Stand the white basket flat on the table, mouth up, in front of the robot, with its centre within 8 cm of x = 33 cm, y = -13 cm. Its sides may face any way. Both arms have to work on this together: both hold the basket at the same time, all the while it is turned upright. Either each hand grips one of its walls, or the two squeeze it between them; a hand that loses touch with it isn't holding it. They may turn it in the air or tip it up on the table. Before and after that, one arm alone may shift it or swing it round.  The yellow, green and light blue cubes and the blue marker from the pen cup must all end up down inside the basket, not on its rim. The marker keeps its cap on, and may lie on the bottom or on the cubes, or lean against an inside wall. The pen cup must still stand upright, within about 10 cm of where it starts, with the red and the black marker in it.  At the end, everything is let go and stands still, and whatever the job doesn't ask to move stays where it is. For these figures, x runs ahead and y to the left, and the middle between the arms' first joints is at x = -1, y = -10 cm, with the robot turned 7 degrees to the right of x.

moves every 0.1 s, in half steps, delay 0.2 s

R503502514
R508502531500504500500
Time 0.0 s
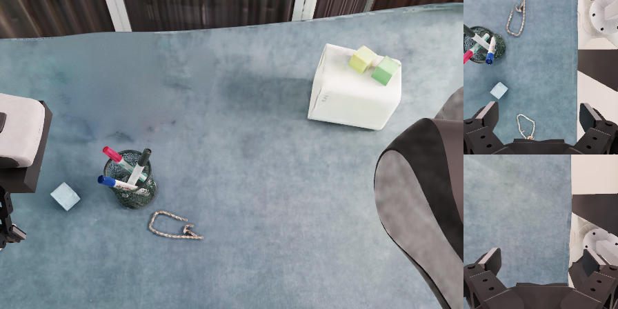C562 R559638301499600499502499400085e560549186 L435634303502600499500499400085e435550185

R514506555500508500500
R517508567500510502500
R517508571500512502500
R515508569500514502500
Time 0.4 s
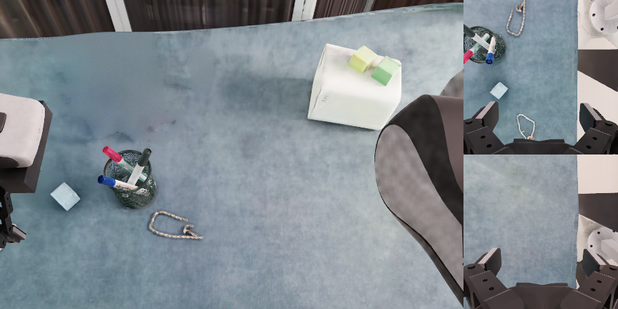C562 R561639310499600499497499400085e560546194 L435634303502600499500499400085e435550185

R515508569500516500500
R515510571500516502500
R515510571498518502486
R515508571498520502486
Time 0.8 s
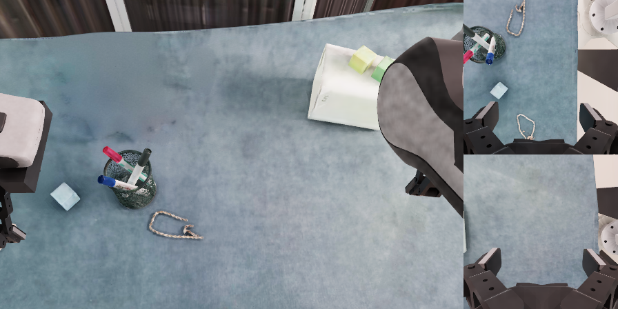C562 R564641324498600499486499401085e560543210 L435634303502600499500499400085e435550185

R515508569500520502476
R515510569500520502485
R517512569500522502487
R517512571500522502494
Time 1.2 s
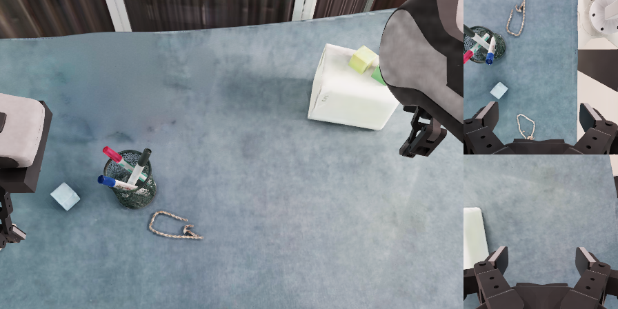C562 R567643338496600499472498404064e561542225 L435634303502600499500499400085e435550185

R515512571500522502500
R515510567500522502500
R515512569500520502500
R515512569500520502500
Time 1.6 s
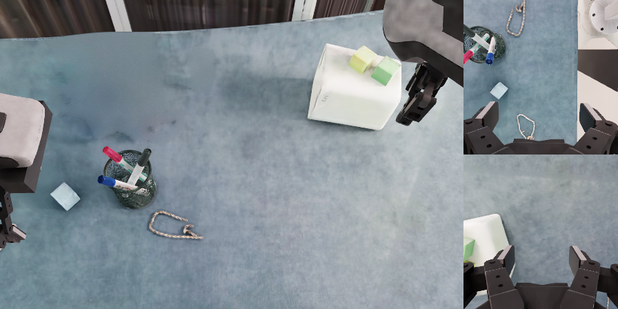C562 R570645352495600500456498410058e562545239 L435634303502600499500499400085e435550185

R517514571500520502500
R515514569498520502500
R515516569498518502500
R515516567498516502500
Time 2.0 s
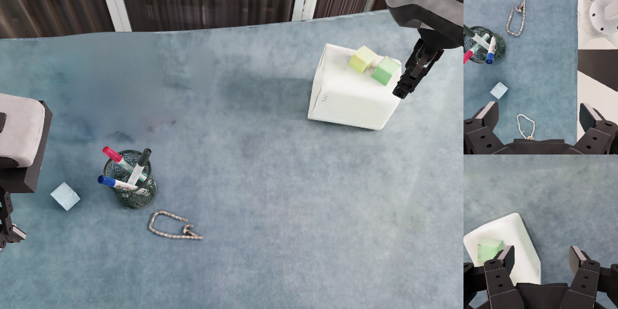C562 R573648366494600501444497417058e563549252 L435634303502600499500499400085e435550185

R515516563500514502500
R512514551500510500500
R509510541500508500500
R504506522
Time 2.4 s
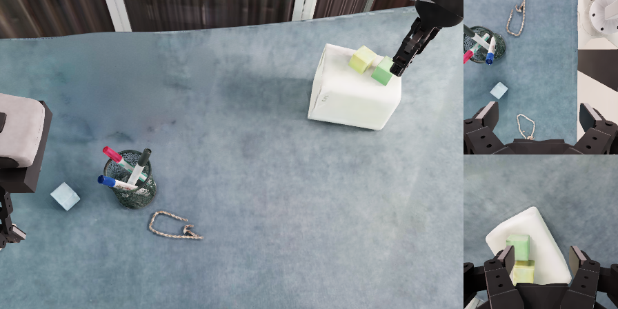C562 R576652378493600501436496423058e565554263 L435634303502600499500499400085e435550185

R505508518
R505510516500502500500
R504512520500504500500
R505510518
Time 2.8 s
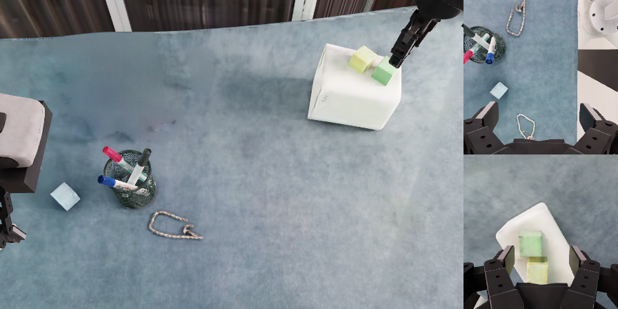C562 R577653382493600501434496425058e565558267 L435634303502600499500499400085e435550185

R503508516
R503506512500502502500
R503508510
R505510510
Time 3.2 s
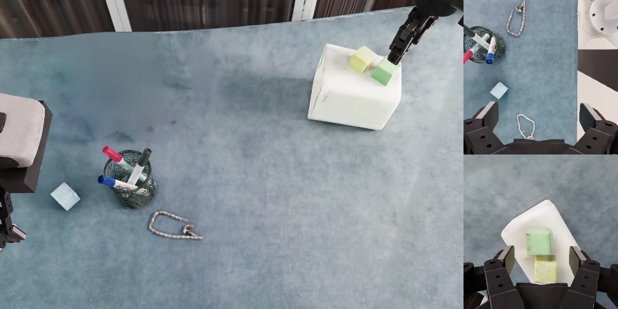C562 R577655385493600502433496426058e566560270 L435634303502600499500499400085e435550185

R501508508
R500506506
hold
hold
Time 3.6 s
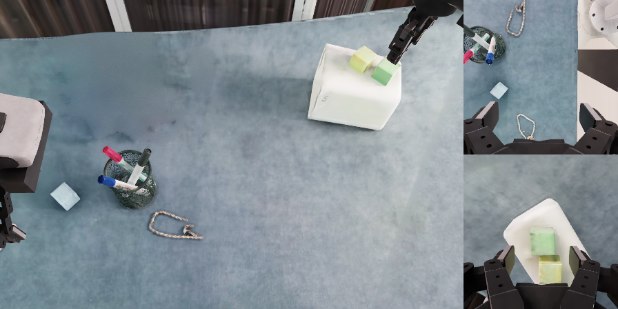C562 R578656387492600501432496426058e566561272 L435634303502600499500499400085e435550185

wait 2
R498512500
R494524500500496500500
R492542499
R494546502500496500500
R496540500500496500500
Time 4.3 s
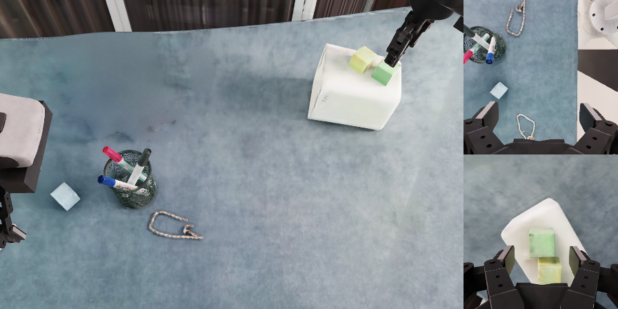C562 R577661387492600501434496425058e566562273 L435634303502600499500499400085e435550185

R498518502
R498512502
R498514500
R500520500
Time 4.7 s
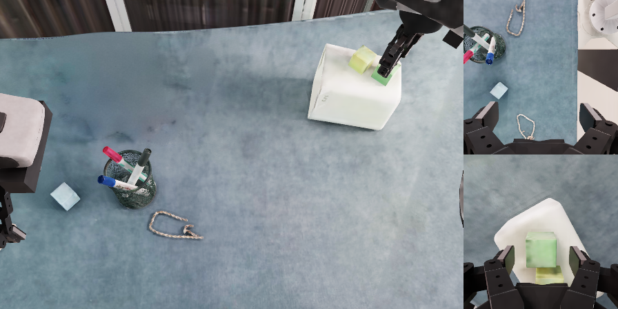C562 R576666387492600501435495424058e566564275 L435634303502600499500499400085e435550185

R498520500
R498516500
R498512500
R500512502502500498460
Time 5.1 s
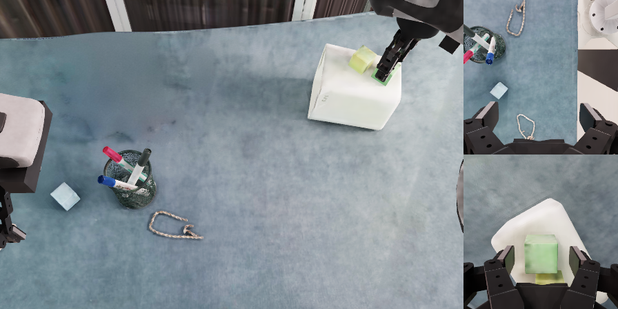C562 R576670387492600500435495424058e566565276 L435634303502600499500499400085e435550185

R500512502502500500460
R500508500500500500460
R500504498500500500460
R500500500500500500463
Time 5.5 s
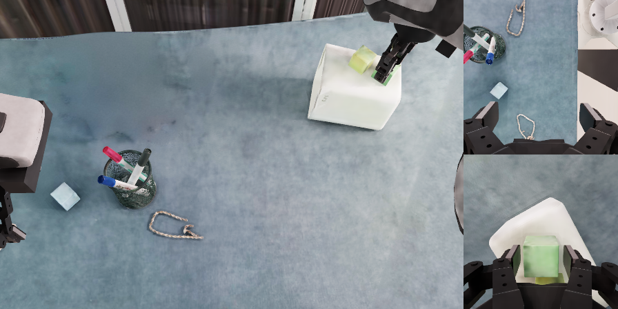C562 R575672387492600501435496424037e566565276 L435634303502600499500499400085e435550185

R500500500500500500467
R500500500500500500467
R500500500500500500467
R500476494
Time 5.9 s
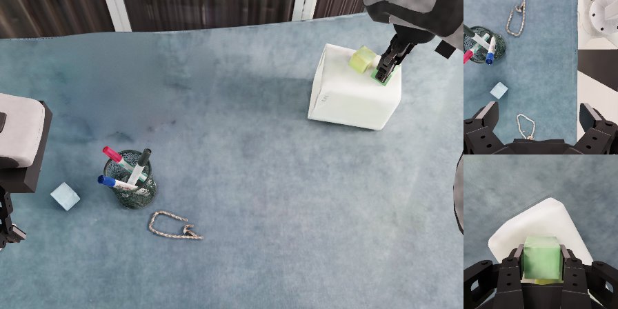C562 R575672387492600501435496424033e566564275 L435634303502600499500499400085e435550185

R501454488
R501454460500500498490
R503476436
R502510422
R502520428500500496490
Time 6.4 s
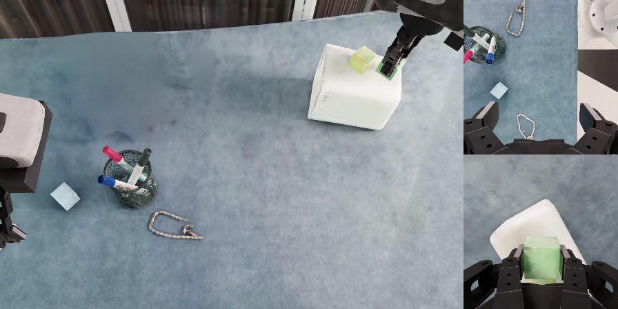C562 R575665380493600500435495424033e565560270 L435634303502600499500499400085e435550185

R501524432
R501528434500502496490
R501532436502502496490
R503536438
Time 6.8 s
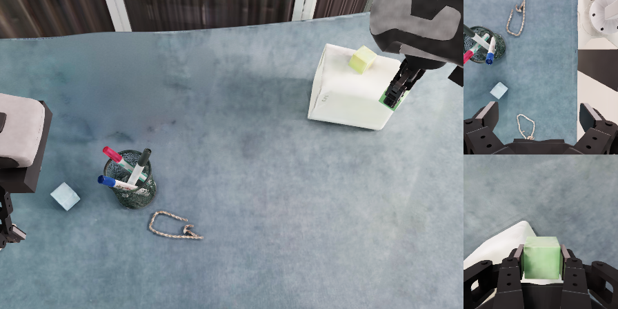C562 R575669366494600500435496424033e564554261 L435634303502600499500499400085e435550185

R501538440500500496490
R502542442500502494490
R500544446
R500546448
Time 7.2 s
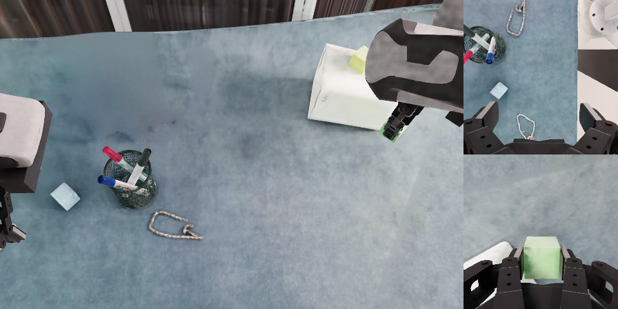C562 R576678354497600500434497425033e564551256 L435634303502600499500499400085e435550185

R502550452500500496490
R503552456
R500534476
R499534484
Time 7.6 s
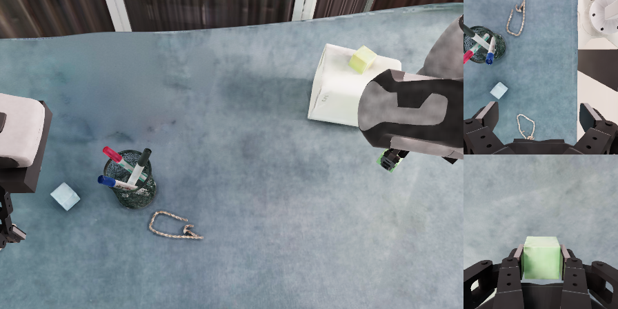C562 R576688344499600500434499425033e564550255 L435634303502600499500499400085e435550185

R501532488
R501542482
R501528490
R502516498
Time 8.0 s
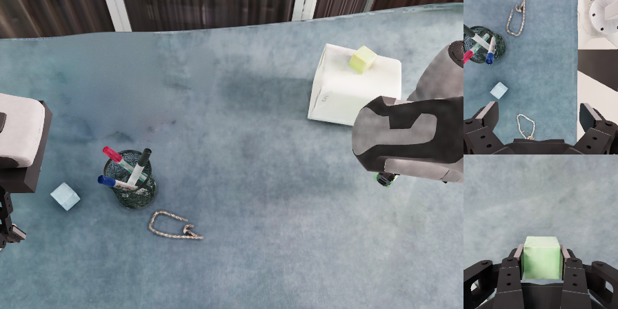C562 R576695340499600500434499425033e564552258 L435634303502600499500499400085e435550185

R500516500500500498490
R500522498
R500522498
R502514500
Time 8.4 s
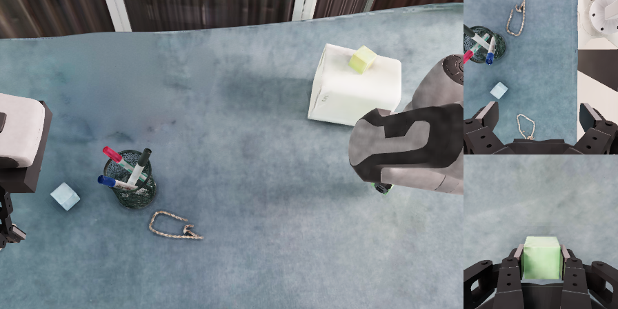C562 R576699339500600499434499425033e564553260 L435634303502600499500499400085e435550185

R502512500
R502512500
R500512500
R500510502
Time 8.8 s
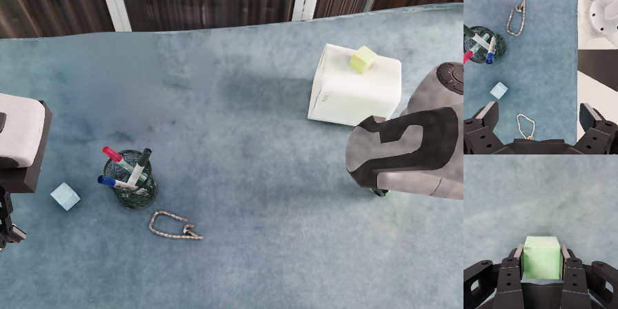C562 R576702339500600499434500425033e564554262 L435634303502600499500499400085e435550185

R500506502500502500525
R500504502500502500525
R500500502500500500525
R500500500500500500518
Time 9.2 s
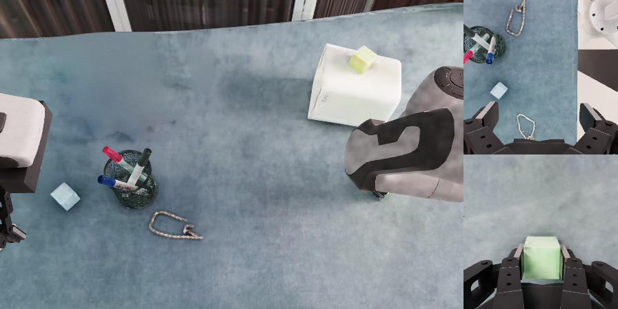C562 R576703339500600500434500425040e564555264 L435634303502600499500499400085e435550185

R500500500500500500510
hold
hold
hold
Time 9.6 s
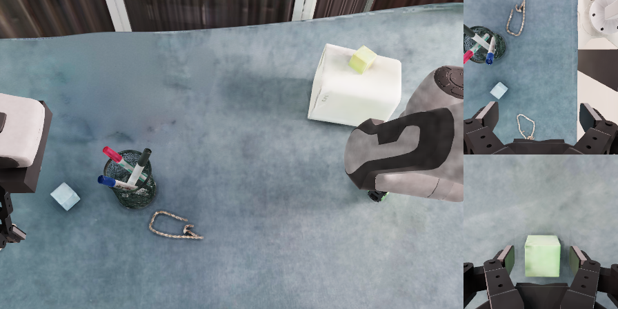C562 R576703339500600500434500425058e564555263 L435634303502600499500499400085e435550185

R500476500
R500452500
R497414514
R494400526500500502500
R490410545
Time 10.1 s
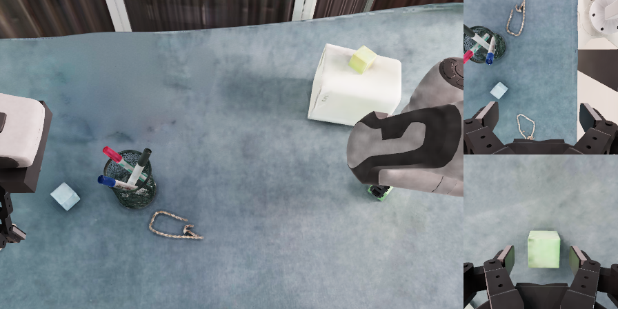C562 R576694341500600500434500425058e564552259 L435634303502600499500499400085e435550185

R490428555
R487446559500502502500
R487450559500502504500
R492456558
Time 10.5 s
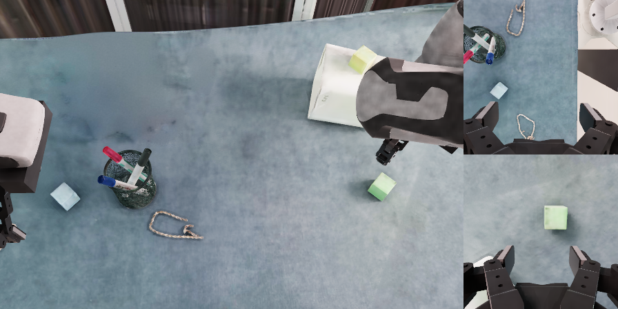C562 R574678351499600501433500426058e563550254 L435634303502600499500499400085e435550185

R492460558500500504500
R490464557
R490464555
R490464557500500502500
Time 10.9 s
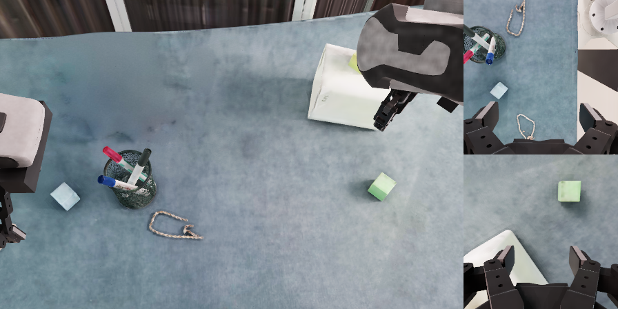C562 R571669363496600501433498426058e563552258 L435634303502600499500499400085e435550185

R489466559
R489468561500502504500
R489468561
R490472557
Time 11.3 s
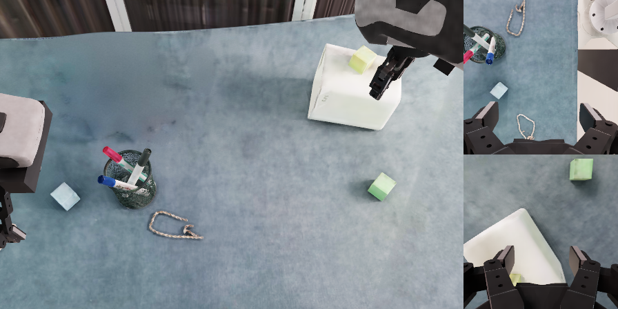C562 R569662375495600502432498426058e562555263 L435634303502600499500499400085e435550185

R492478548
R495484538498500502500
R498492522
R499494518
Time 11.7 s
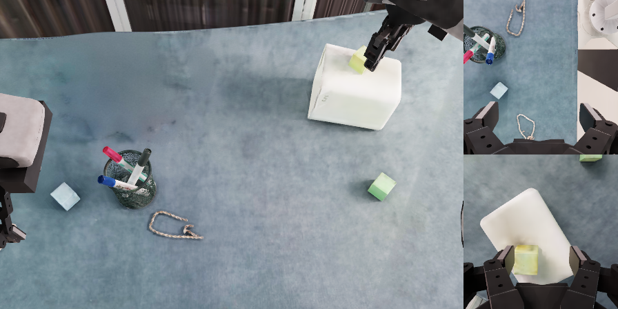C562 R567657385493600501432496426058e562559269 L435634303502600499500499400085e435550185

R499494518
R498492522
R498494520
R499496516
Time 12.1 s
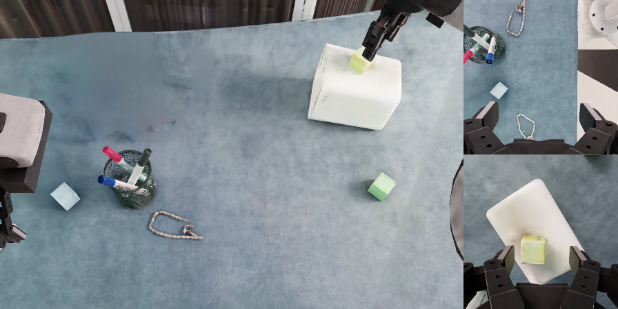C562 R567655389493600501432496426058e562562273 L435634303502600499500499400085e435550185

R499496514
R499498514
R499500514
R499502510
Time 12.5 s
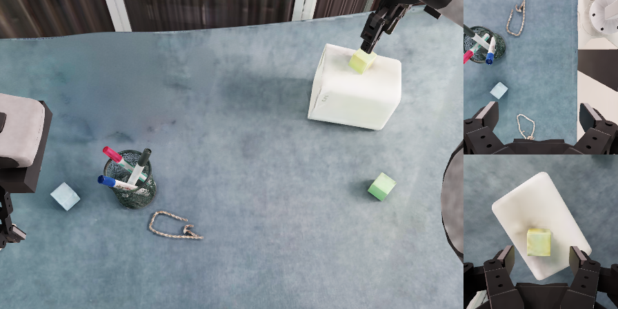C562 R566655392493600501432496426058e562564275 L435634303502600499500499400085e435550185

hold
hold
hold
hold
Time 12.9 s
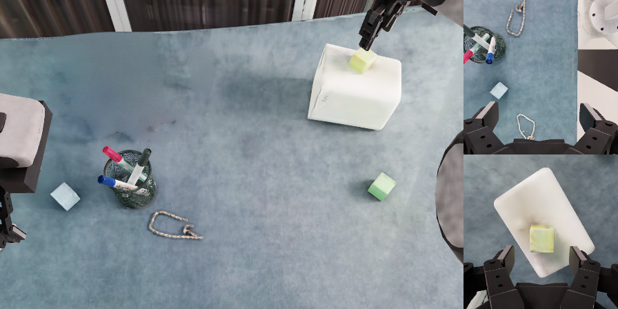C562 R566655393493600501432496426058e562565276 L435634303502600499500499400085e435550185

R500512498500502500500
R500524498500504500500
R498544500502506500500
R498548504
R496542502500504500500
R498520502
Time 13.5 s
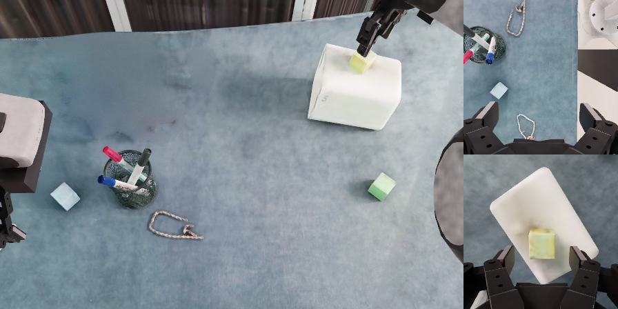C562 R566662393493600501430496429058e562566277 L435634303502600499500499400085e435550185

R498514504
R498516504
R498522502
R498520502
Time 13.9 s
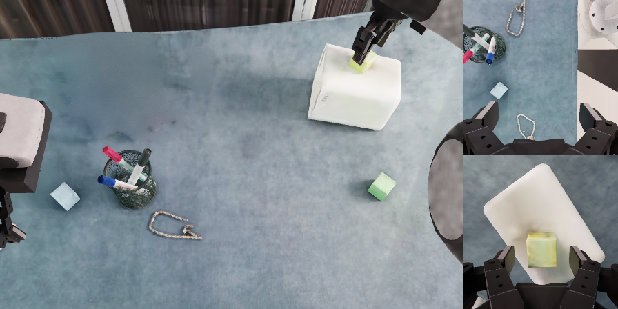C562 R565666393493600500429495430058e562567278 L435634303502600499500499400085e435550185

R498514502
R498514502
R498516502502500500460
R498514502502500500460
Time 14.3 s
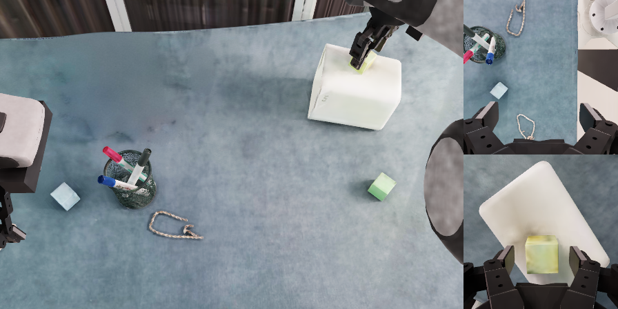C562 R565669393493600500429495430058e562568279 L435634303502600499500499400085e435550185

R498508502502500502460
R498504502500500502460
R500502502500500500463
R500502500500500500467
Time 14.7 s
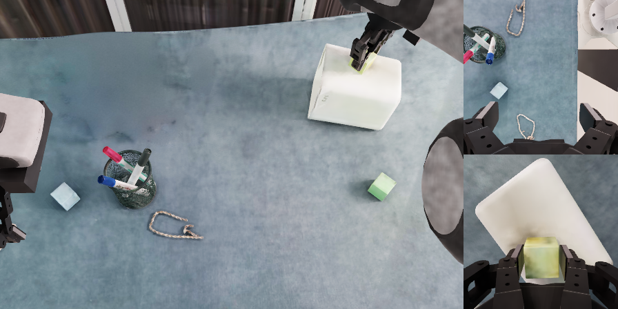C562 R565671393492600501429495430032e562568280 L435634303502600499500499400085e435550185

R500502500500500500467
R500502500500500500467
R501484490
R502466480500498500490
R502466452500496500490
R501478432500494498490
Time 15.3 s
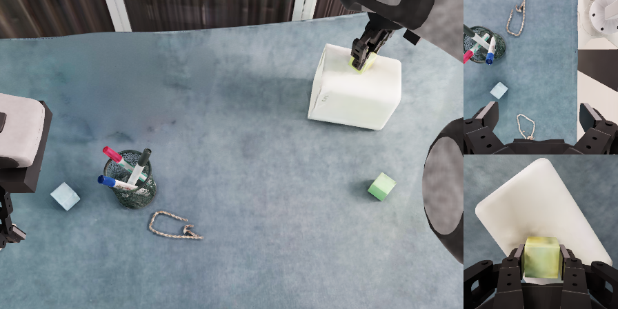C562 R565669392492600501429495429032e562566277 L435634303502600499500499400085e435550185

R502502422500494498490
R500506428502494498490
R500508428502494498490
R502510426502492498490
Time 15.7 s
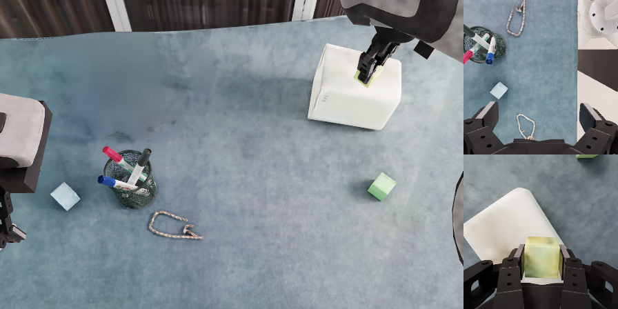C562 R565666378493600500432495427032e562558268 L435634303502600499500499400085e435550185

R502514426502492496490
R501514430502492496490
R499516432500492498490
R499520430500490498490
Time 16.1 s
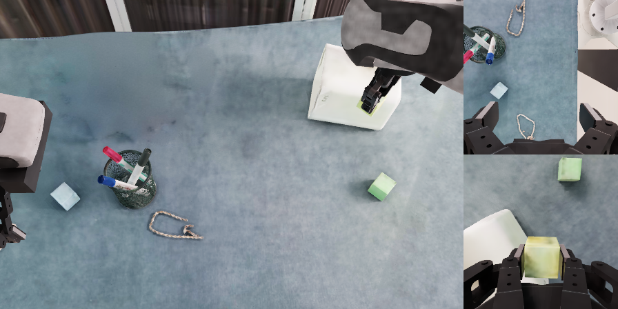C562 R565669363495600500436497423032e562552258 L435634303502600499500499400085e435550185

R501522432502490498490
R501524432502490496490
R501526432502492498490
R501528434500492498490
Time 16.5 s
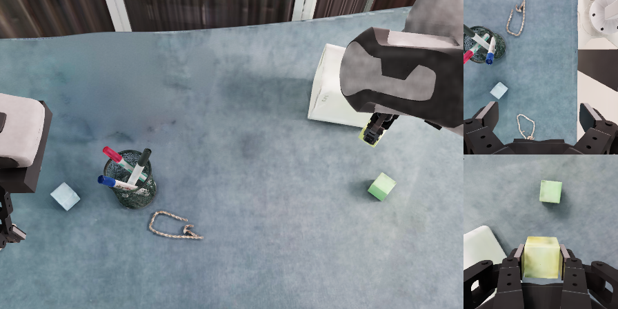C562 R565674349497600500442498419032e561548250 L435634303502600499500499400085e435550185

R501532436502492498490
R501536438502492498490
R500540442502492498490
R500544444500492498490
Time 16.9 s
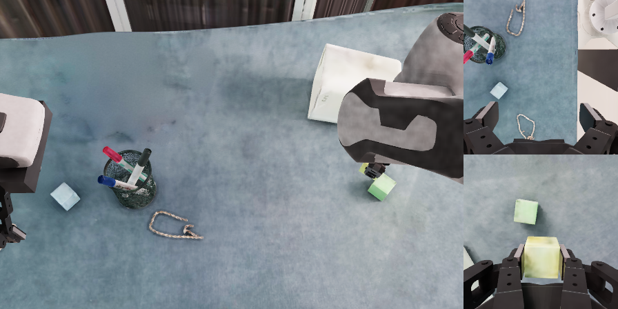C562 R565681336498600500447499415032e561546245 L435634303502600499500499400085e435550185

R502548454502492498490
R501548462502494498490
R502536476
R501530488
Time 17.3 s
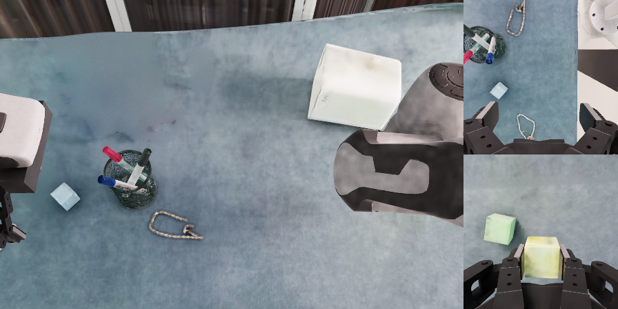C562 R565690326499600500451499413032e561546245 L435634303502600499500499400085e435550185

R500528494500498498490
R501534492
R500528494
R500516498
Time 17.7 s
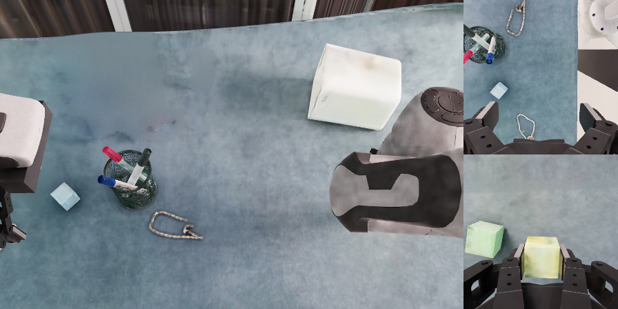C562 R565697324500600499452499412032e561547249 L435634303502600499500499400085e435550185

R500512498
R500514498
R500516500
R498514500
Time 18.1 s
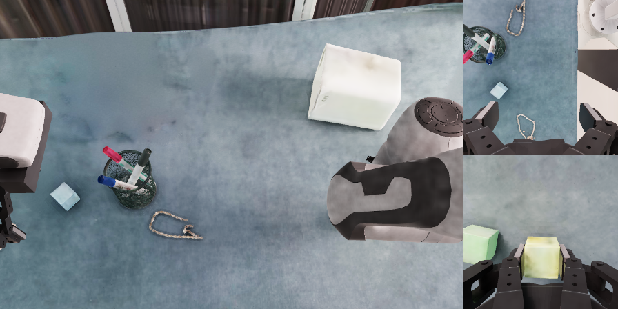C562 R565700323500600499452499412032e561549252 L435634303502600499500499400085e435550185

R498514500
R498508502502498500525
R500504502502498500525
R500500502500500500525
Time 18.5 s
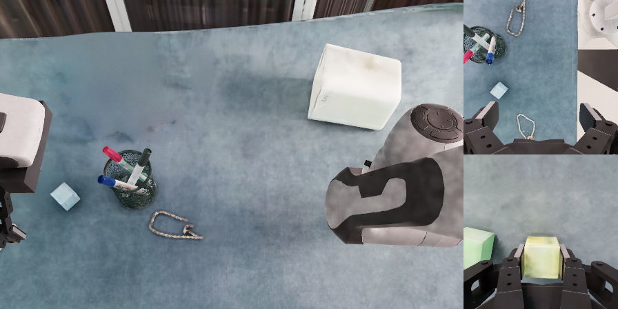C562 R565703323500600499453500412032e561550254 L435634303502600499500499400085e435550185

R500500500500500500518
R500500500500500500510
hold
hold
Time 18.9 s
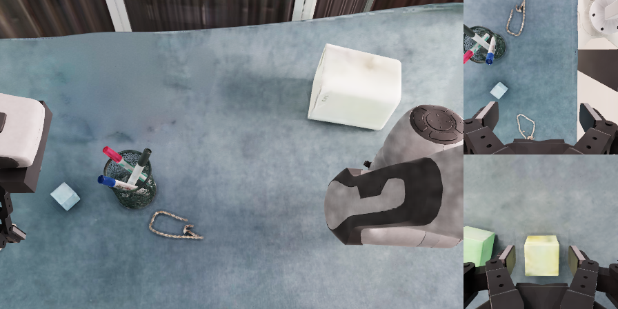C562 R565703323500600500453500412058e561550255 L435634303502600499500499400085e435550185

hold
R500474500 L511504511
R500448500 L522510522500500496500
R489430511498498498500 L536516533499500492500
R480434523496496494500 L537518537499502490500
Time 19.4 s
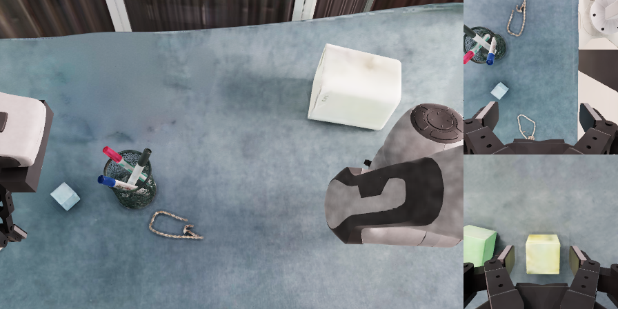C562 R565699324500600500453500412058e561549252 L437635304503600500500500400085e435549187

R478456526496496494500 L530512532499502492500
R477464534497496492500 L535514535499502488500
R475464538497496490500 L541518541497502484500
R464462551495494488500 L550526552498504480500
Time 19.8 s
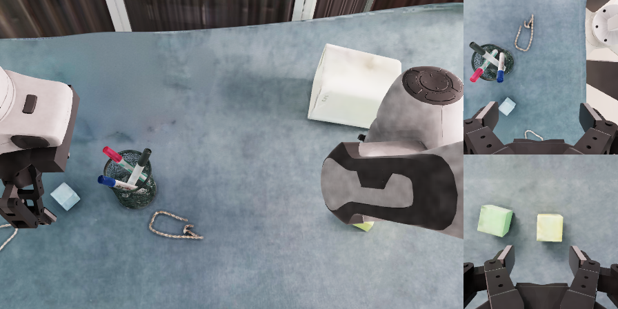C562 R561688329504600499456501410058e560546246 L444638311509600499499499400085e434546196

R462468553493492487500 L550526552498504480500
R470476554493492485476 L548522550498502478500
R470476554493492483476 L547520546498502476500
R466474556493492483480 L548522548496504474500
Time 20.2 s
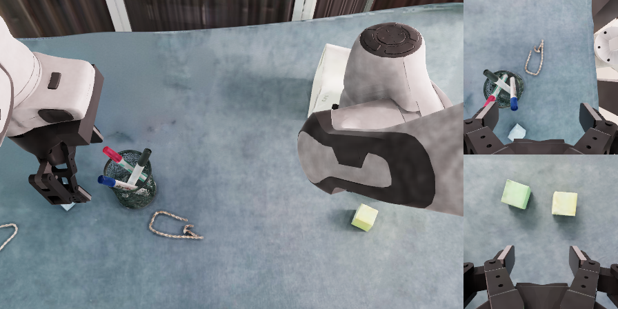C562 R554681340513599496462501408054e557548249 L454643321524597497496498400085e433543210

R465474558493492483488 L550524550496506474500
R469478558495492484500 L550522552498506474460
R469482558495490484500 L550520550498504472460
R467482560495490484500 L548520548496504470460
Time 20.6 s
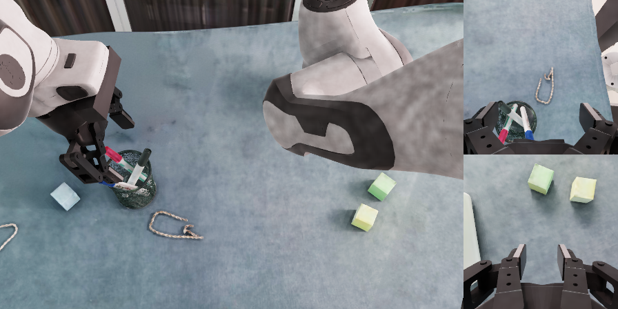C562 R547676351524597494468502405034e553552257 L464648330541591494492496400080e434542225

R469482562493492483500 L548522548496504470464
R471484562493494485500 L548522550496504472473
R471488564495494486500 L550522548496504472483
R473492566495492486500 L550520548496506472493
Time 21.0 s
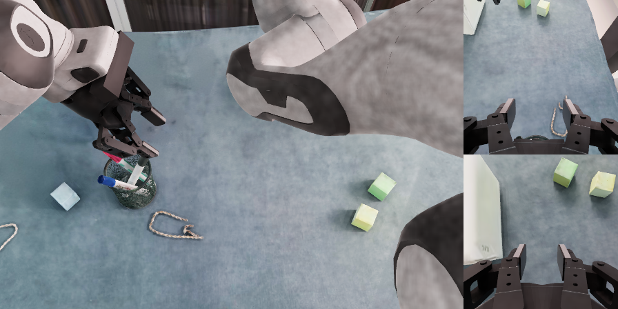C562 R540673363535593492475501403034e548559267 L474652340559580491489496401040e436545240

R475496566495492486500 L548520550498506470500
R489510563495494490500 L546522550498504472500
R503522560497496492500 L546522550498504472500
R521528536498498494500 L550520550496504474500
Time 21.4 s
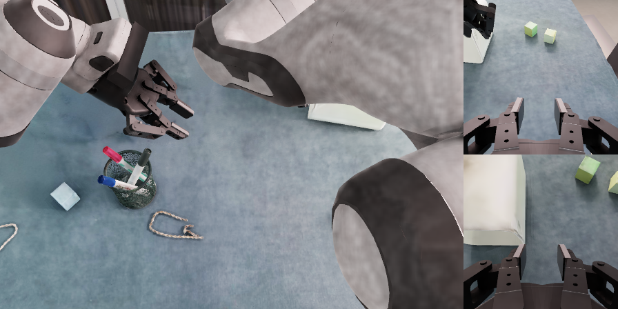C562 R534673376543590492481500402034e543568276 L484657349573567487485497401033e439551256

R525526516498498494500 L550520550496504474500
R516510499 L548522550498504476500
R508500501 L546522548498504478500
L548522548498504480500
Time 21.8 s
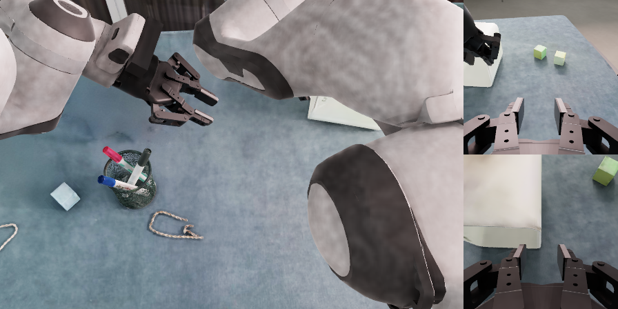C562 R538679381546588491483499402034e542574282 L494662358584552483482498402033e441560270

L548520548497504482500
L548522550499502484500
L543520545499502486500
L528512528499502490500
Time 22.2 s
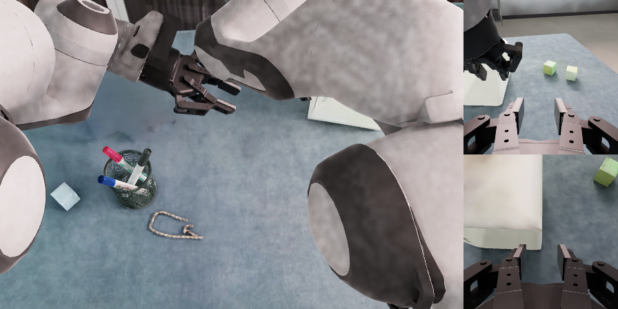C562 R538679381546588491483500402034e542574282 L504666368589541481479499402033e442570281

L522508522498502494500
L520506522
L524510524500500496500
L521514520
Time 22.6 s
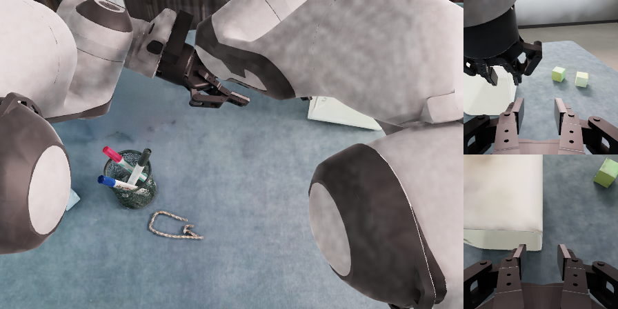C562 R538678381546588491483500402034e542574282 L509668373591537480478500402033e442578287

L513508513
L511504511
L513504509
L513508511
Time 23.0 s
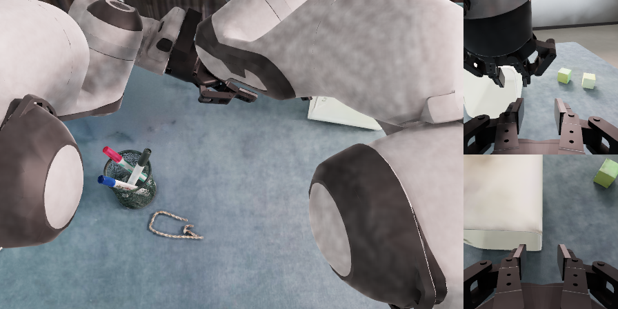C562 R538678381546588491483500402034e542574282 L512670376591535480479500402033e443581289

L513508511
L511506511
L510504507
L506504504
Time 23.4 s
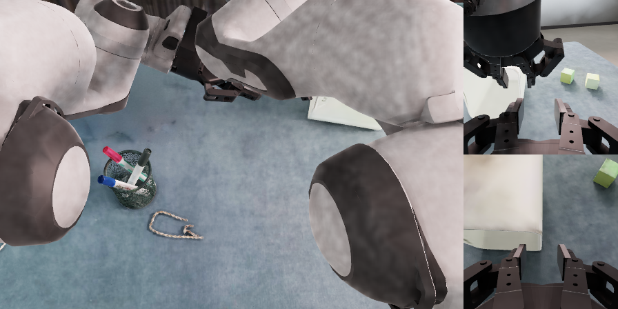C562 R538678381546588491483500402034e542574282 L514671377591535480478500402033e444583290

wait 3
R504512500
R508524501
R516542501
R520544502
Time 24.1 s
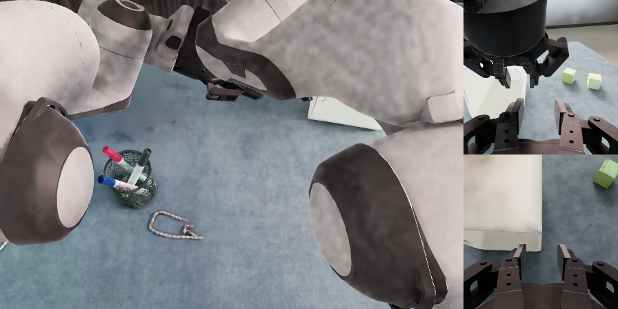C562 R539680381547588491482499402034e542575282 L515672378591535480479500402033e444584291

R520538500
R510518501
R506514502
R506516502
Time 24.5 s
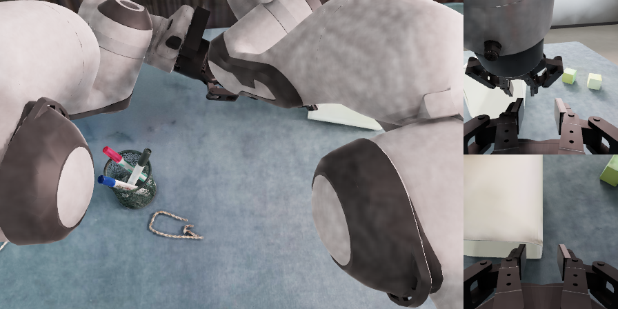C562 R542687380546588491482499402034e543576284 L515672378591535480479500402033e444584291

R508522501
R508520501
R508514503
R506512502
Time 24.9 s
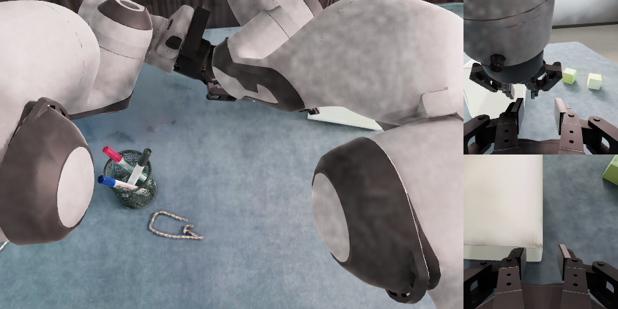C562 R544690380546588491482499402034e543577284 L515672378591535480479500402033e444584291

R506514502502500500466
R506516502502500500466
R504510502500500500469
R502504502500500500478
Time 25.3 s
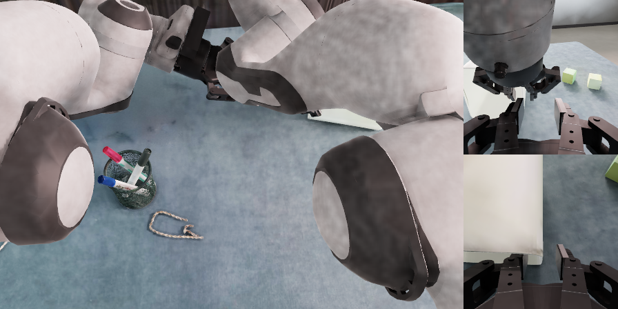C562 R545692380546588492482500402022e544577285 L515672378591535480479500402033e444584291

R500500504500500500487
R500500502500500500495
hold
hold
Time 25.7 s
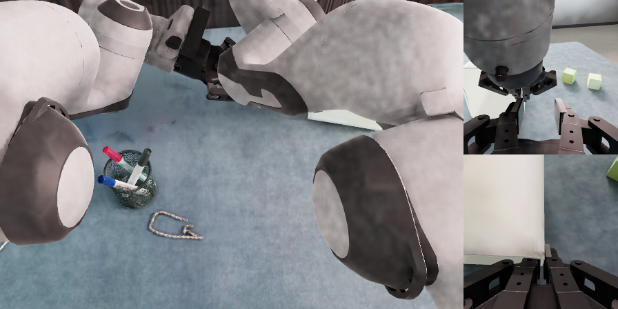C562 R545693380546588491482500402003e544577285 L515672378591535480479500402033e444585291

R496484496 L511502509
R493466487 L521504518
R487462463 L538510533
R480472442 L547514544
R479494436 L547516544
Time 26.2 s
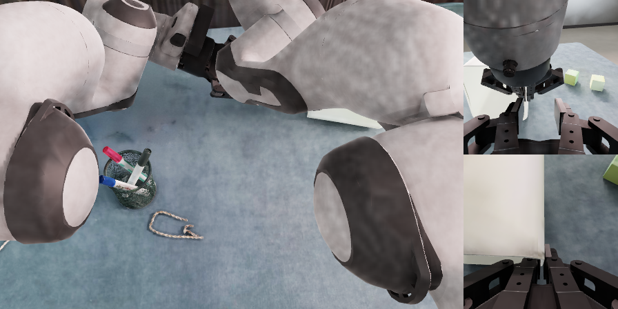C562 R544688378546588491482500402003e543574282 L519673381591535480479500402033e446588293

R482500450 L539516535
R489496463 L528514524
R496496480 L515506513
R495498482 L513508507
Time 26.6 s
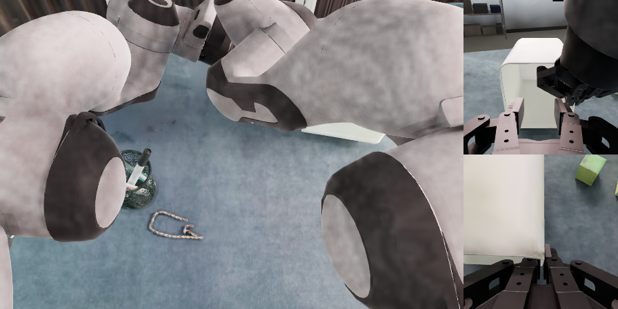C562 R540687367546588491482499402003e543568277 L527676388592535480479500402033e449597296

R495500482 L516510505
R494498477 L519512508
R493496481 L518512505
R495498486 L512508505
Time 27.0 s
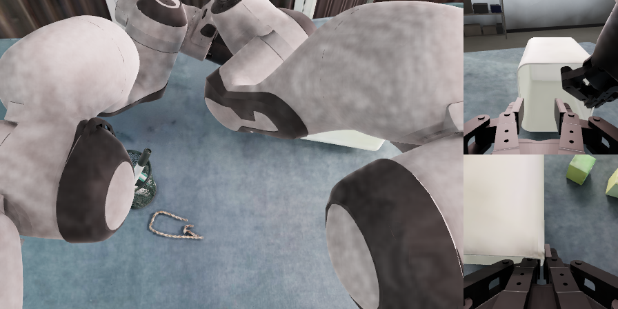C562 R539687363546588491482499402003e543566275 L531677389592535480479500402033e450601297

R497500486 L510506505
R499498490 L508506505
R497496492 L508506501
R497498492 L508506499
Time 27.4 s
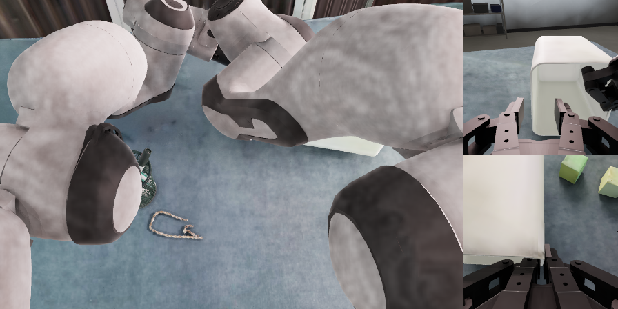C562 R538687360546588491482499402003e543565273 L533679390592535480479500402033e451604297

R499498492 L506504498
R500498496 L504504500
hold
hold
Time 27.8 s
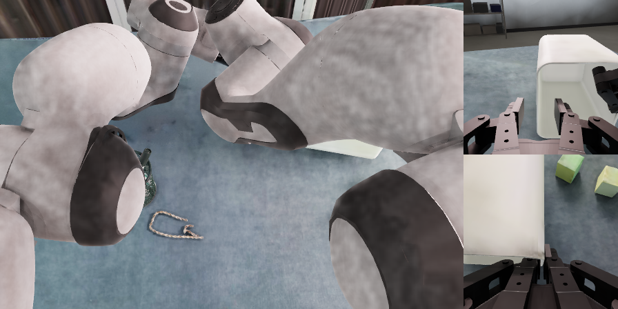C562 R537686359546588491482499402003e543564272 L534679390592535480479500402033e452604298

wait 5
L512504497
L525508494
L535514493
L533512494
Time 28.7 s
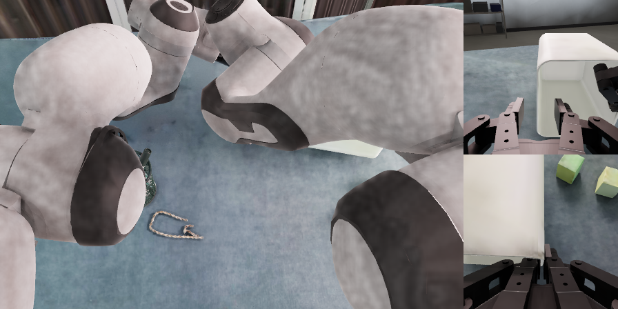C562 R537686359546588491482500402003e543564272 L536680389591535480478500402033e452605297

L524508498
L518506497
L514506499
L514506499
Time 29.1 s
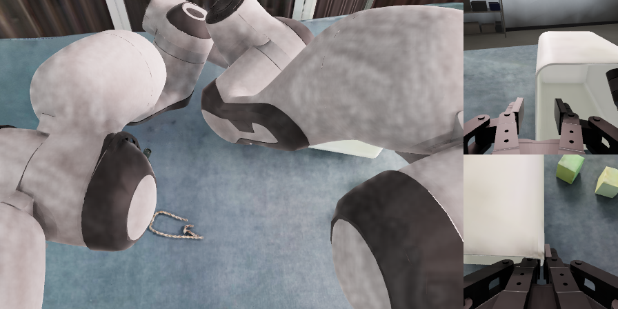C562 R537686359546588491482500402003e543564272 L541682388591536480478500402033e455607297

L512504499
L514504497
L514504497
L510504499
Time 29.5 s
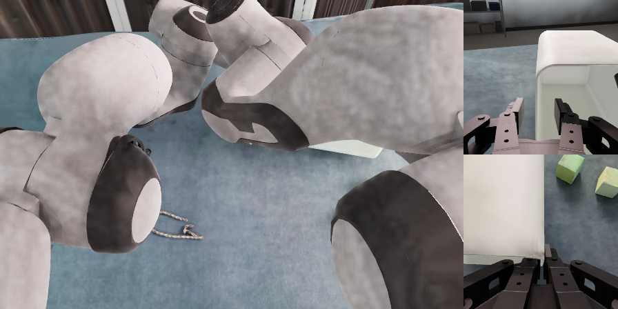C562 R537686359546588491482500402003e543564272 L544683388591536480478500402033e456608297

L504502500498500498466
L500500502498500498466
L500498502500500498471
L500498500500500498481
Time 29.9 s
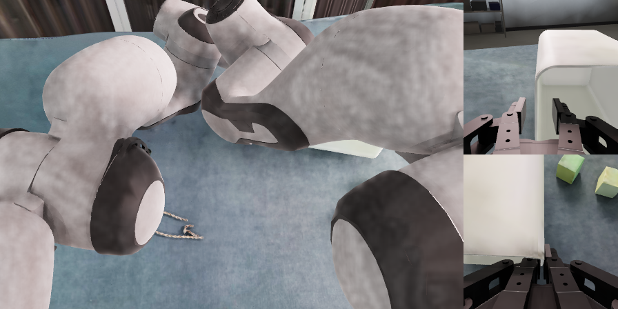C562 R537686359546588491482500402003e543564272 L545684387591535479478499402019e457608297

L500498500500500500491
hold
hold
hold
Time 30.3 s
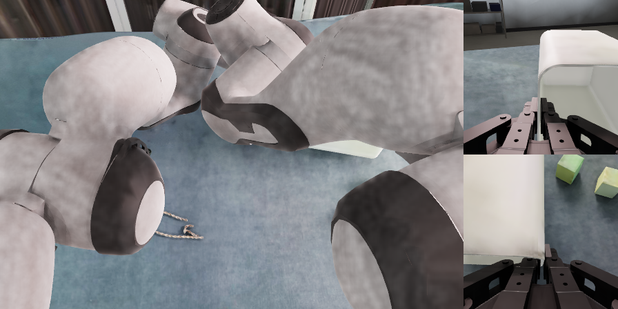C562 R537686359546588491482500402003e543563271 L545684388591535480479500402003e456607297

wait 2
R491496489500498504497 L491494485500500502497
R482492477501498508497 L482492473500500506497
R469482457503498516497 L469484456501498514497
R464478449502496520497 L464480447502498520497
R464474443502496526497 L462478441502496524497
R466472443502496528497 L464478441502496528497
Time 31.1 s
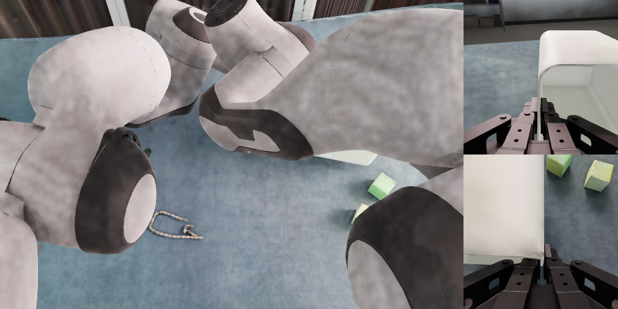C562 R532683352538592493484499401003e545558265 L540681381588543481479498402003e456595293

R468472443502496532497 L466478441504496532497
R470470446503496534497 L466476443503496534497
R472468444503494536497 L466476441503494536497
R472468444503494538497 L466478441503494538497
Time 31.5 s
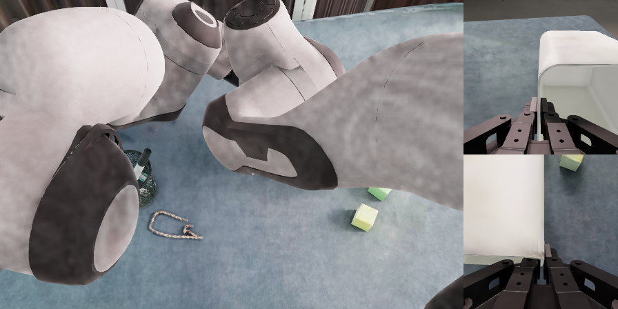C562 R525677341518598495487497401003e550550252 L532676370578561484483496402003e457575281

R476468444503494540497 L468478441503494540497
R478470448503494542497 L470478446503496542497
R482472448503494542497 L474480446503496542497
R482472450505496540497 L474480448503496540497
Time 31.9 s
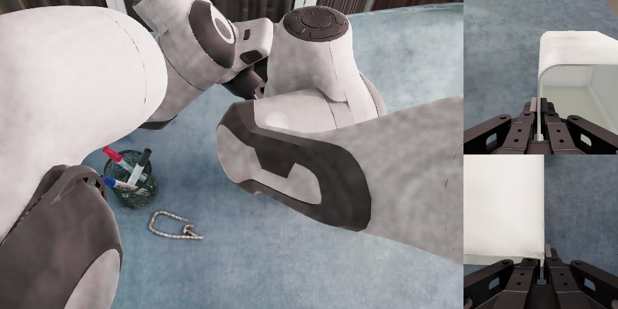C562 R520670329490599496492495400003e554544236 L526671358558580488488493401003e458562268

R484474451505496540497 L476482448505494540497
R484476451505496540497 L474484448505494540497
R488478451505494542497 L476486448505494540497
R488478451503494540497 L476486448503496540497
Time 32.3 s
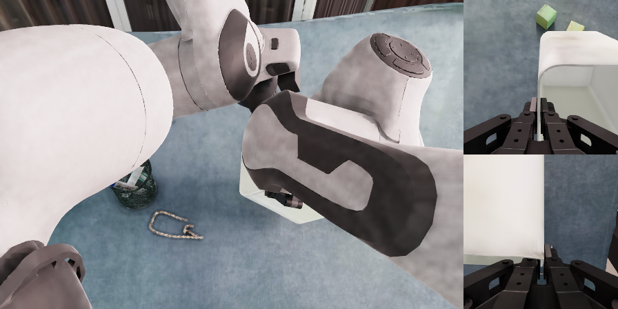C562 R516665318463593497497496400003e558542224 L521666348534594491494493400003e458554256

R486480451505496542497 L474488448503496542497
R486482449505496540497 L474490448503496540497
R486490445505496540497 L472494444505496540497
R484492443503496540497 L471496440505496540497
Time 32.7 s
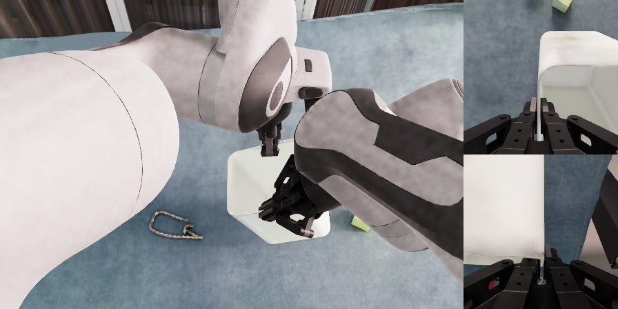C562 R513662307438578497502498400003e562542215 L517664337506600493500493400003e457550248

R480498442503496538497 L467502439505496539497
R484504449504498532497 L470508446504496530497
R489504467502500520497 L479510464503498518497
R491510481503502514497 L484514479501500512497
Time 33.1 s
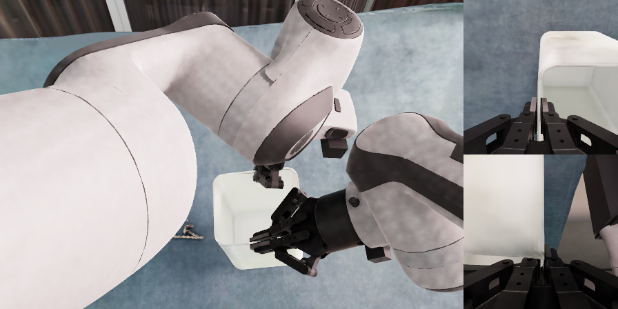C562 R509662294420560495507500400003e566543212 L511664324480598495505496400003e457548243

R493514487501502510497 L485518485501500512497
R493520485501500512497 L485524481501500512497
R497518490501500508497 L491522485501502508497
R498508496502502506497 L492512493502502506497
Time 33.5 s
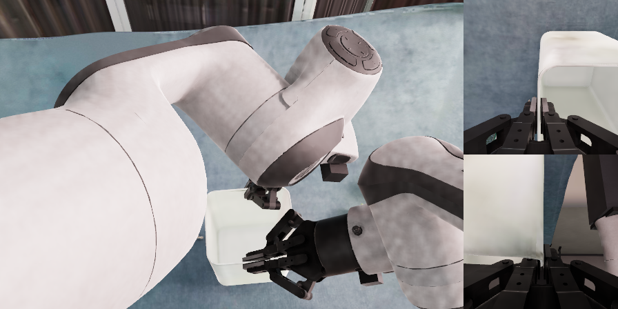C562 R507665289416553494507501400003e566542213 L509667319472596495507497400003e457548242

R500508502 L494512498
R502510504 L496514500
R504514504 L496520502
R504514506500502502497 L498520502
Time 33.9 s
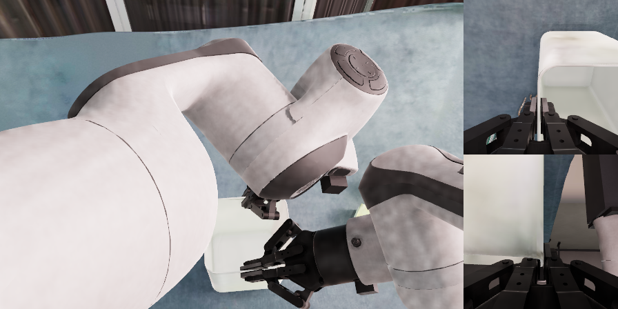C562 R506667288414551495507502400003e566542217 L508669318470595495507497400003e458549242

R504514506 L498518504
R504508506 L498512504
R504502506 L498506504
R504498506 L498502504
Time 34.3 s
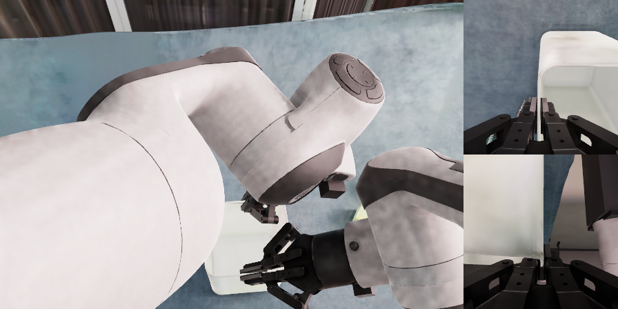C562 R506670288414551494507501400003e565542220 L508672317470595495507497400003e459549243

R504496506 L498502504
R504496506 L498502504
R504498506 L498502504
R504498506 L498502504
R504498506 L498502504
R504496506502502502523 L498502504500502502523
R504496506502502502523 L498500504500502502523
R512474505500502502520 L502474504500502500520
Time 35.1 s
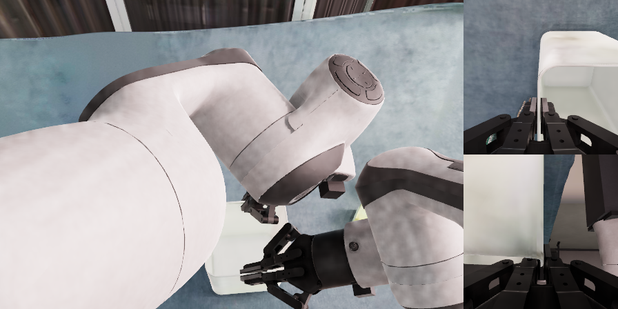C562 R507670288414551495507502400005e565542220 L508672317469595495507497400006e459549243

R514454495498500500512 L513448507502500498510
R536438505498502494500 L487434507502496500500
R549438512497506488500 L463442511502492500500
R556468522494508479500 L438470517500490498500
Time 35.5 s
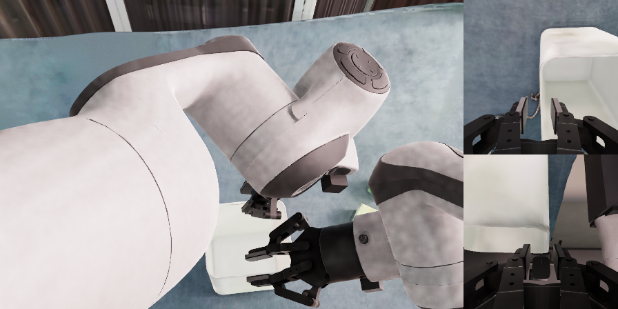C562 R510662290414552497505502400026e567543213 L507664318469595496507498400026e456548241

R554492530492508473500 L432488519500488498500
R553514536492510467500 L434500517502486498500
R549518538491512465500 L438500517504484498500
R547520536491512465532 L436500517502482496500
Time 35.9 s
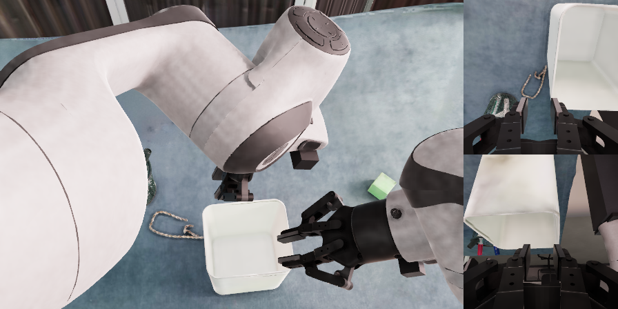C562 R522659296425566500498497400026e567544202 L493660322470595493517498401025e450546239

R544522533491512465532 L432500519502482496500
R542522533491514463529 L434504519502480496532
R542522529491514463521 L439504515504480496532
R540524529491512463513 L438504517504478496528
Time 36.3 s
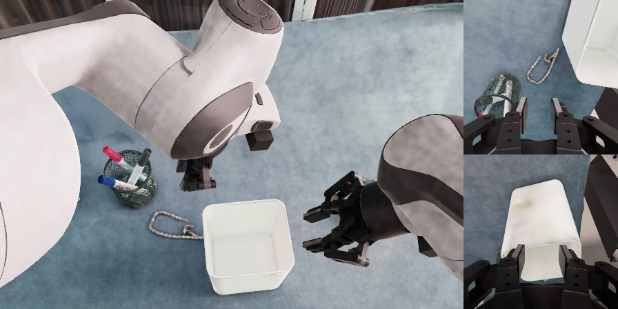C562 R532663304444583502486493401045e563543205 L479661325473596490531499405029e445545238

R540526531491512465505 L436504517502478496519
R540528531491514465500 L434506519502478498509
R538526531491514463500 L438508517502478496500
R540528529491512463500 L438510517504478496500
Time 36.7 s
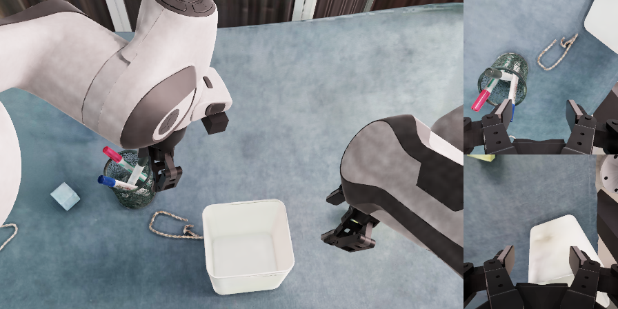C562 R541667310466594501474492404058e559542212 L465662329477596488546500411058e441544238

R540530531491512463500 L436510517502478496500
R543534535491514465500 L436510519502478496500
R545534536493514463500 L438510519502478496500
R545538538493512465500 L438514521504480498500
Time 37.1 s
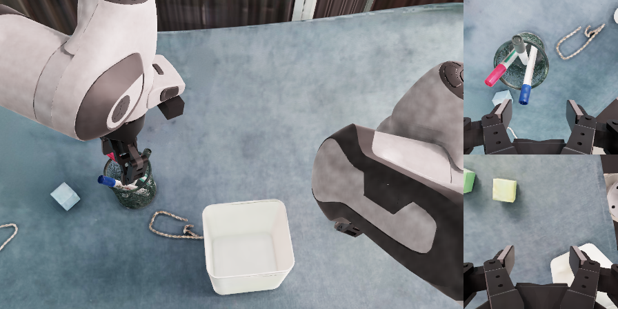C562 R550673316491600497463494407058e557542222 L451664332481597485560500420058e439544239

R543540535492510469500 L438514519502482498500
R538542531494508477500 L438516519502484498500
R532538525495506482500 L440514519502486498500
R517524513497504490500 L465510515502492498500
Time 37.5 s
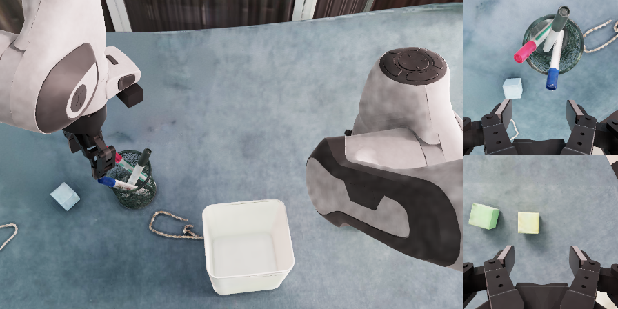C562 R559681323512599492455498411058e558544236 L437667335484598484571500429058e437545241

R506512506 L475508512502494498500
R500506502500500498500 L477510512502494498500
R500506500 L469512512
R500508498 L475510510500496500500
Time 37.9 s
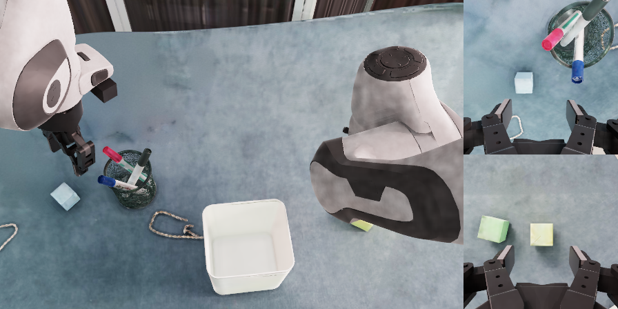C562 R562684326517598491453500412058e560545243 L430669337486598485575500434058e437545243

R498508500 L489504509
R498504500 L491506509
R498504500 L489506507
R498504500 L487508507500498498500
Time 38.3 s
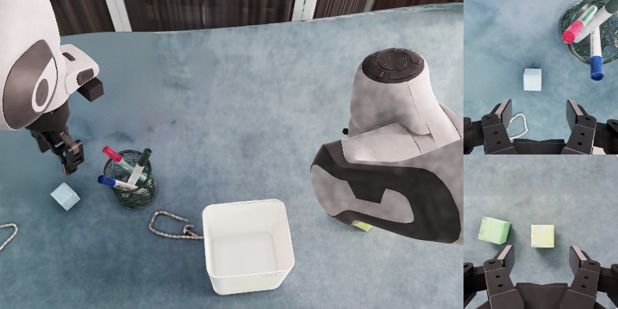C562 R562685325517598491453500412058e560546243 L426670337486598484576500435058e437546245

R498504500 L489510507
L491510507
L496506506502498500500
L498502506
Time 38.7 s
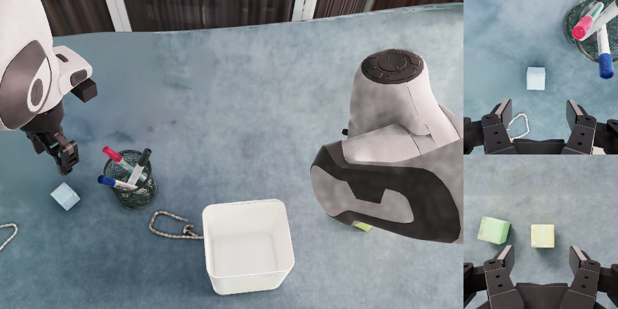C562 R562685325517598491453500412058e560546244 L423672338487598484577500436058e438547247

L500498504
hold
L502500504
L502500504
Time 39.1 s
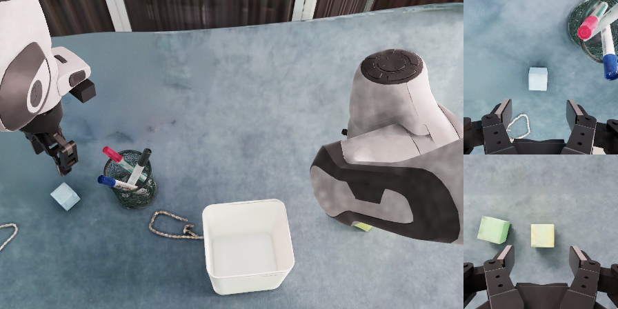C562 R562685325517598491453500412058e560546244 L423673338487598484577500436058e438547247

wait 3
R502512498
R504526496500502500500
R508542495
R510544497500502500500
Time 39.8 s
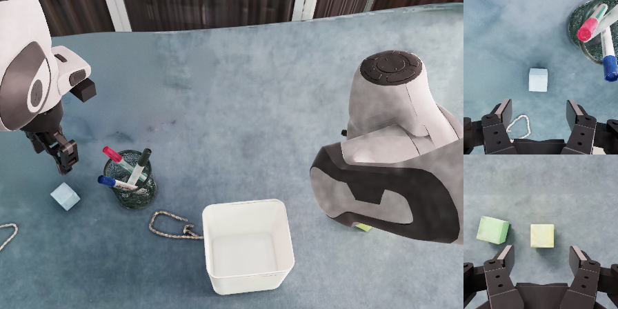C562 R562687325517598491453500412058e561546245 L423673338487598484577500436058e438547247

R510538499
R506520500
R506514500
R506514500
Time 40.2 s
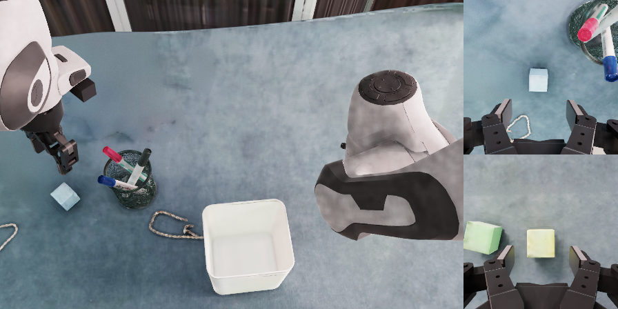C562 R563695324517598490452500412058e562548251 L423673338487598484577500436058e438547247

R506520498
R504518500
R504512500
R504510500
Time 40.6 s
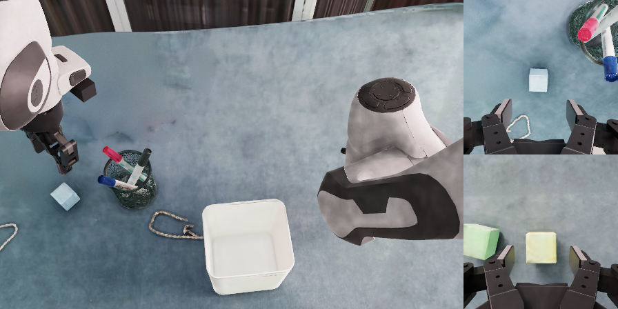C562 R564699324517598490452500412058e563550254 L423673338487598484577500436058e438547247

R504512500500502500460
R504514500500502500460
R502506502500500500460
R502502502500500500460
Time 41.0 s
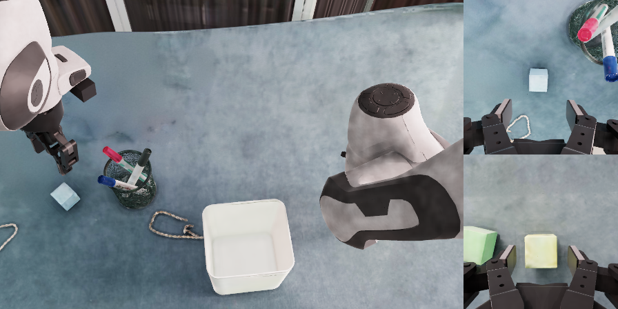C562 R564701323517598490451500413046e564550255 L423673338487598484577500436058e438547247

R502498502500500500463
R502498500500500500468
R502498500500500500468
R500498500500500500468
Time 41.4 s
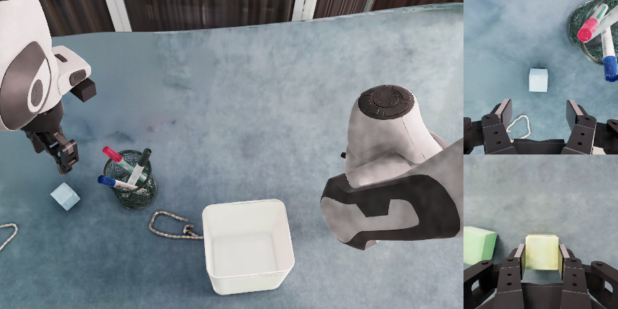C562 R564701324517598490451500413032e564550255 L423673338487598484577500436058e438547247

R496474504
R492448505
R476410502498504498490
R464394495498508498490
R449396486498508500490
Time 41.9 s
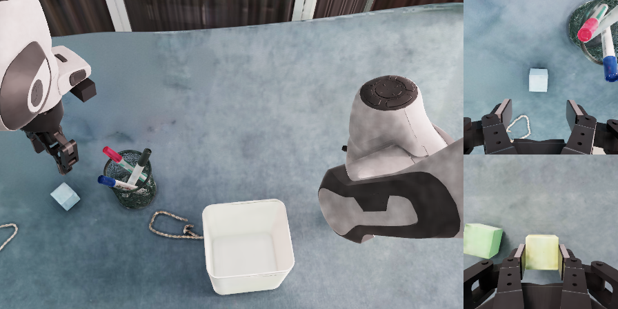C562 R563692325517598491450501413032e561548249 L423673338487598484577500436058e438547247

R447406480498510502490
R446424474498512502490
R444432474500512500490
R442444473500510500490
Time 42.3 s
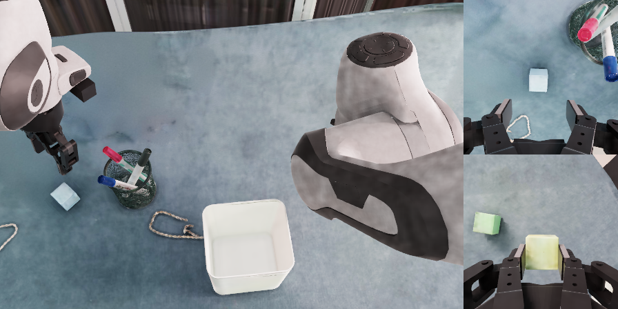C562 R552673322516598489444500417032e556543233 L423673338487598484577500436058e438547247

R444452472498510500490
R448460472498510500490
R448462470498510500490
R444464468500510500490
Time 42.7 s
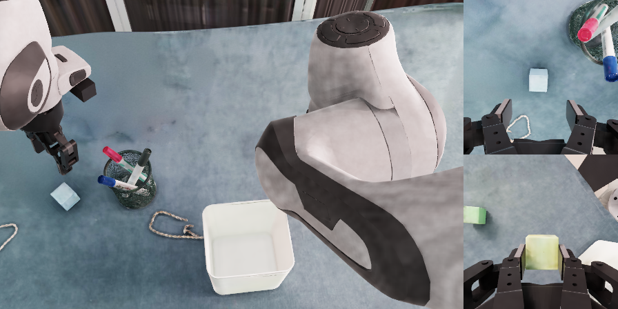C562 R541662317516598488438500421032e553542222 L423673338487598484577500436058e438547247

R444468466500510500490
R444472468500508500490
R444476466498508500490
R442480465500508498490
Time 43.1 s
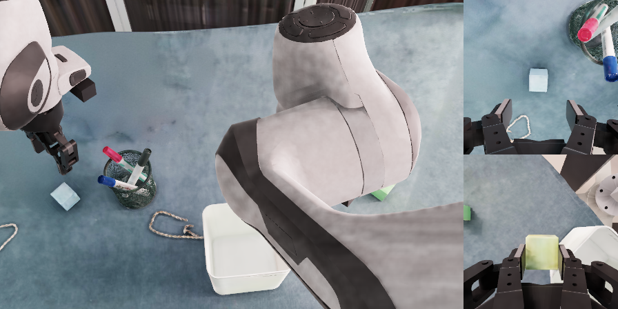C562 R529656310514598487433500425032e552543215 L423673338487598484577500436058e438547247

R446486466500506498490
R464492477
R473498482498504500490
R477502484
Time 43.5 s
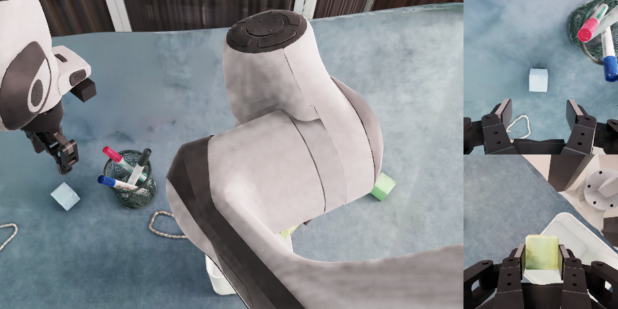C562 R518653304515598487431501428032e551543211 L423673338487598484577500436058e438547247

R471502482
R475502484500502500490
R485500491
R490504493
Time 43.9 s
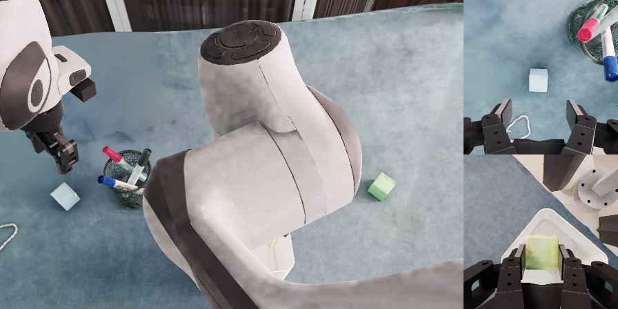C562 R513653301514598486429500429032e551543210 L423673338487598484577500436058e438547247

R490508493
R490512493
R490514493500502500490
R490514493
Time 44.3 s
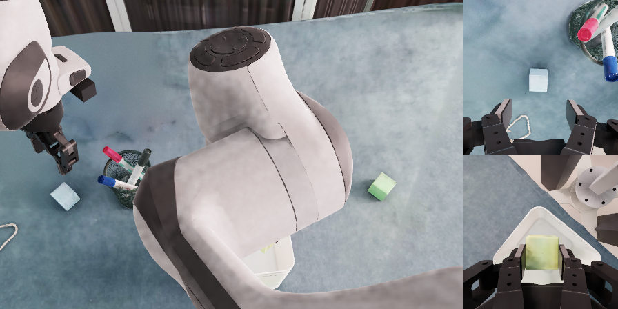C562 R512654300514598486429500429032e551543210 L423673338487598484577500436058e438547247

R494508496
R496504500
hold
hold
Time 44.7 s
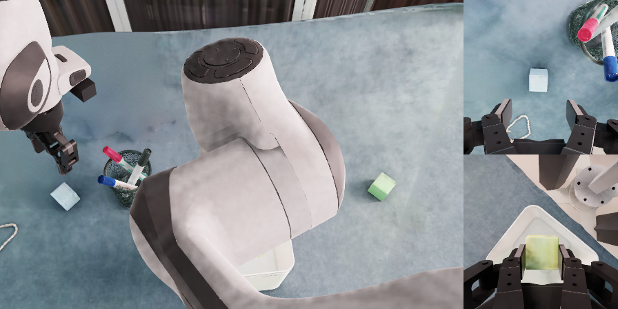C562 R510656299514598485429500430032e550543211 L423673338487598484577500436058e438547248

hold
R500516500 L498514498
R500532500 L496530496
R502556500 L492554493500502500500
R502568502 L489566491
R502574502 L489570491500504500500
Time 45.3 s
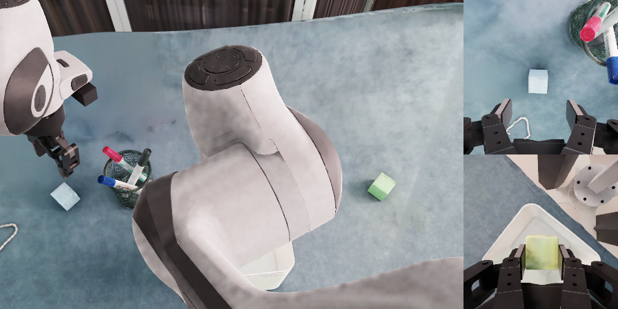C562 R510661298514598485429499430032e550543215 L422678338487598484577500436058e439548251

R502574502 L491570491
R502572502 L493568491
R502570502 L491568491
R502570502 L493554491
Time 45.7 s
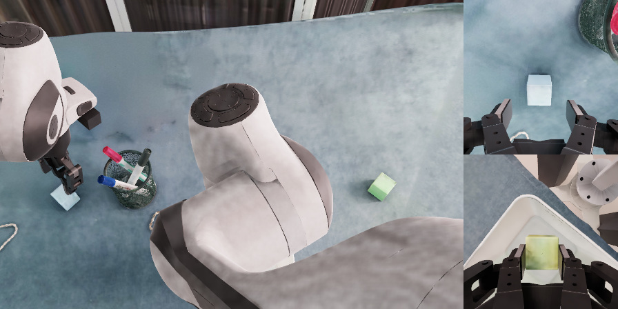C562 R510676298514598485429499430032e549543226 L420693336486598484576500435058e443552258

R502562502 L496536496
R502542502 L500516498
R502532502 L500506500
R502528502
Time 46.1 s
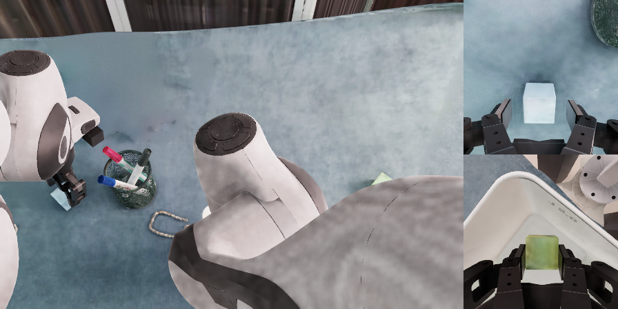C562 R510689298514598485429499430032e549545237 L419701334486598484576500435058e445556264

R502532500
R502528502
R504518502
R502514502
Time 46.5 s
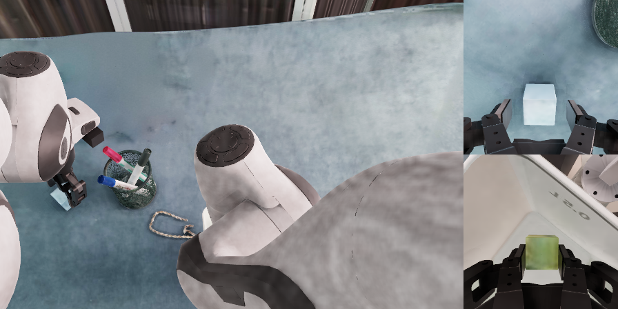C562 R510694298514598485429499430032e549546243 L419701334486598484576500435058e445556264

R502516500
R500516502
R500516502
R500510502 L500498500
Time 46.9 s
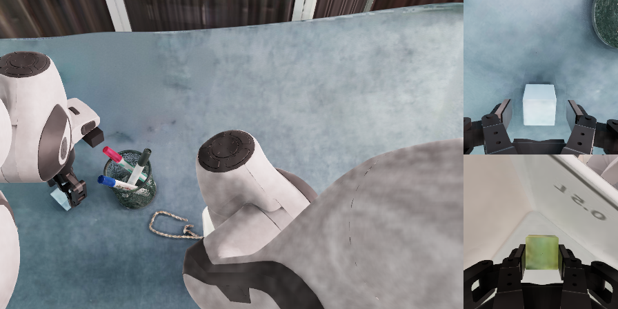C562 R510697298514598485429499430032e549547247 L419701334487598484576500435058e444556264

R502506500500500500514 L500498498500500500460
R502502500502500500511 L500500498500500500460
R500500500502500500511 L500500498500500500460
R502500500500500500506 L500500500500500500460
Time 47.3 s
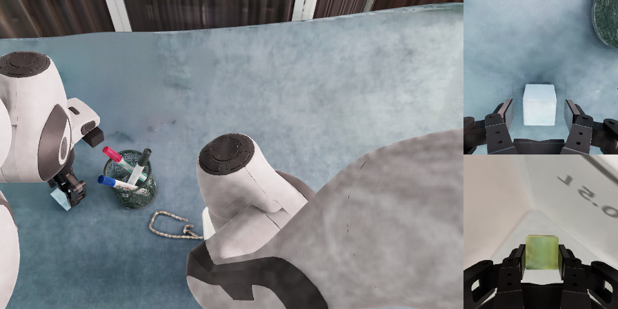C562 R510699299514598485428499430037e549548249 L419701334487598484576500435044e444556264

L500500500500500500466
L500500500500500500468
L500500500500500500468
L500500500500500500468
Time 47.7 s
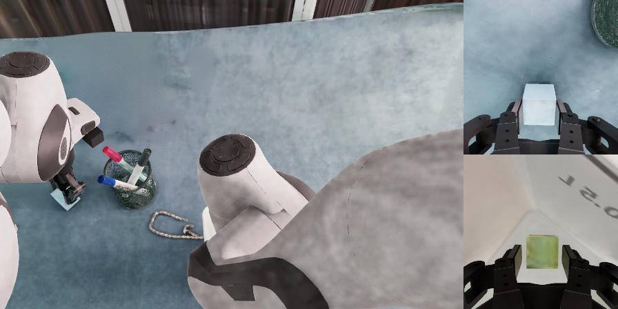C562 R511699299514598485428500430043e549548248 L419701334487598484576500435032e444556264

R500474500 L502492502
R500448500 L502484502
R500408498 L510446507500508500490
R500392496 L515414509500514500490
R504386498 L527390508500524500490
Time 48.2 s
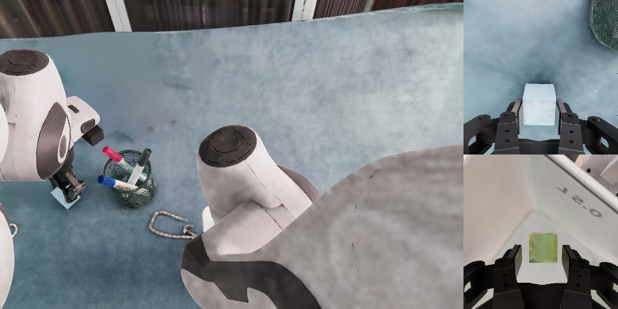C562 R510689299514598486428500430043e549546238 L420698335487598485574500433032e443553260

R504388500 L532392502498530502490
R523410512500500502500 L542408495498536502490
R542428523502500502500 L549418492500538500490
R556464532502500502500 L549434488500536500490
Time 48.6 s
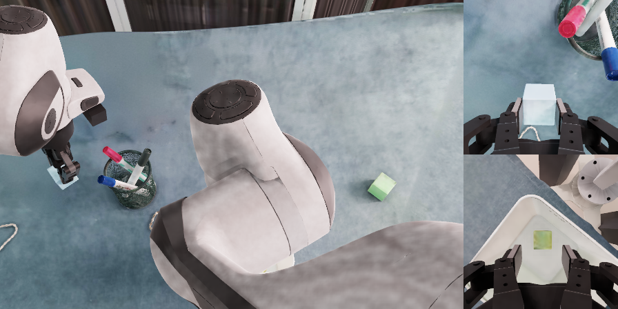C562 R511666300513598486429500430043e549543219 L427676337484598488558500418032e438547247

R554480532502498502500 L547446484500532502490
R536494523 L533468489498522502490
R542498525504500502500 L537472489500524500490
R552500532 L541468485500532500490
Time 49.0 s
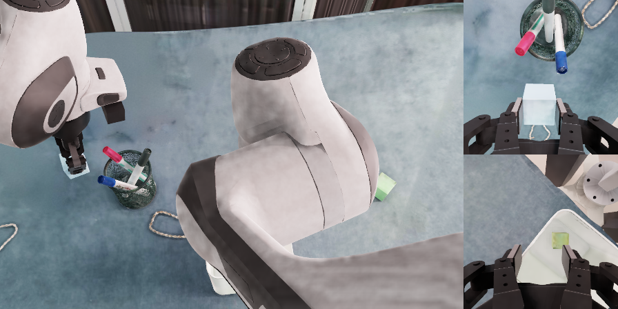C562 R521661306512599487429499430043e551543214 L437664335481598493537500407032e434544236

R567504541504498502515 L560462479500536500490
R565510541504498502515 L562464475498536500490
R555516540506498504512 L556476478500534500490
R557518539 L556478476500536500490
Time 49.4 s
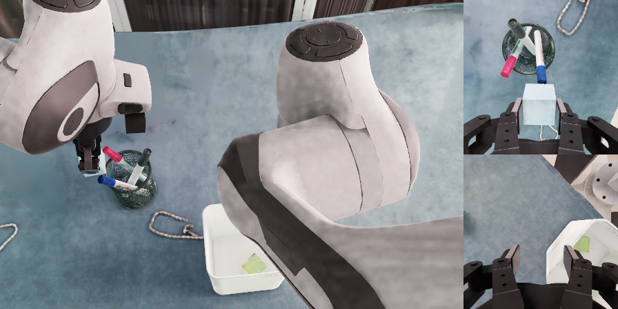C562 R533661313510599490429500429054e552542217 L448657331480598497513500401032e432543229

R561520537504498504500 L560480471500536500490
R559522539504498504500 L560482473500536500490
R557522539506498504500 L560488473500536502490
R557524539 L562490473500534500490
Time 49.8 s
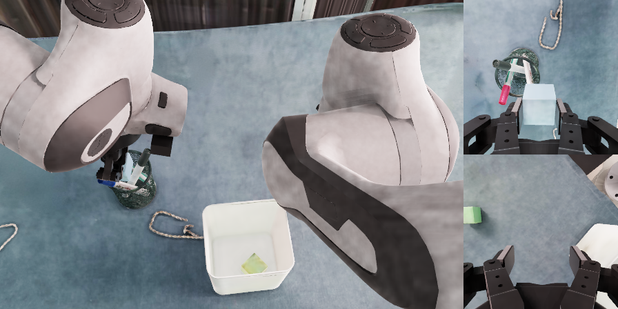C562 R544664320506600493430499428058e554542222 L460653326480598503486500401032e430542224

R555528538504498502500 L562492473500534500490
R557530539504498504500 L560494473500532500490
R557532537506498504500 L561498469500530500490
R556532534 L564500471500530500490
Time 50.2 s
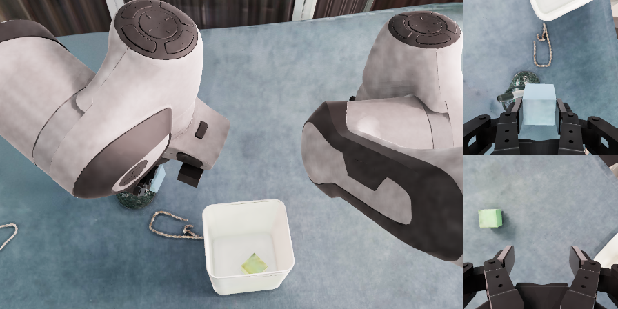C562 R555669327504600496431499427058e557543230 L473651321481598508461500408032e429542221

R551536536504498502500 L562502471500530500490
R551538536 L562504471498526500490
R554542534504500502500 L563508469498524498490
R546540530 L558508472500520498490
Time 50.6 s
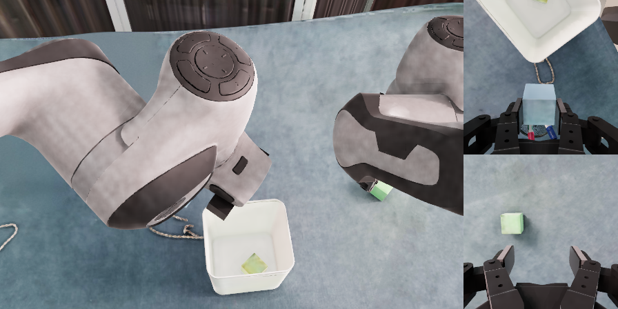C562 R566676334501600498432500427058e561545240 L486652315483598512442500418032e430542220

R529528520 L537508483500512500490
R517522513500498500500 L529508486500508500490
R513518511 L527508490498508500490
R515524509 L531508486498508500490
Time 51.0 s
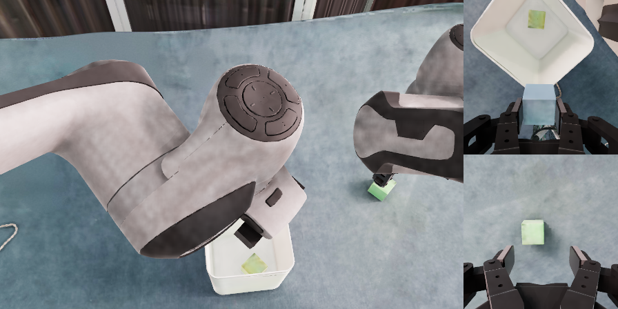C562 R573682338501600499432500427058e564547248 L495653311485598514433500425032e432542221

R515524509502500502500 L525508488
R510514507 L517504493500502500490
R506508504 L515506493
R504508502 L514508495500504500490
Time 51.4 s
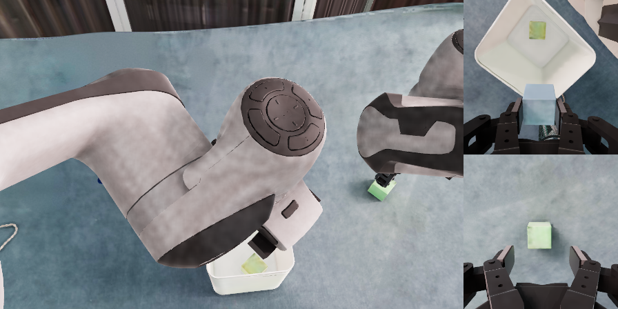C562 R575686340500600500432499426058e566548251 L500654308485598514430500428032e433542222

R504510502 L514510495
R504510502 L512508495
R504510502 L513506493500502500490
R504508502 L510506495
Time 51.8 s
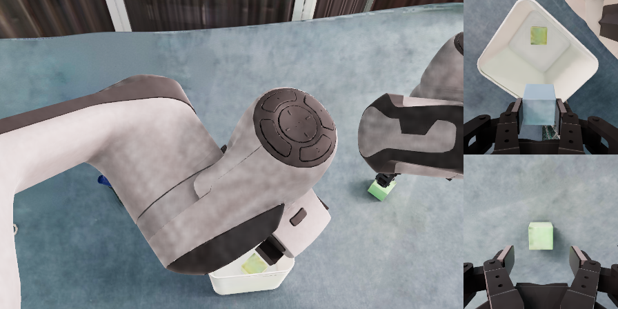C562 R575687340499600499432499427058e566549252 L502655307486598514429500430032e434542223

R504504502 L506504498
R504502502
hold
hold
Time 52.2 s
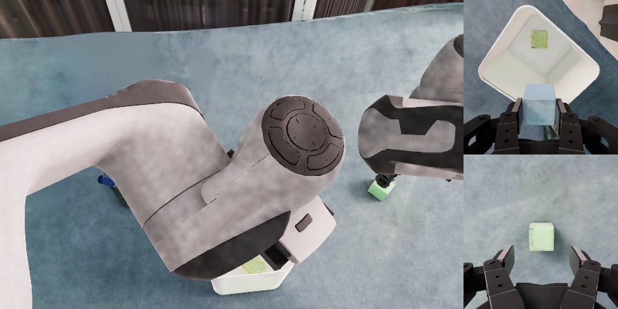C562 R575687340500600500432499426058e566549252 L503656306486598515428500430032e435542223

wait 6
R500514500 L500516500
R500528500500498500500 L500532500
R500552500 L502556500
R502562500 L502566500
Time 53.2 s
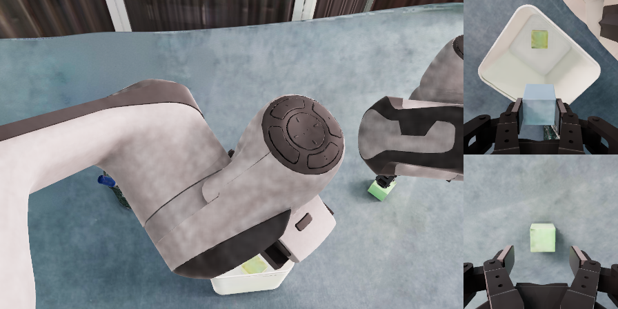C562 R576690340500600500433499426058e567550255 L504659306486598514428499430032e437542225

R502554500 L500570502502502500490
R500540502 L500568502
R500514502 L500568502
L500568502
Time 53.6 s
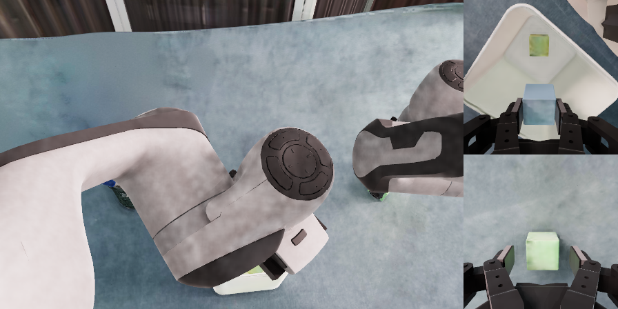C562 R576701340499600500433499426058e569554261 L504673306486598514428499431032e444543231

L500568502
L500560502
L500540500
L500530500
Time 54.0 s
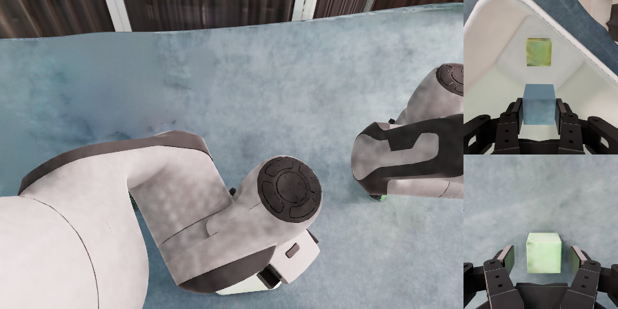C562 R576702340500600500433500426058e569555263 L504686306486598514428499431032e451545237

L500526502
L500530502
L500528502
L500518502
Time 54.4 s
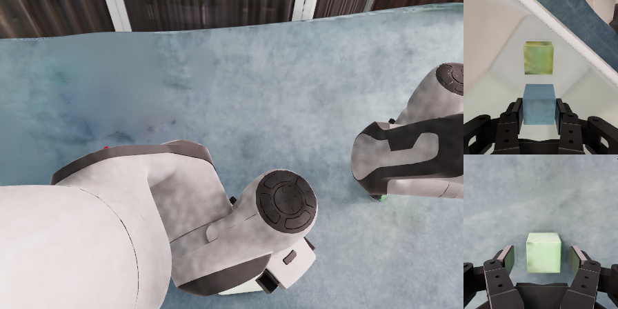C562 R576702340500600500433500426058e569555262 L504693306486598514428499431032e455547241

L500512502
L500514500
R498500500 L500514500
R498498500 L500516500
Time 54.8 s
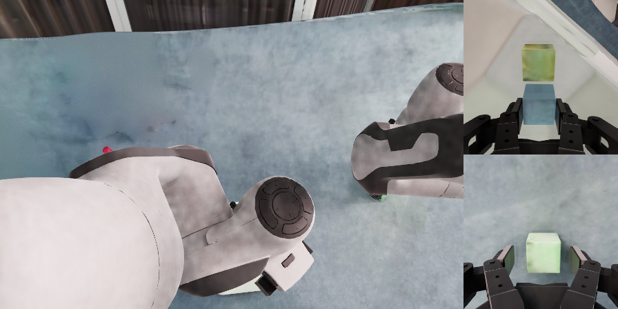C562 R576702340500600500433500426058e569555262 L504696306486598514428500431032e458549244

L500510502
R500500500500500500460 L500504502500500500514
R500502500500500500460 L500500502500500500511
R500502500500500500460 L500500500500500500511
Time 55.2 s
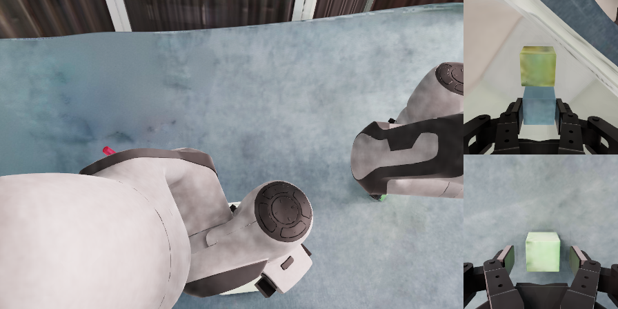C562 R576701340500600500433500426055e569555262 L504698306486598514428500431032e459550245

R500502502500500500460
R500502502500500500462
R500502502500500500467
R500502502500500500467
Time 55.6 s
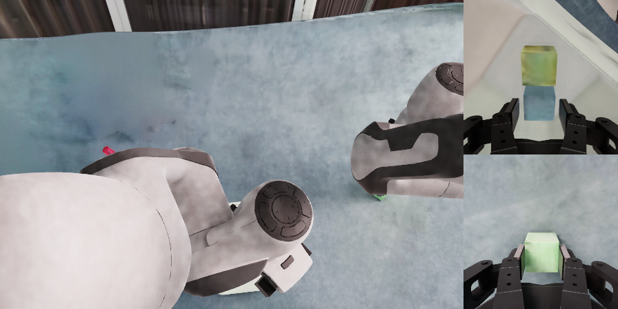C562 R576701340500600500433499426033e569555262 L504698306486598514428500431043e459550245

R500502502500500500467 L500474500
L500448500
L500422500
L496422496
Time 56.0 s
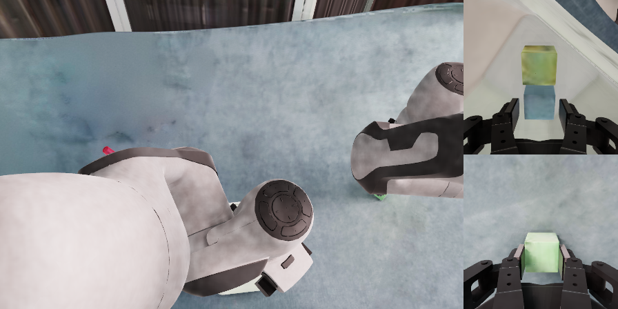C562 R576701340500600500433500426033e569555262 L504694307486598515428500431043e456548243

L498428496
L498456498
L498452498
L498444498498498498500
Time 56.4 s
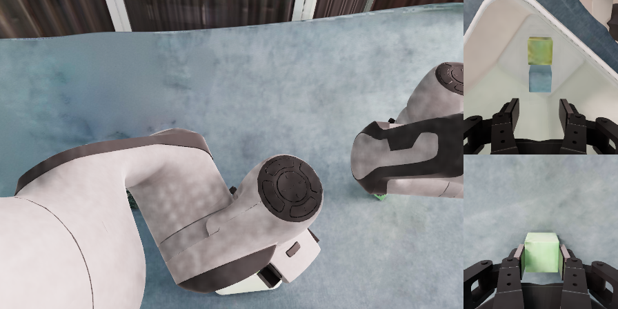C562 R576701340500600500433500426033e569555262 L504679307486598515428500431043e448544234

L500422498498496498500
L498444498
L496454498500492500500
L498450500500486498500
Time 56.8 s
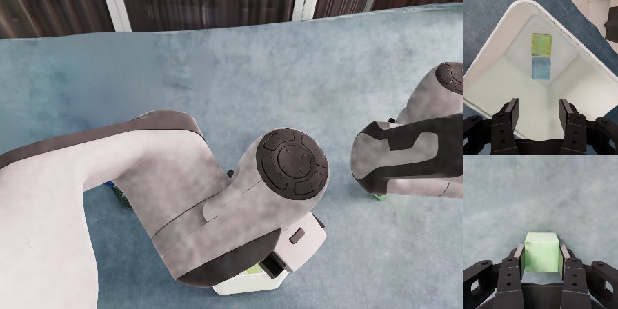C562 R576701340500600500433500426033e569555262 L503667307486598514429500429043e441543228

L496422502498484498500
L496442498498490498500
L492454499498488498500
L488452503498482496500
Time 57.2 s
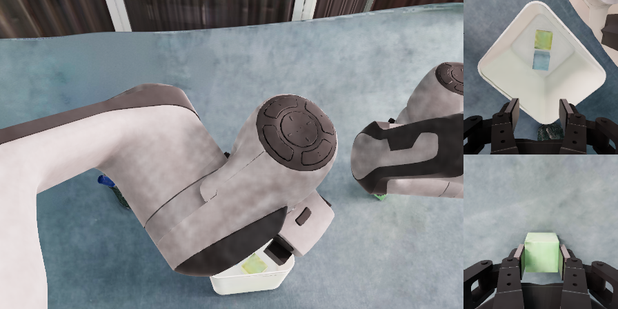C562 R576701340500600500433500426033e569555262 L503655307486598513436501423043e436542223

L484424505498478496500
L488444501500486498500
R500476500 L478448504498480498500
R498450500 L467438513498468494500
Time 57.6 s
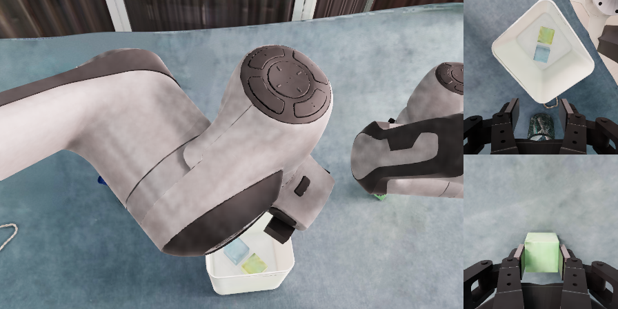C562 R576701340500600500433500426033e569554261 L500644308487599511446502416043e431542218

R488426493 L456428521498470494493
R477422484 L459450513498478496493
R472430478 L467482508498480498500
R483458485 L481490509498488498500
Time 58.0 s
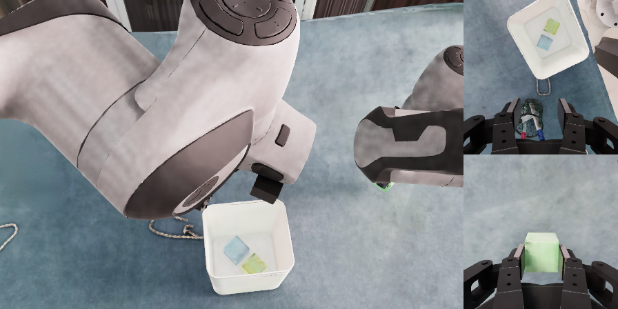C562 R574690340500600500433500426033e567550254 L492633311489599508465503406036e428542214

R477460482 L471486512498488496500
R468460477500502500490 L463492513498482496500
R460452475 L457494517500482496500
R458448473 L455502517498480496500
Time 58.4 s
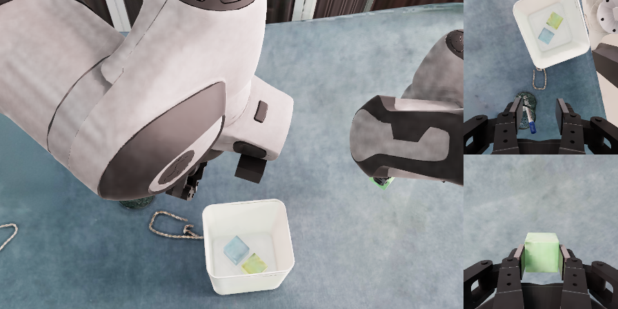C562 R569682337500600500433500426033e563546245 L486631314490599506476503403036e427543213

R458458471500502500490 L451510516498474496500
R469472480 L461512515498482496500
R464470475500502500490 L465516517500484496500
R460470473 L463524517500478496500
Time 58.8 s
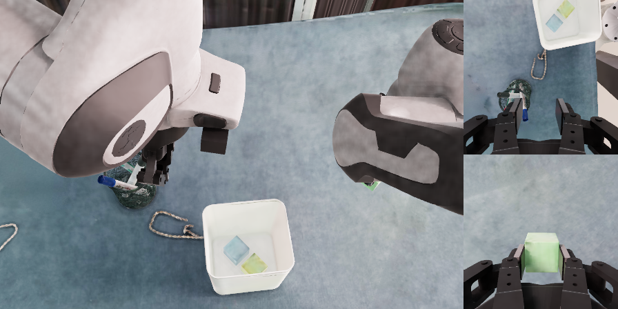C562 R560672332500600501432500427033e559544235 L476632318492600503492503400036e426543213

R444462466498502500490 L442536524498472494500
R441458463 L442540526498474494500
R447466464500504500490 L452540522500476494500
R448470466 L456542523500476496500
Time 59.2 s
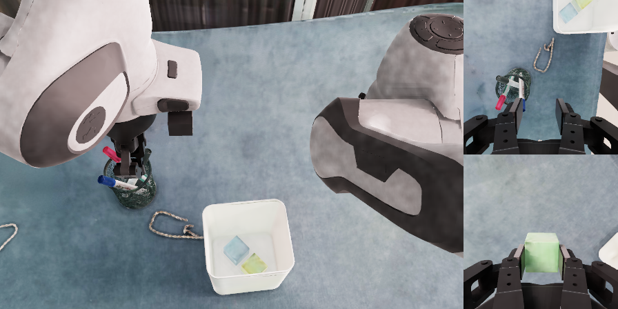C562 R550666327500600500431500428033e556542226 L466638322494600501510502400036e426543214

R445472462 L454546523500478494500
R443472461 L454548521498478496500
R443476463500502500490 L458548521500480496500
R445478464 L458550519500482496500
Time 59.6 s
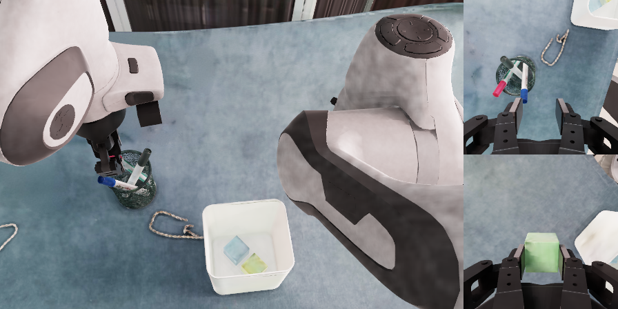C562 R539660320500600500430500428033e554542216 L456647327497600501527501404036e428542218

R443480463500504498490 L462552519500486496500
R443480461 L463554517498488496500
R441482461 L475546516500492498500
R443486463 L485538511500494498500
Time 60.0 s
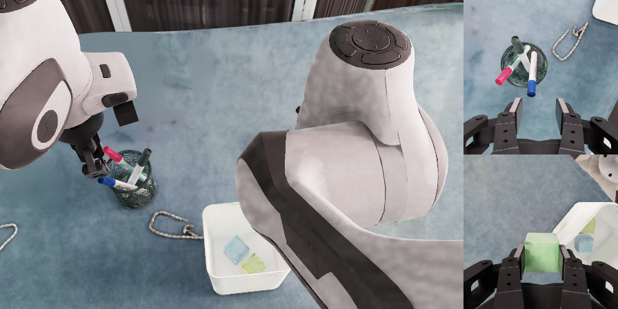C562 R526656314500600500429500430033e553543209 L447658330499600500538500407036e430542224

R468492477 L496518504
R473496480500502500490 L500504500
R473496480
R462496473
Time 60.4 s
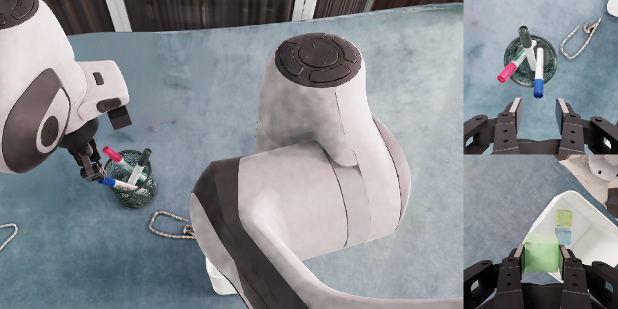C562 R518654309500600500428500430033e552544205 L445663332500600500540500408036e431543229

R477496482
R489502487
R491506489
R483506487
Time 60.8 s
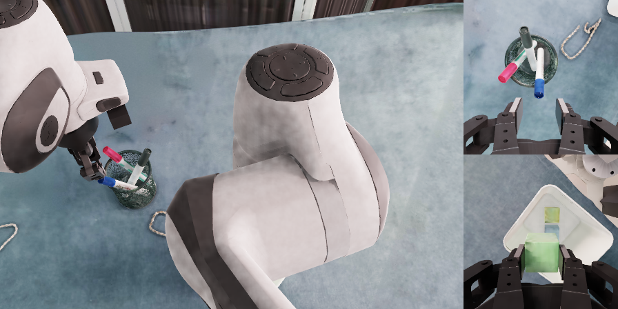C562 R512654306500600500428500430033e552544203 L445663332500600500540500408036e431542228

R485504491
R490504493
R492504493
R490508493
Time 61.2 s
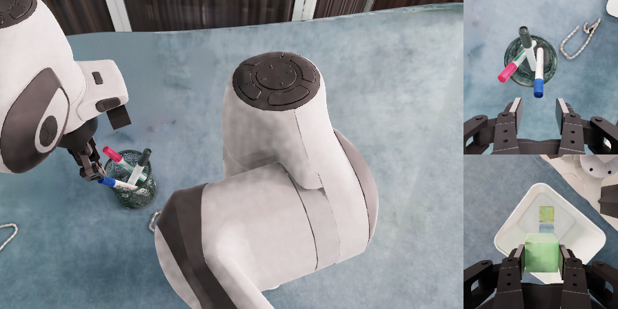C562 R509655304500600500428500430033e552544203 L445663331500600500540500408036e431542228

R490512493
R494510496
R498506498
hold
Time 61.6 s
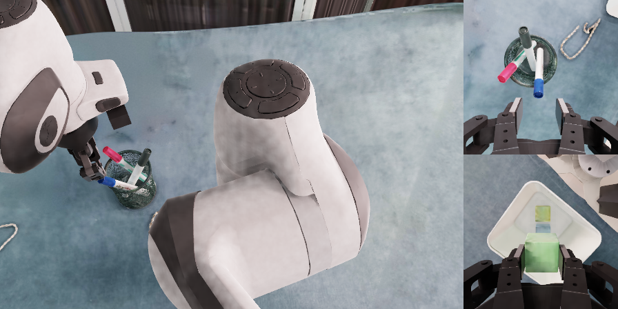C562 R507656302500600500428500430033e552544203 L445662331500600500540500408036e431542228

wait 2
R502514500 L500516500
R502530500 L500530502
R502554500 L500556504
R500566502 L500568506500502500500
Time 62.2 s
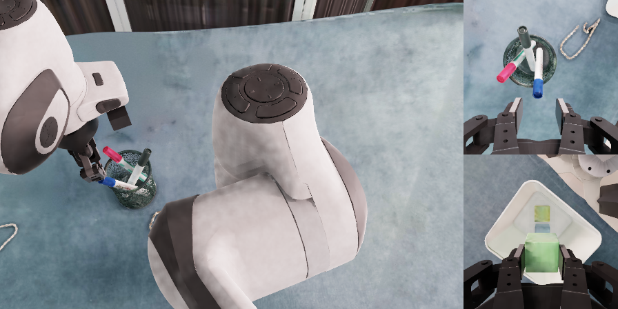C562 R507659302500600500428500430033e551544206 L445665331500600500540500408036e432543230

R502570502 L502568504
R502570502 L502562504
R502566502 L500538502
R502560502 L500520502
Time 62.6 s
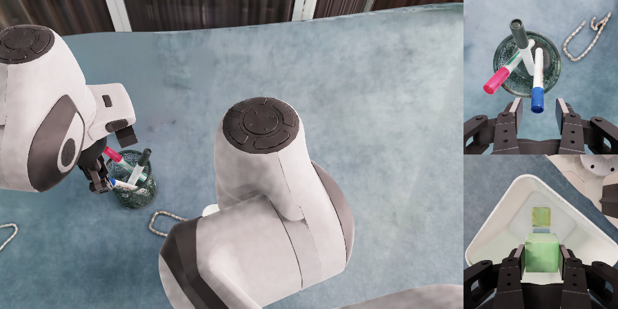C562 R507673302500600500428500430033e550543215 L445678331500600499539499408036e436544238

R502540502 L500504502
R502532502
R500528502
R500530500
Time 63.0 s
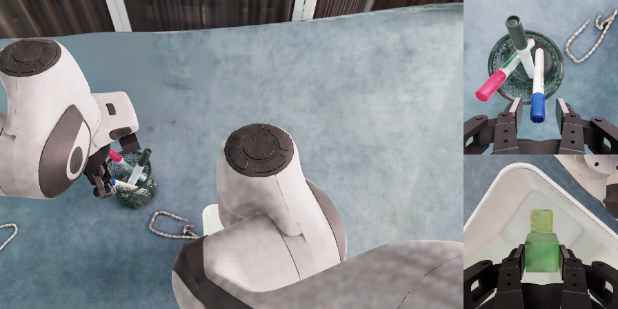C562 R507682302500600500428500431033e549543225 L445680331500600499539499408036e437545240

R504526502
R504516502
R502514500
R500516500
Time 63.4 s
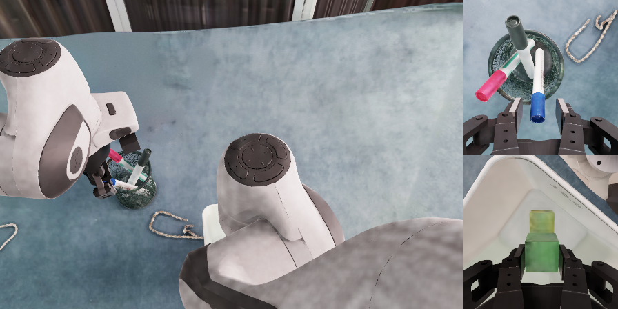C562 R507687302500600500428500431033e549544231 L445680331500600499539499408036e437545240

R502516500
R502516502 L500498502
R502510502500500500514 L500500502500500500464
R502504500500500500511 L500500500500500500464
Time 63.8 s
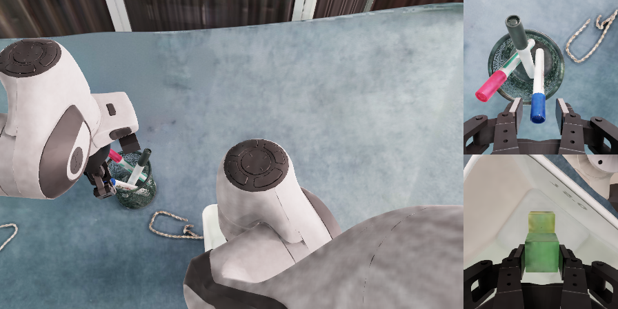C562 R507690302500600500428500431033e549544234 L445681332500600500539500408036e437545241

R500500500500500500511 L500500500500500500468
R500498500500498500505 L500500500500500500478
R500498500 L500500500500500500485
R502500500 L500500500500500500485
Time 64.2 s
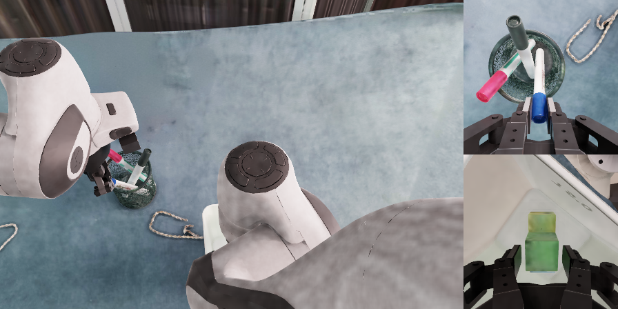C562 R507691302500600500428500430044e549544235 L445681332500600500539500408015e437545241

R502474500 L490476495500500500485
R502448500 L481452490
R500408498 L465412483
R498390496 L456394479
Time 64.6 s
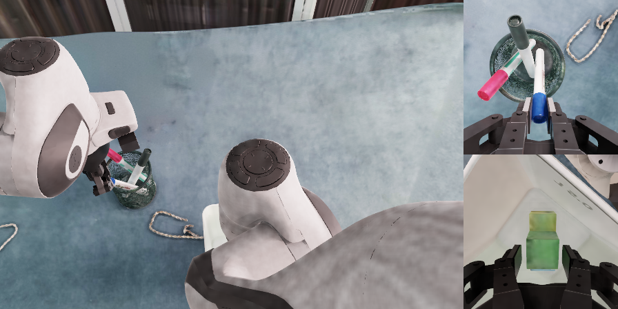C562 R507686303500600500428500430043e549544229 L444677331500600500539500408015e435544236

R520396498 L466392473
R544410501 L478396472
R560444503 L514424469500502504490
R558460502 L539446469500504506490
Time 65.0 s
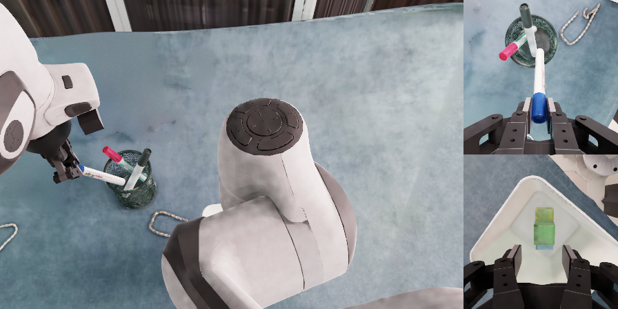C562 R511665303500600501428500430043e550543209 L437655327501600500539500408015e428542220

R536484499 L536480479
R542484501 L536482481498502506490
R552480502 L538476477495504508490
R574476504 L561466469495508512490
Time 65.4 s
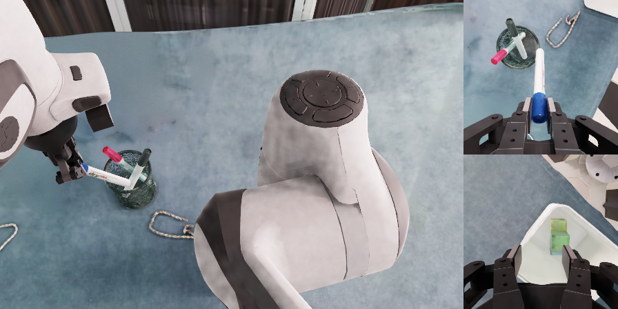C562 R519660303500600500429500430043e552545201 L444648322498600499537500407015e426543211

R572478504 L565468469497508512490
R568486503 L556478472497508514490
R570486503 L556478472495508514490
R572488504 L560476473495510516490
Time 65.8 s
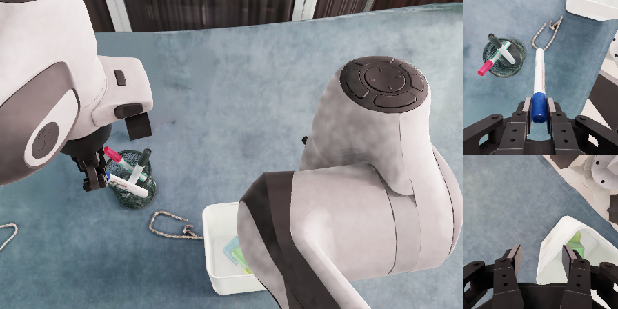C562 R534656305500600500428500430043e553546197 L456642316490599497531500405015e427543210

R570488503 L560478477495510516490
R570490503 L560482477495510516490
R572492504 L560484477495510516490
R572492504 L560482477497510514490
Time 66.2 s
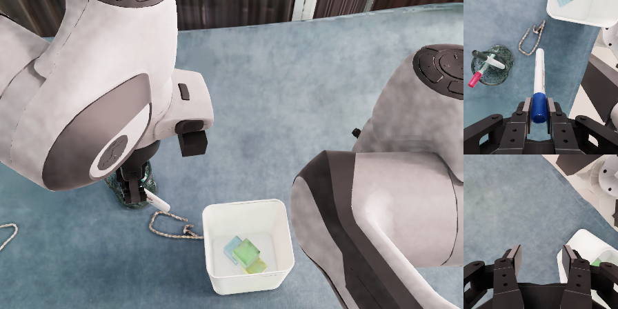C562 R548653306500600500428500430043e553546195 L469638310479598494523499403015e430543211

R572494504 L560482477497510514490
R570494503 L562484475495508514490
R564494503 L558486478495506514490
R542498503 L537492489497504508490
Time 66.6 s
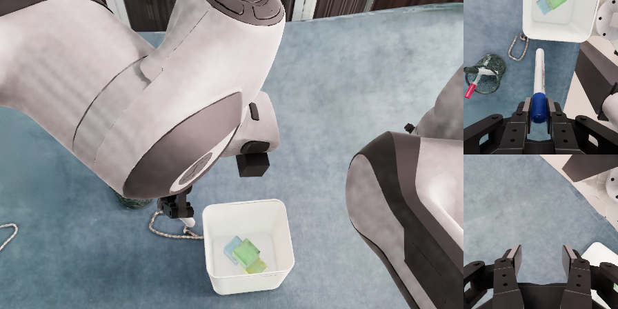C562 R563652307500600501428500430043e553546195 L482635305470595494515498401015e434542215

R526500502 L527494492500502504490
R516500501 L523494490500502504490
R520500502 L531494486
R520500504 L529496490500502504490
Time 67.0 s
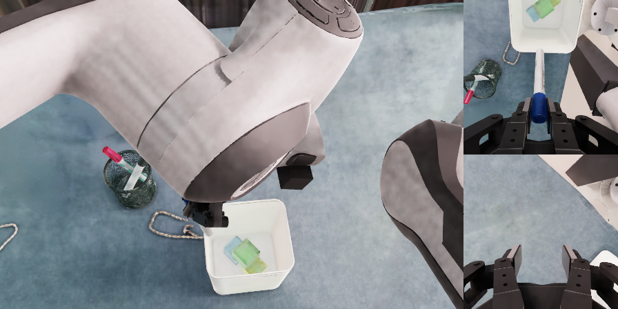C562 R569651307500600500428500430043e553546197 L490634302466594493513497401015e437542218

R514500503 L514496497
R506500502 L510498497500500504490
L512498495
L514502495
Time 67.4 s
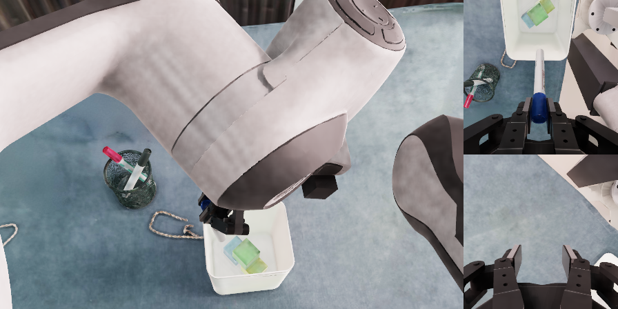C562 R572651308500600500428500430043e553545197 L494633301464593493511497401015e439542220

L512500497
L510500495500500502490
L510500495
L504500498
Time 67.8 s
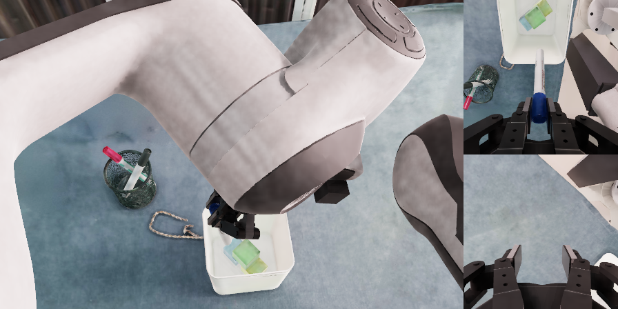C562 R572651307500600500429500430043e553545197 L497634300463593493511497401015e440542221

hold
L498496502
hold
hold
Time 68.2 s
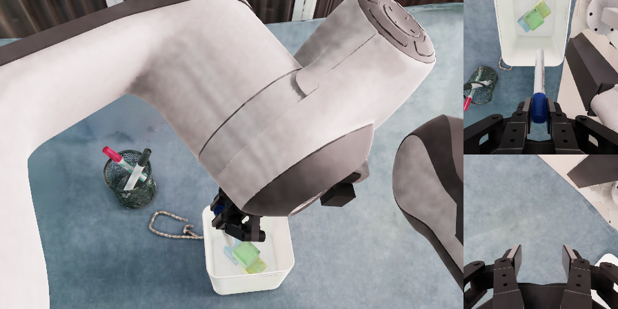C562 R572651307500600500429500430043e553545197 L498634300463592493511497401015e441542221

hold
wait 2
L500516500
L500532500
L500558500
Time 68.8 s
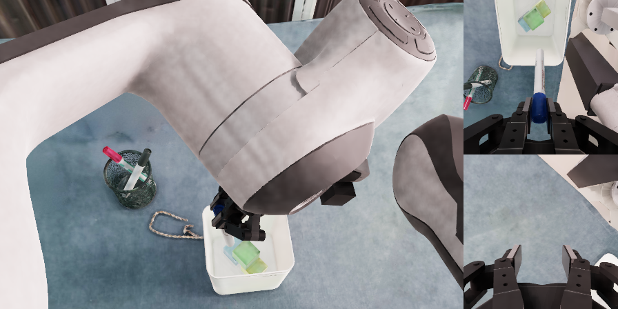C562 R572651307500600500429500430043e553545197 L497634299462592493511497401015e441542222

L502570502
L502574502
L502572502
L500570502500502500490
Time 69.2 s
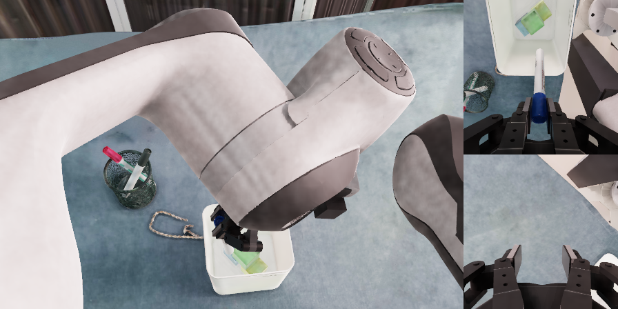C562 R572651307500600500429500430043e553545197 L497647299462592493511497401015e443543225

L500570502
L500570502
L500564502502500498490
L500544502
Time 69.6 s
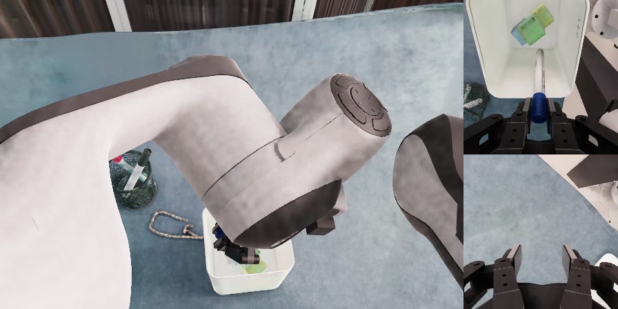C562 R572651307500600500429500430043e553545197 L497661299462592493511496401015e446543230

L498532502500500496490
L496528502500500494490
L496532500500500494490
L496528500
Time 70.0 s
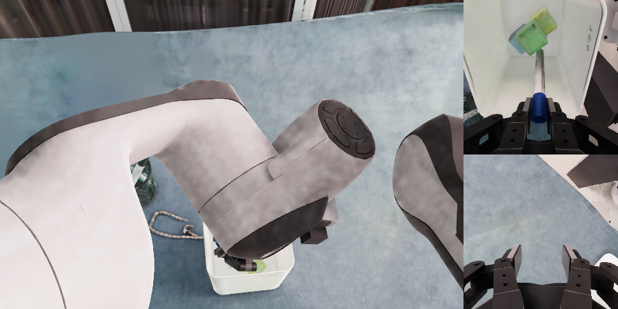C562 R572651307500600500429500430043e553545197 L497669299464593493511497401015e448544233

L500520500500500496490
L500516502
L496518500
L498516500500500498490
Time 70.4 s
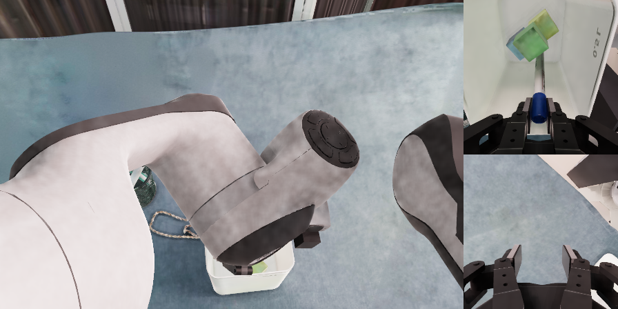C562 R572651307500600500429500430043e553545197 L496673299466594494511497401015e449544234

L498516502
L498512504500500496490
L498508502500500498514
L500504502500500498511
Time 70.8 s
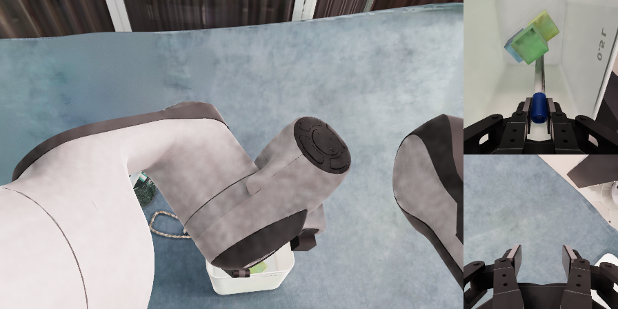C562 R572651307500600500429500430043e553545197 L496676299467594494511497401015e449544235

L500502500500500500511
hold
hold
hold
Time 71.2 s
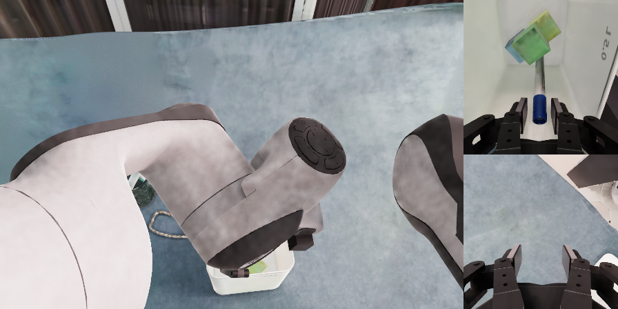C562 R572651307500600500429500430043e553545197 L496676299468594494510497401026e449545235

L506478500
L512454503
L518418503501500490500
L520400504501500482500
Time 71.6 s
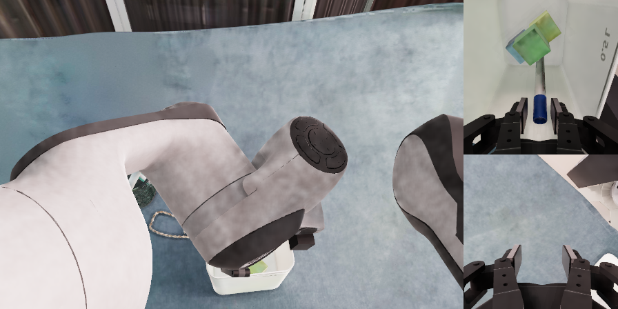C562 R572651307500600500429500430043e553545197 L497673300468595494510497401026e447544232

L508410503504500470500
L498426502507500466500
L480446500507500464500
L468448500504500470500
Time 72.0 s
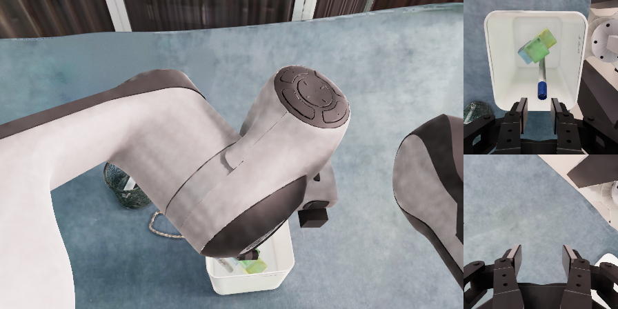C562 R572651307500600500429500430043e553545197 L500654301486599498510499401026e439542220

L474468498501500482500
L484488499501500492500
L498504496
hold
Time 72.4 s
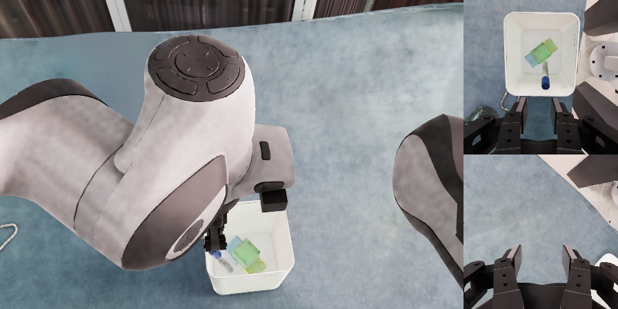C562 R572651307500600500429500430043e553545197 L495647301500600500510500401026e430543209

hold
hold
hold
hold
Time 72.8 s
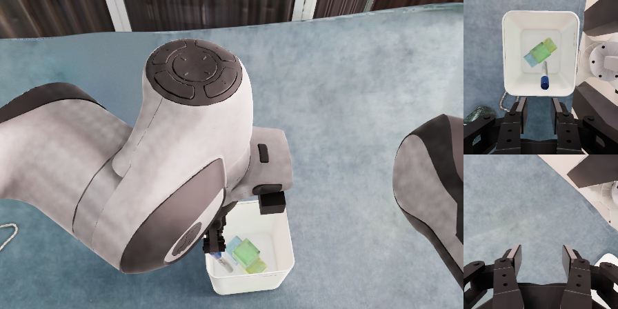C562 R572651307500600500429500430043e553545197 L495647301500600500511500401026e430543209

hold
hold
hold
hold
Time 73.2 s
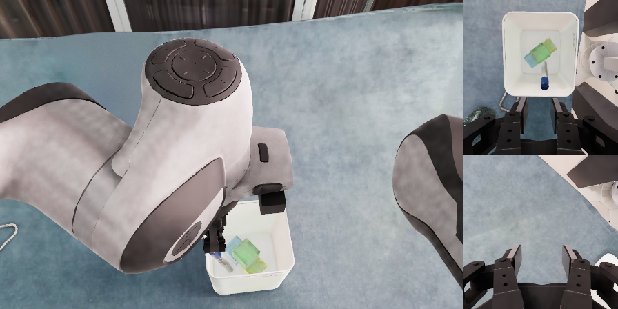C562 R572651307500600500429500430043e553545197 L495647301500600500510500401026e430543209

hold
hold
hold
hold
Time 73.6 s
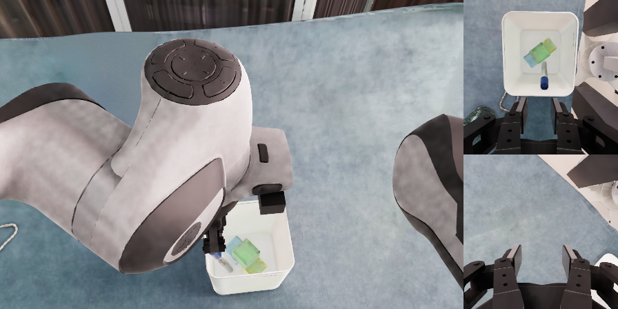C562 R572651307500600500429500430043e553545197 L495647301500600500510500401026e430543209

done
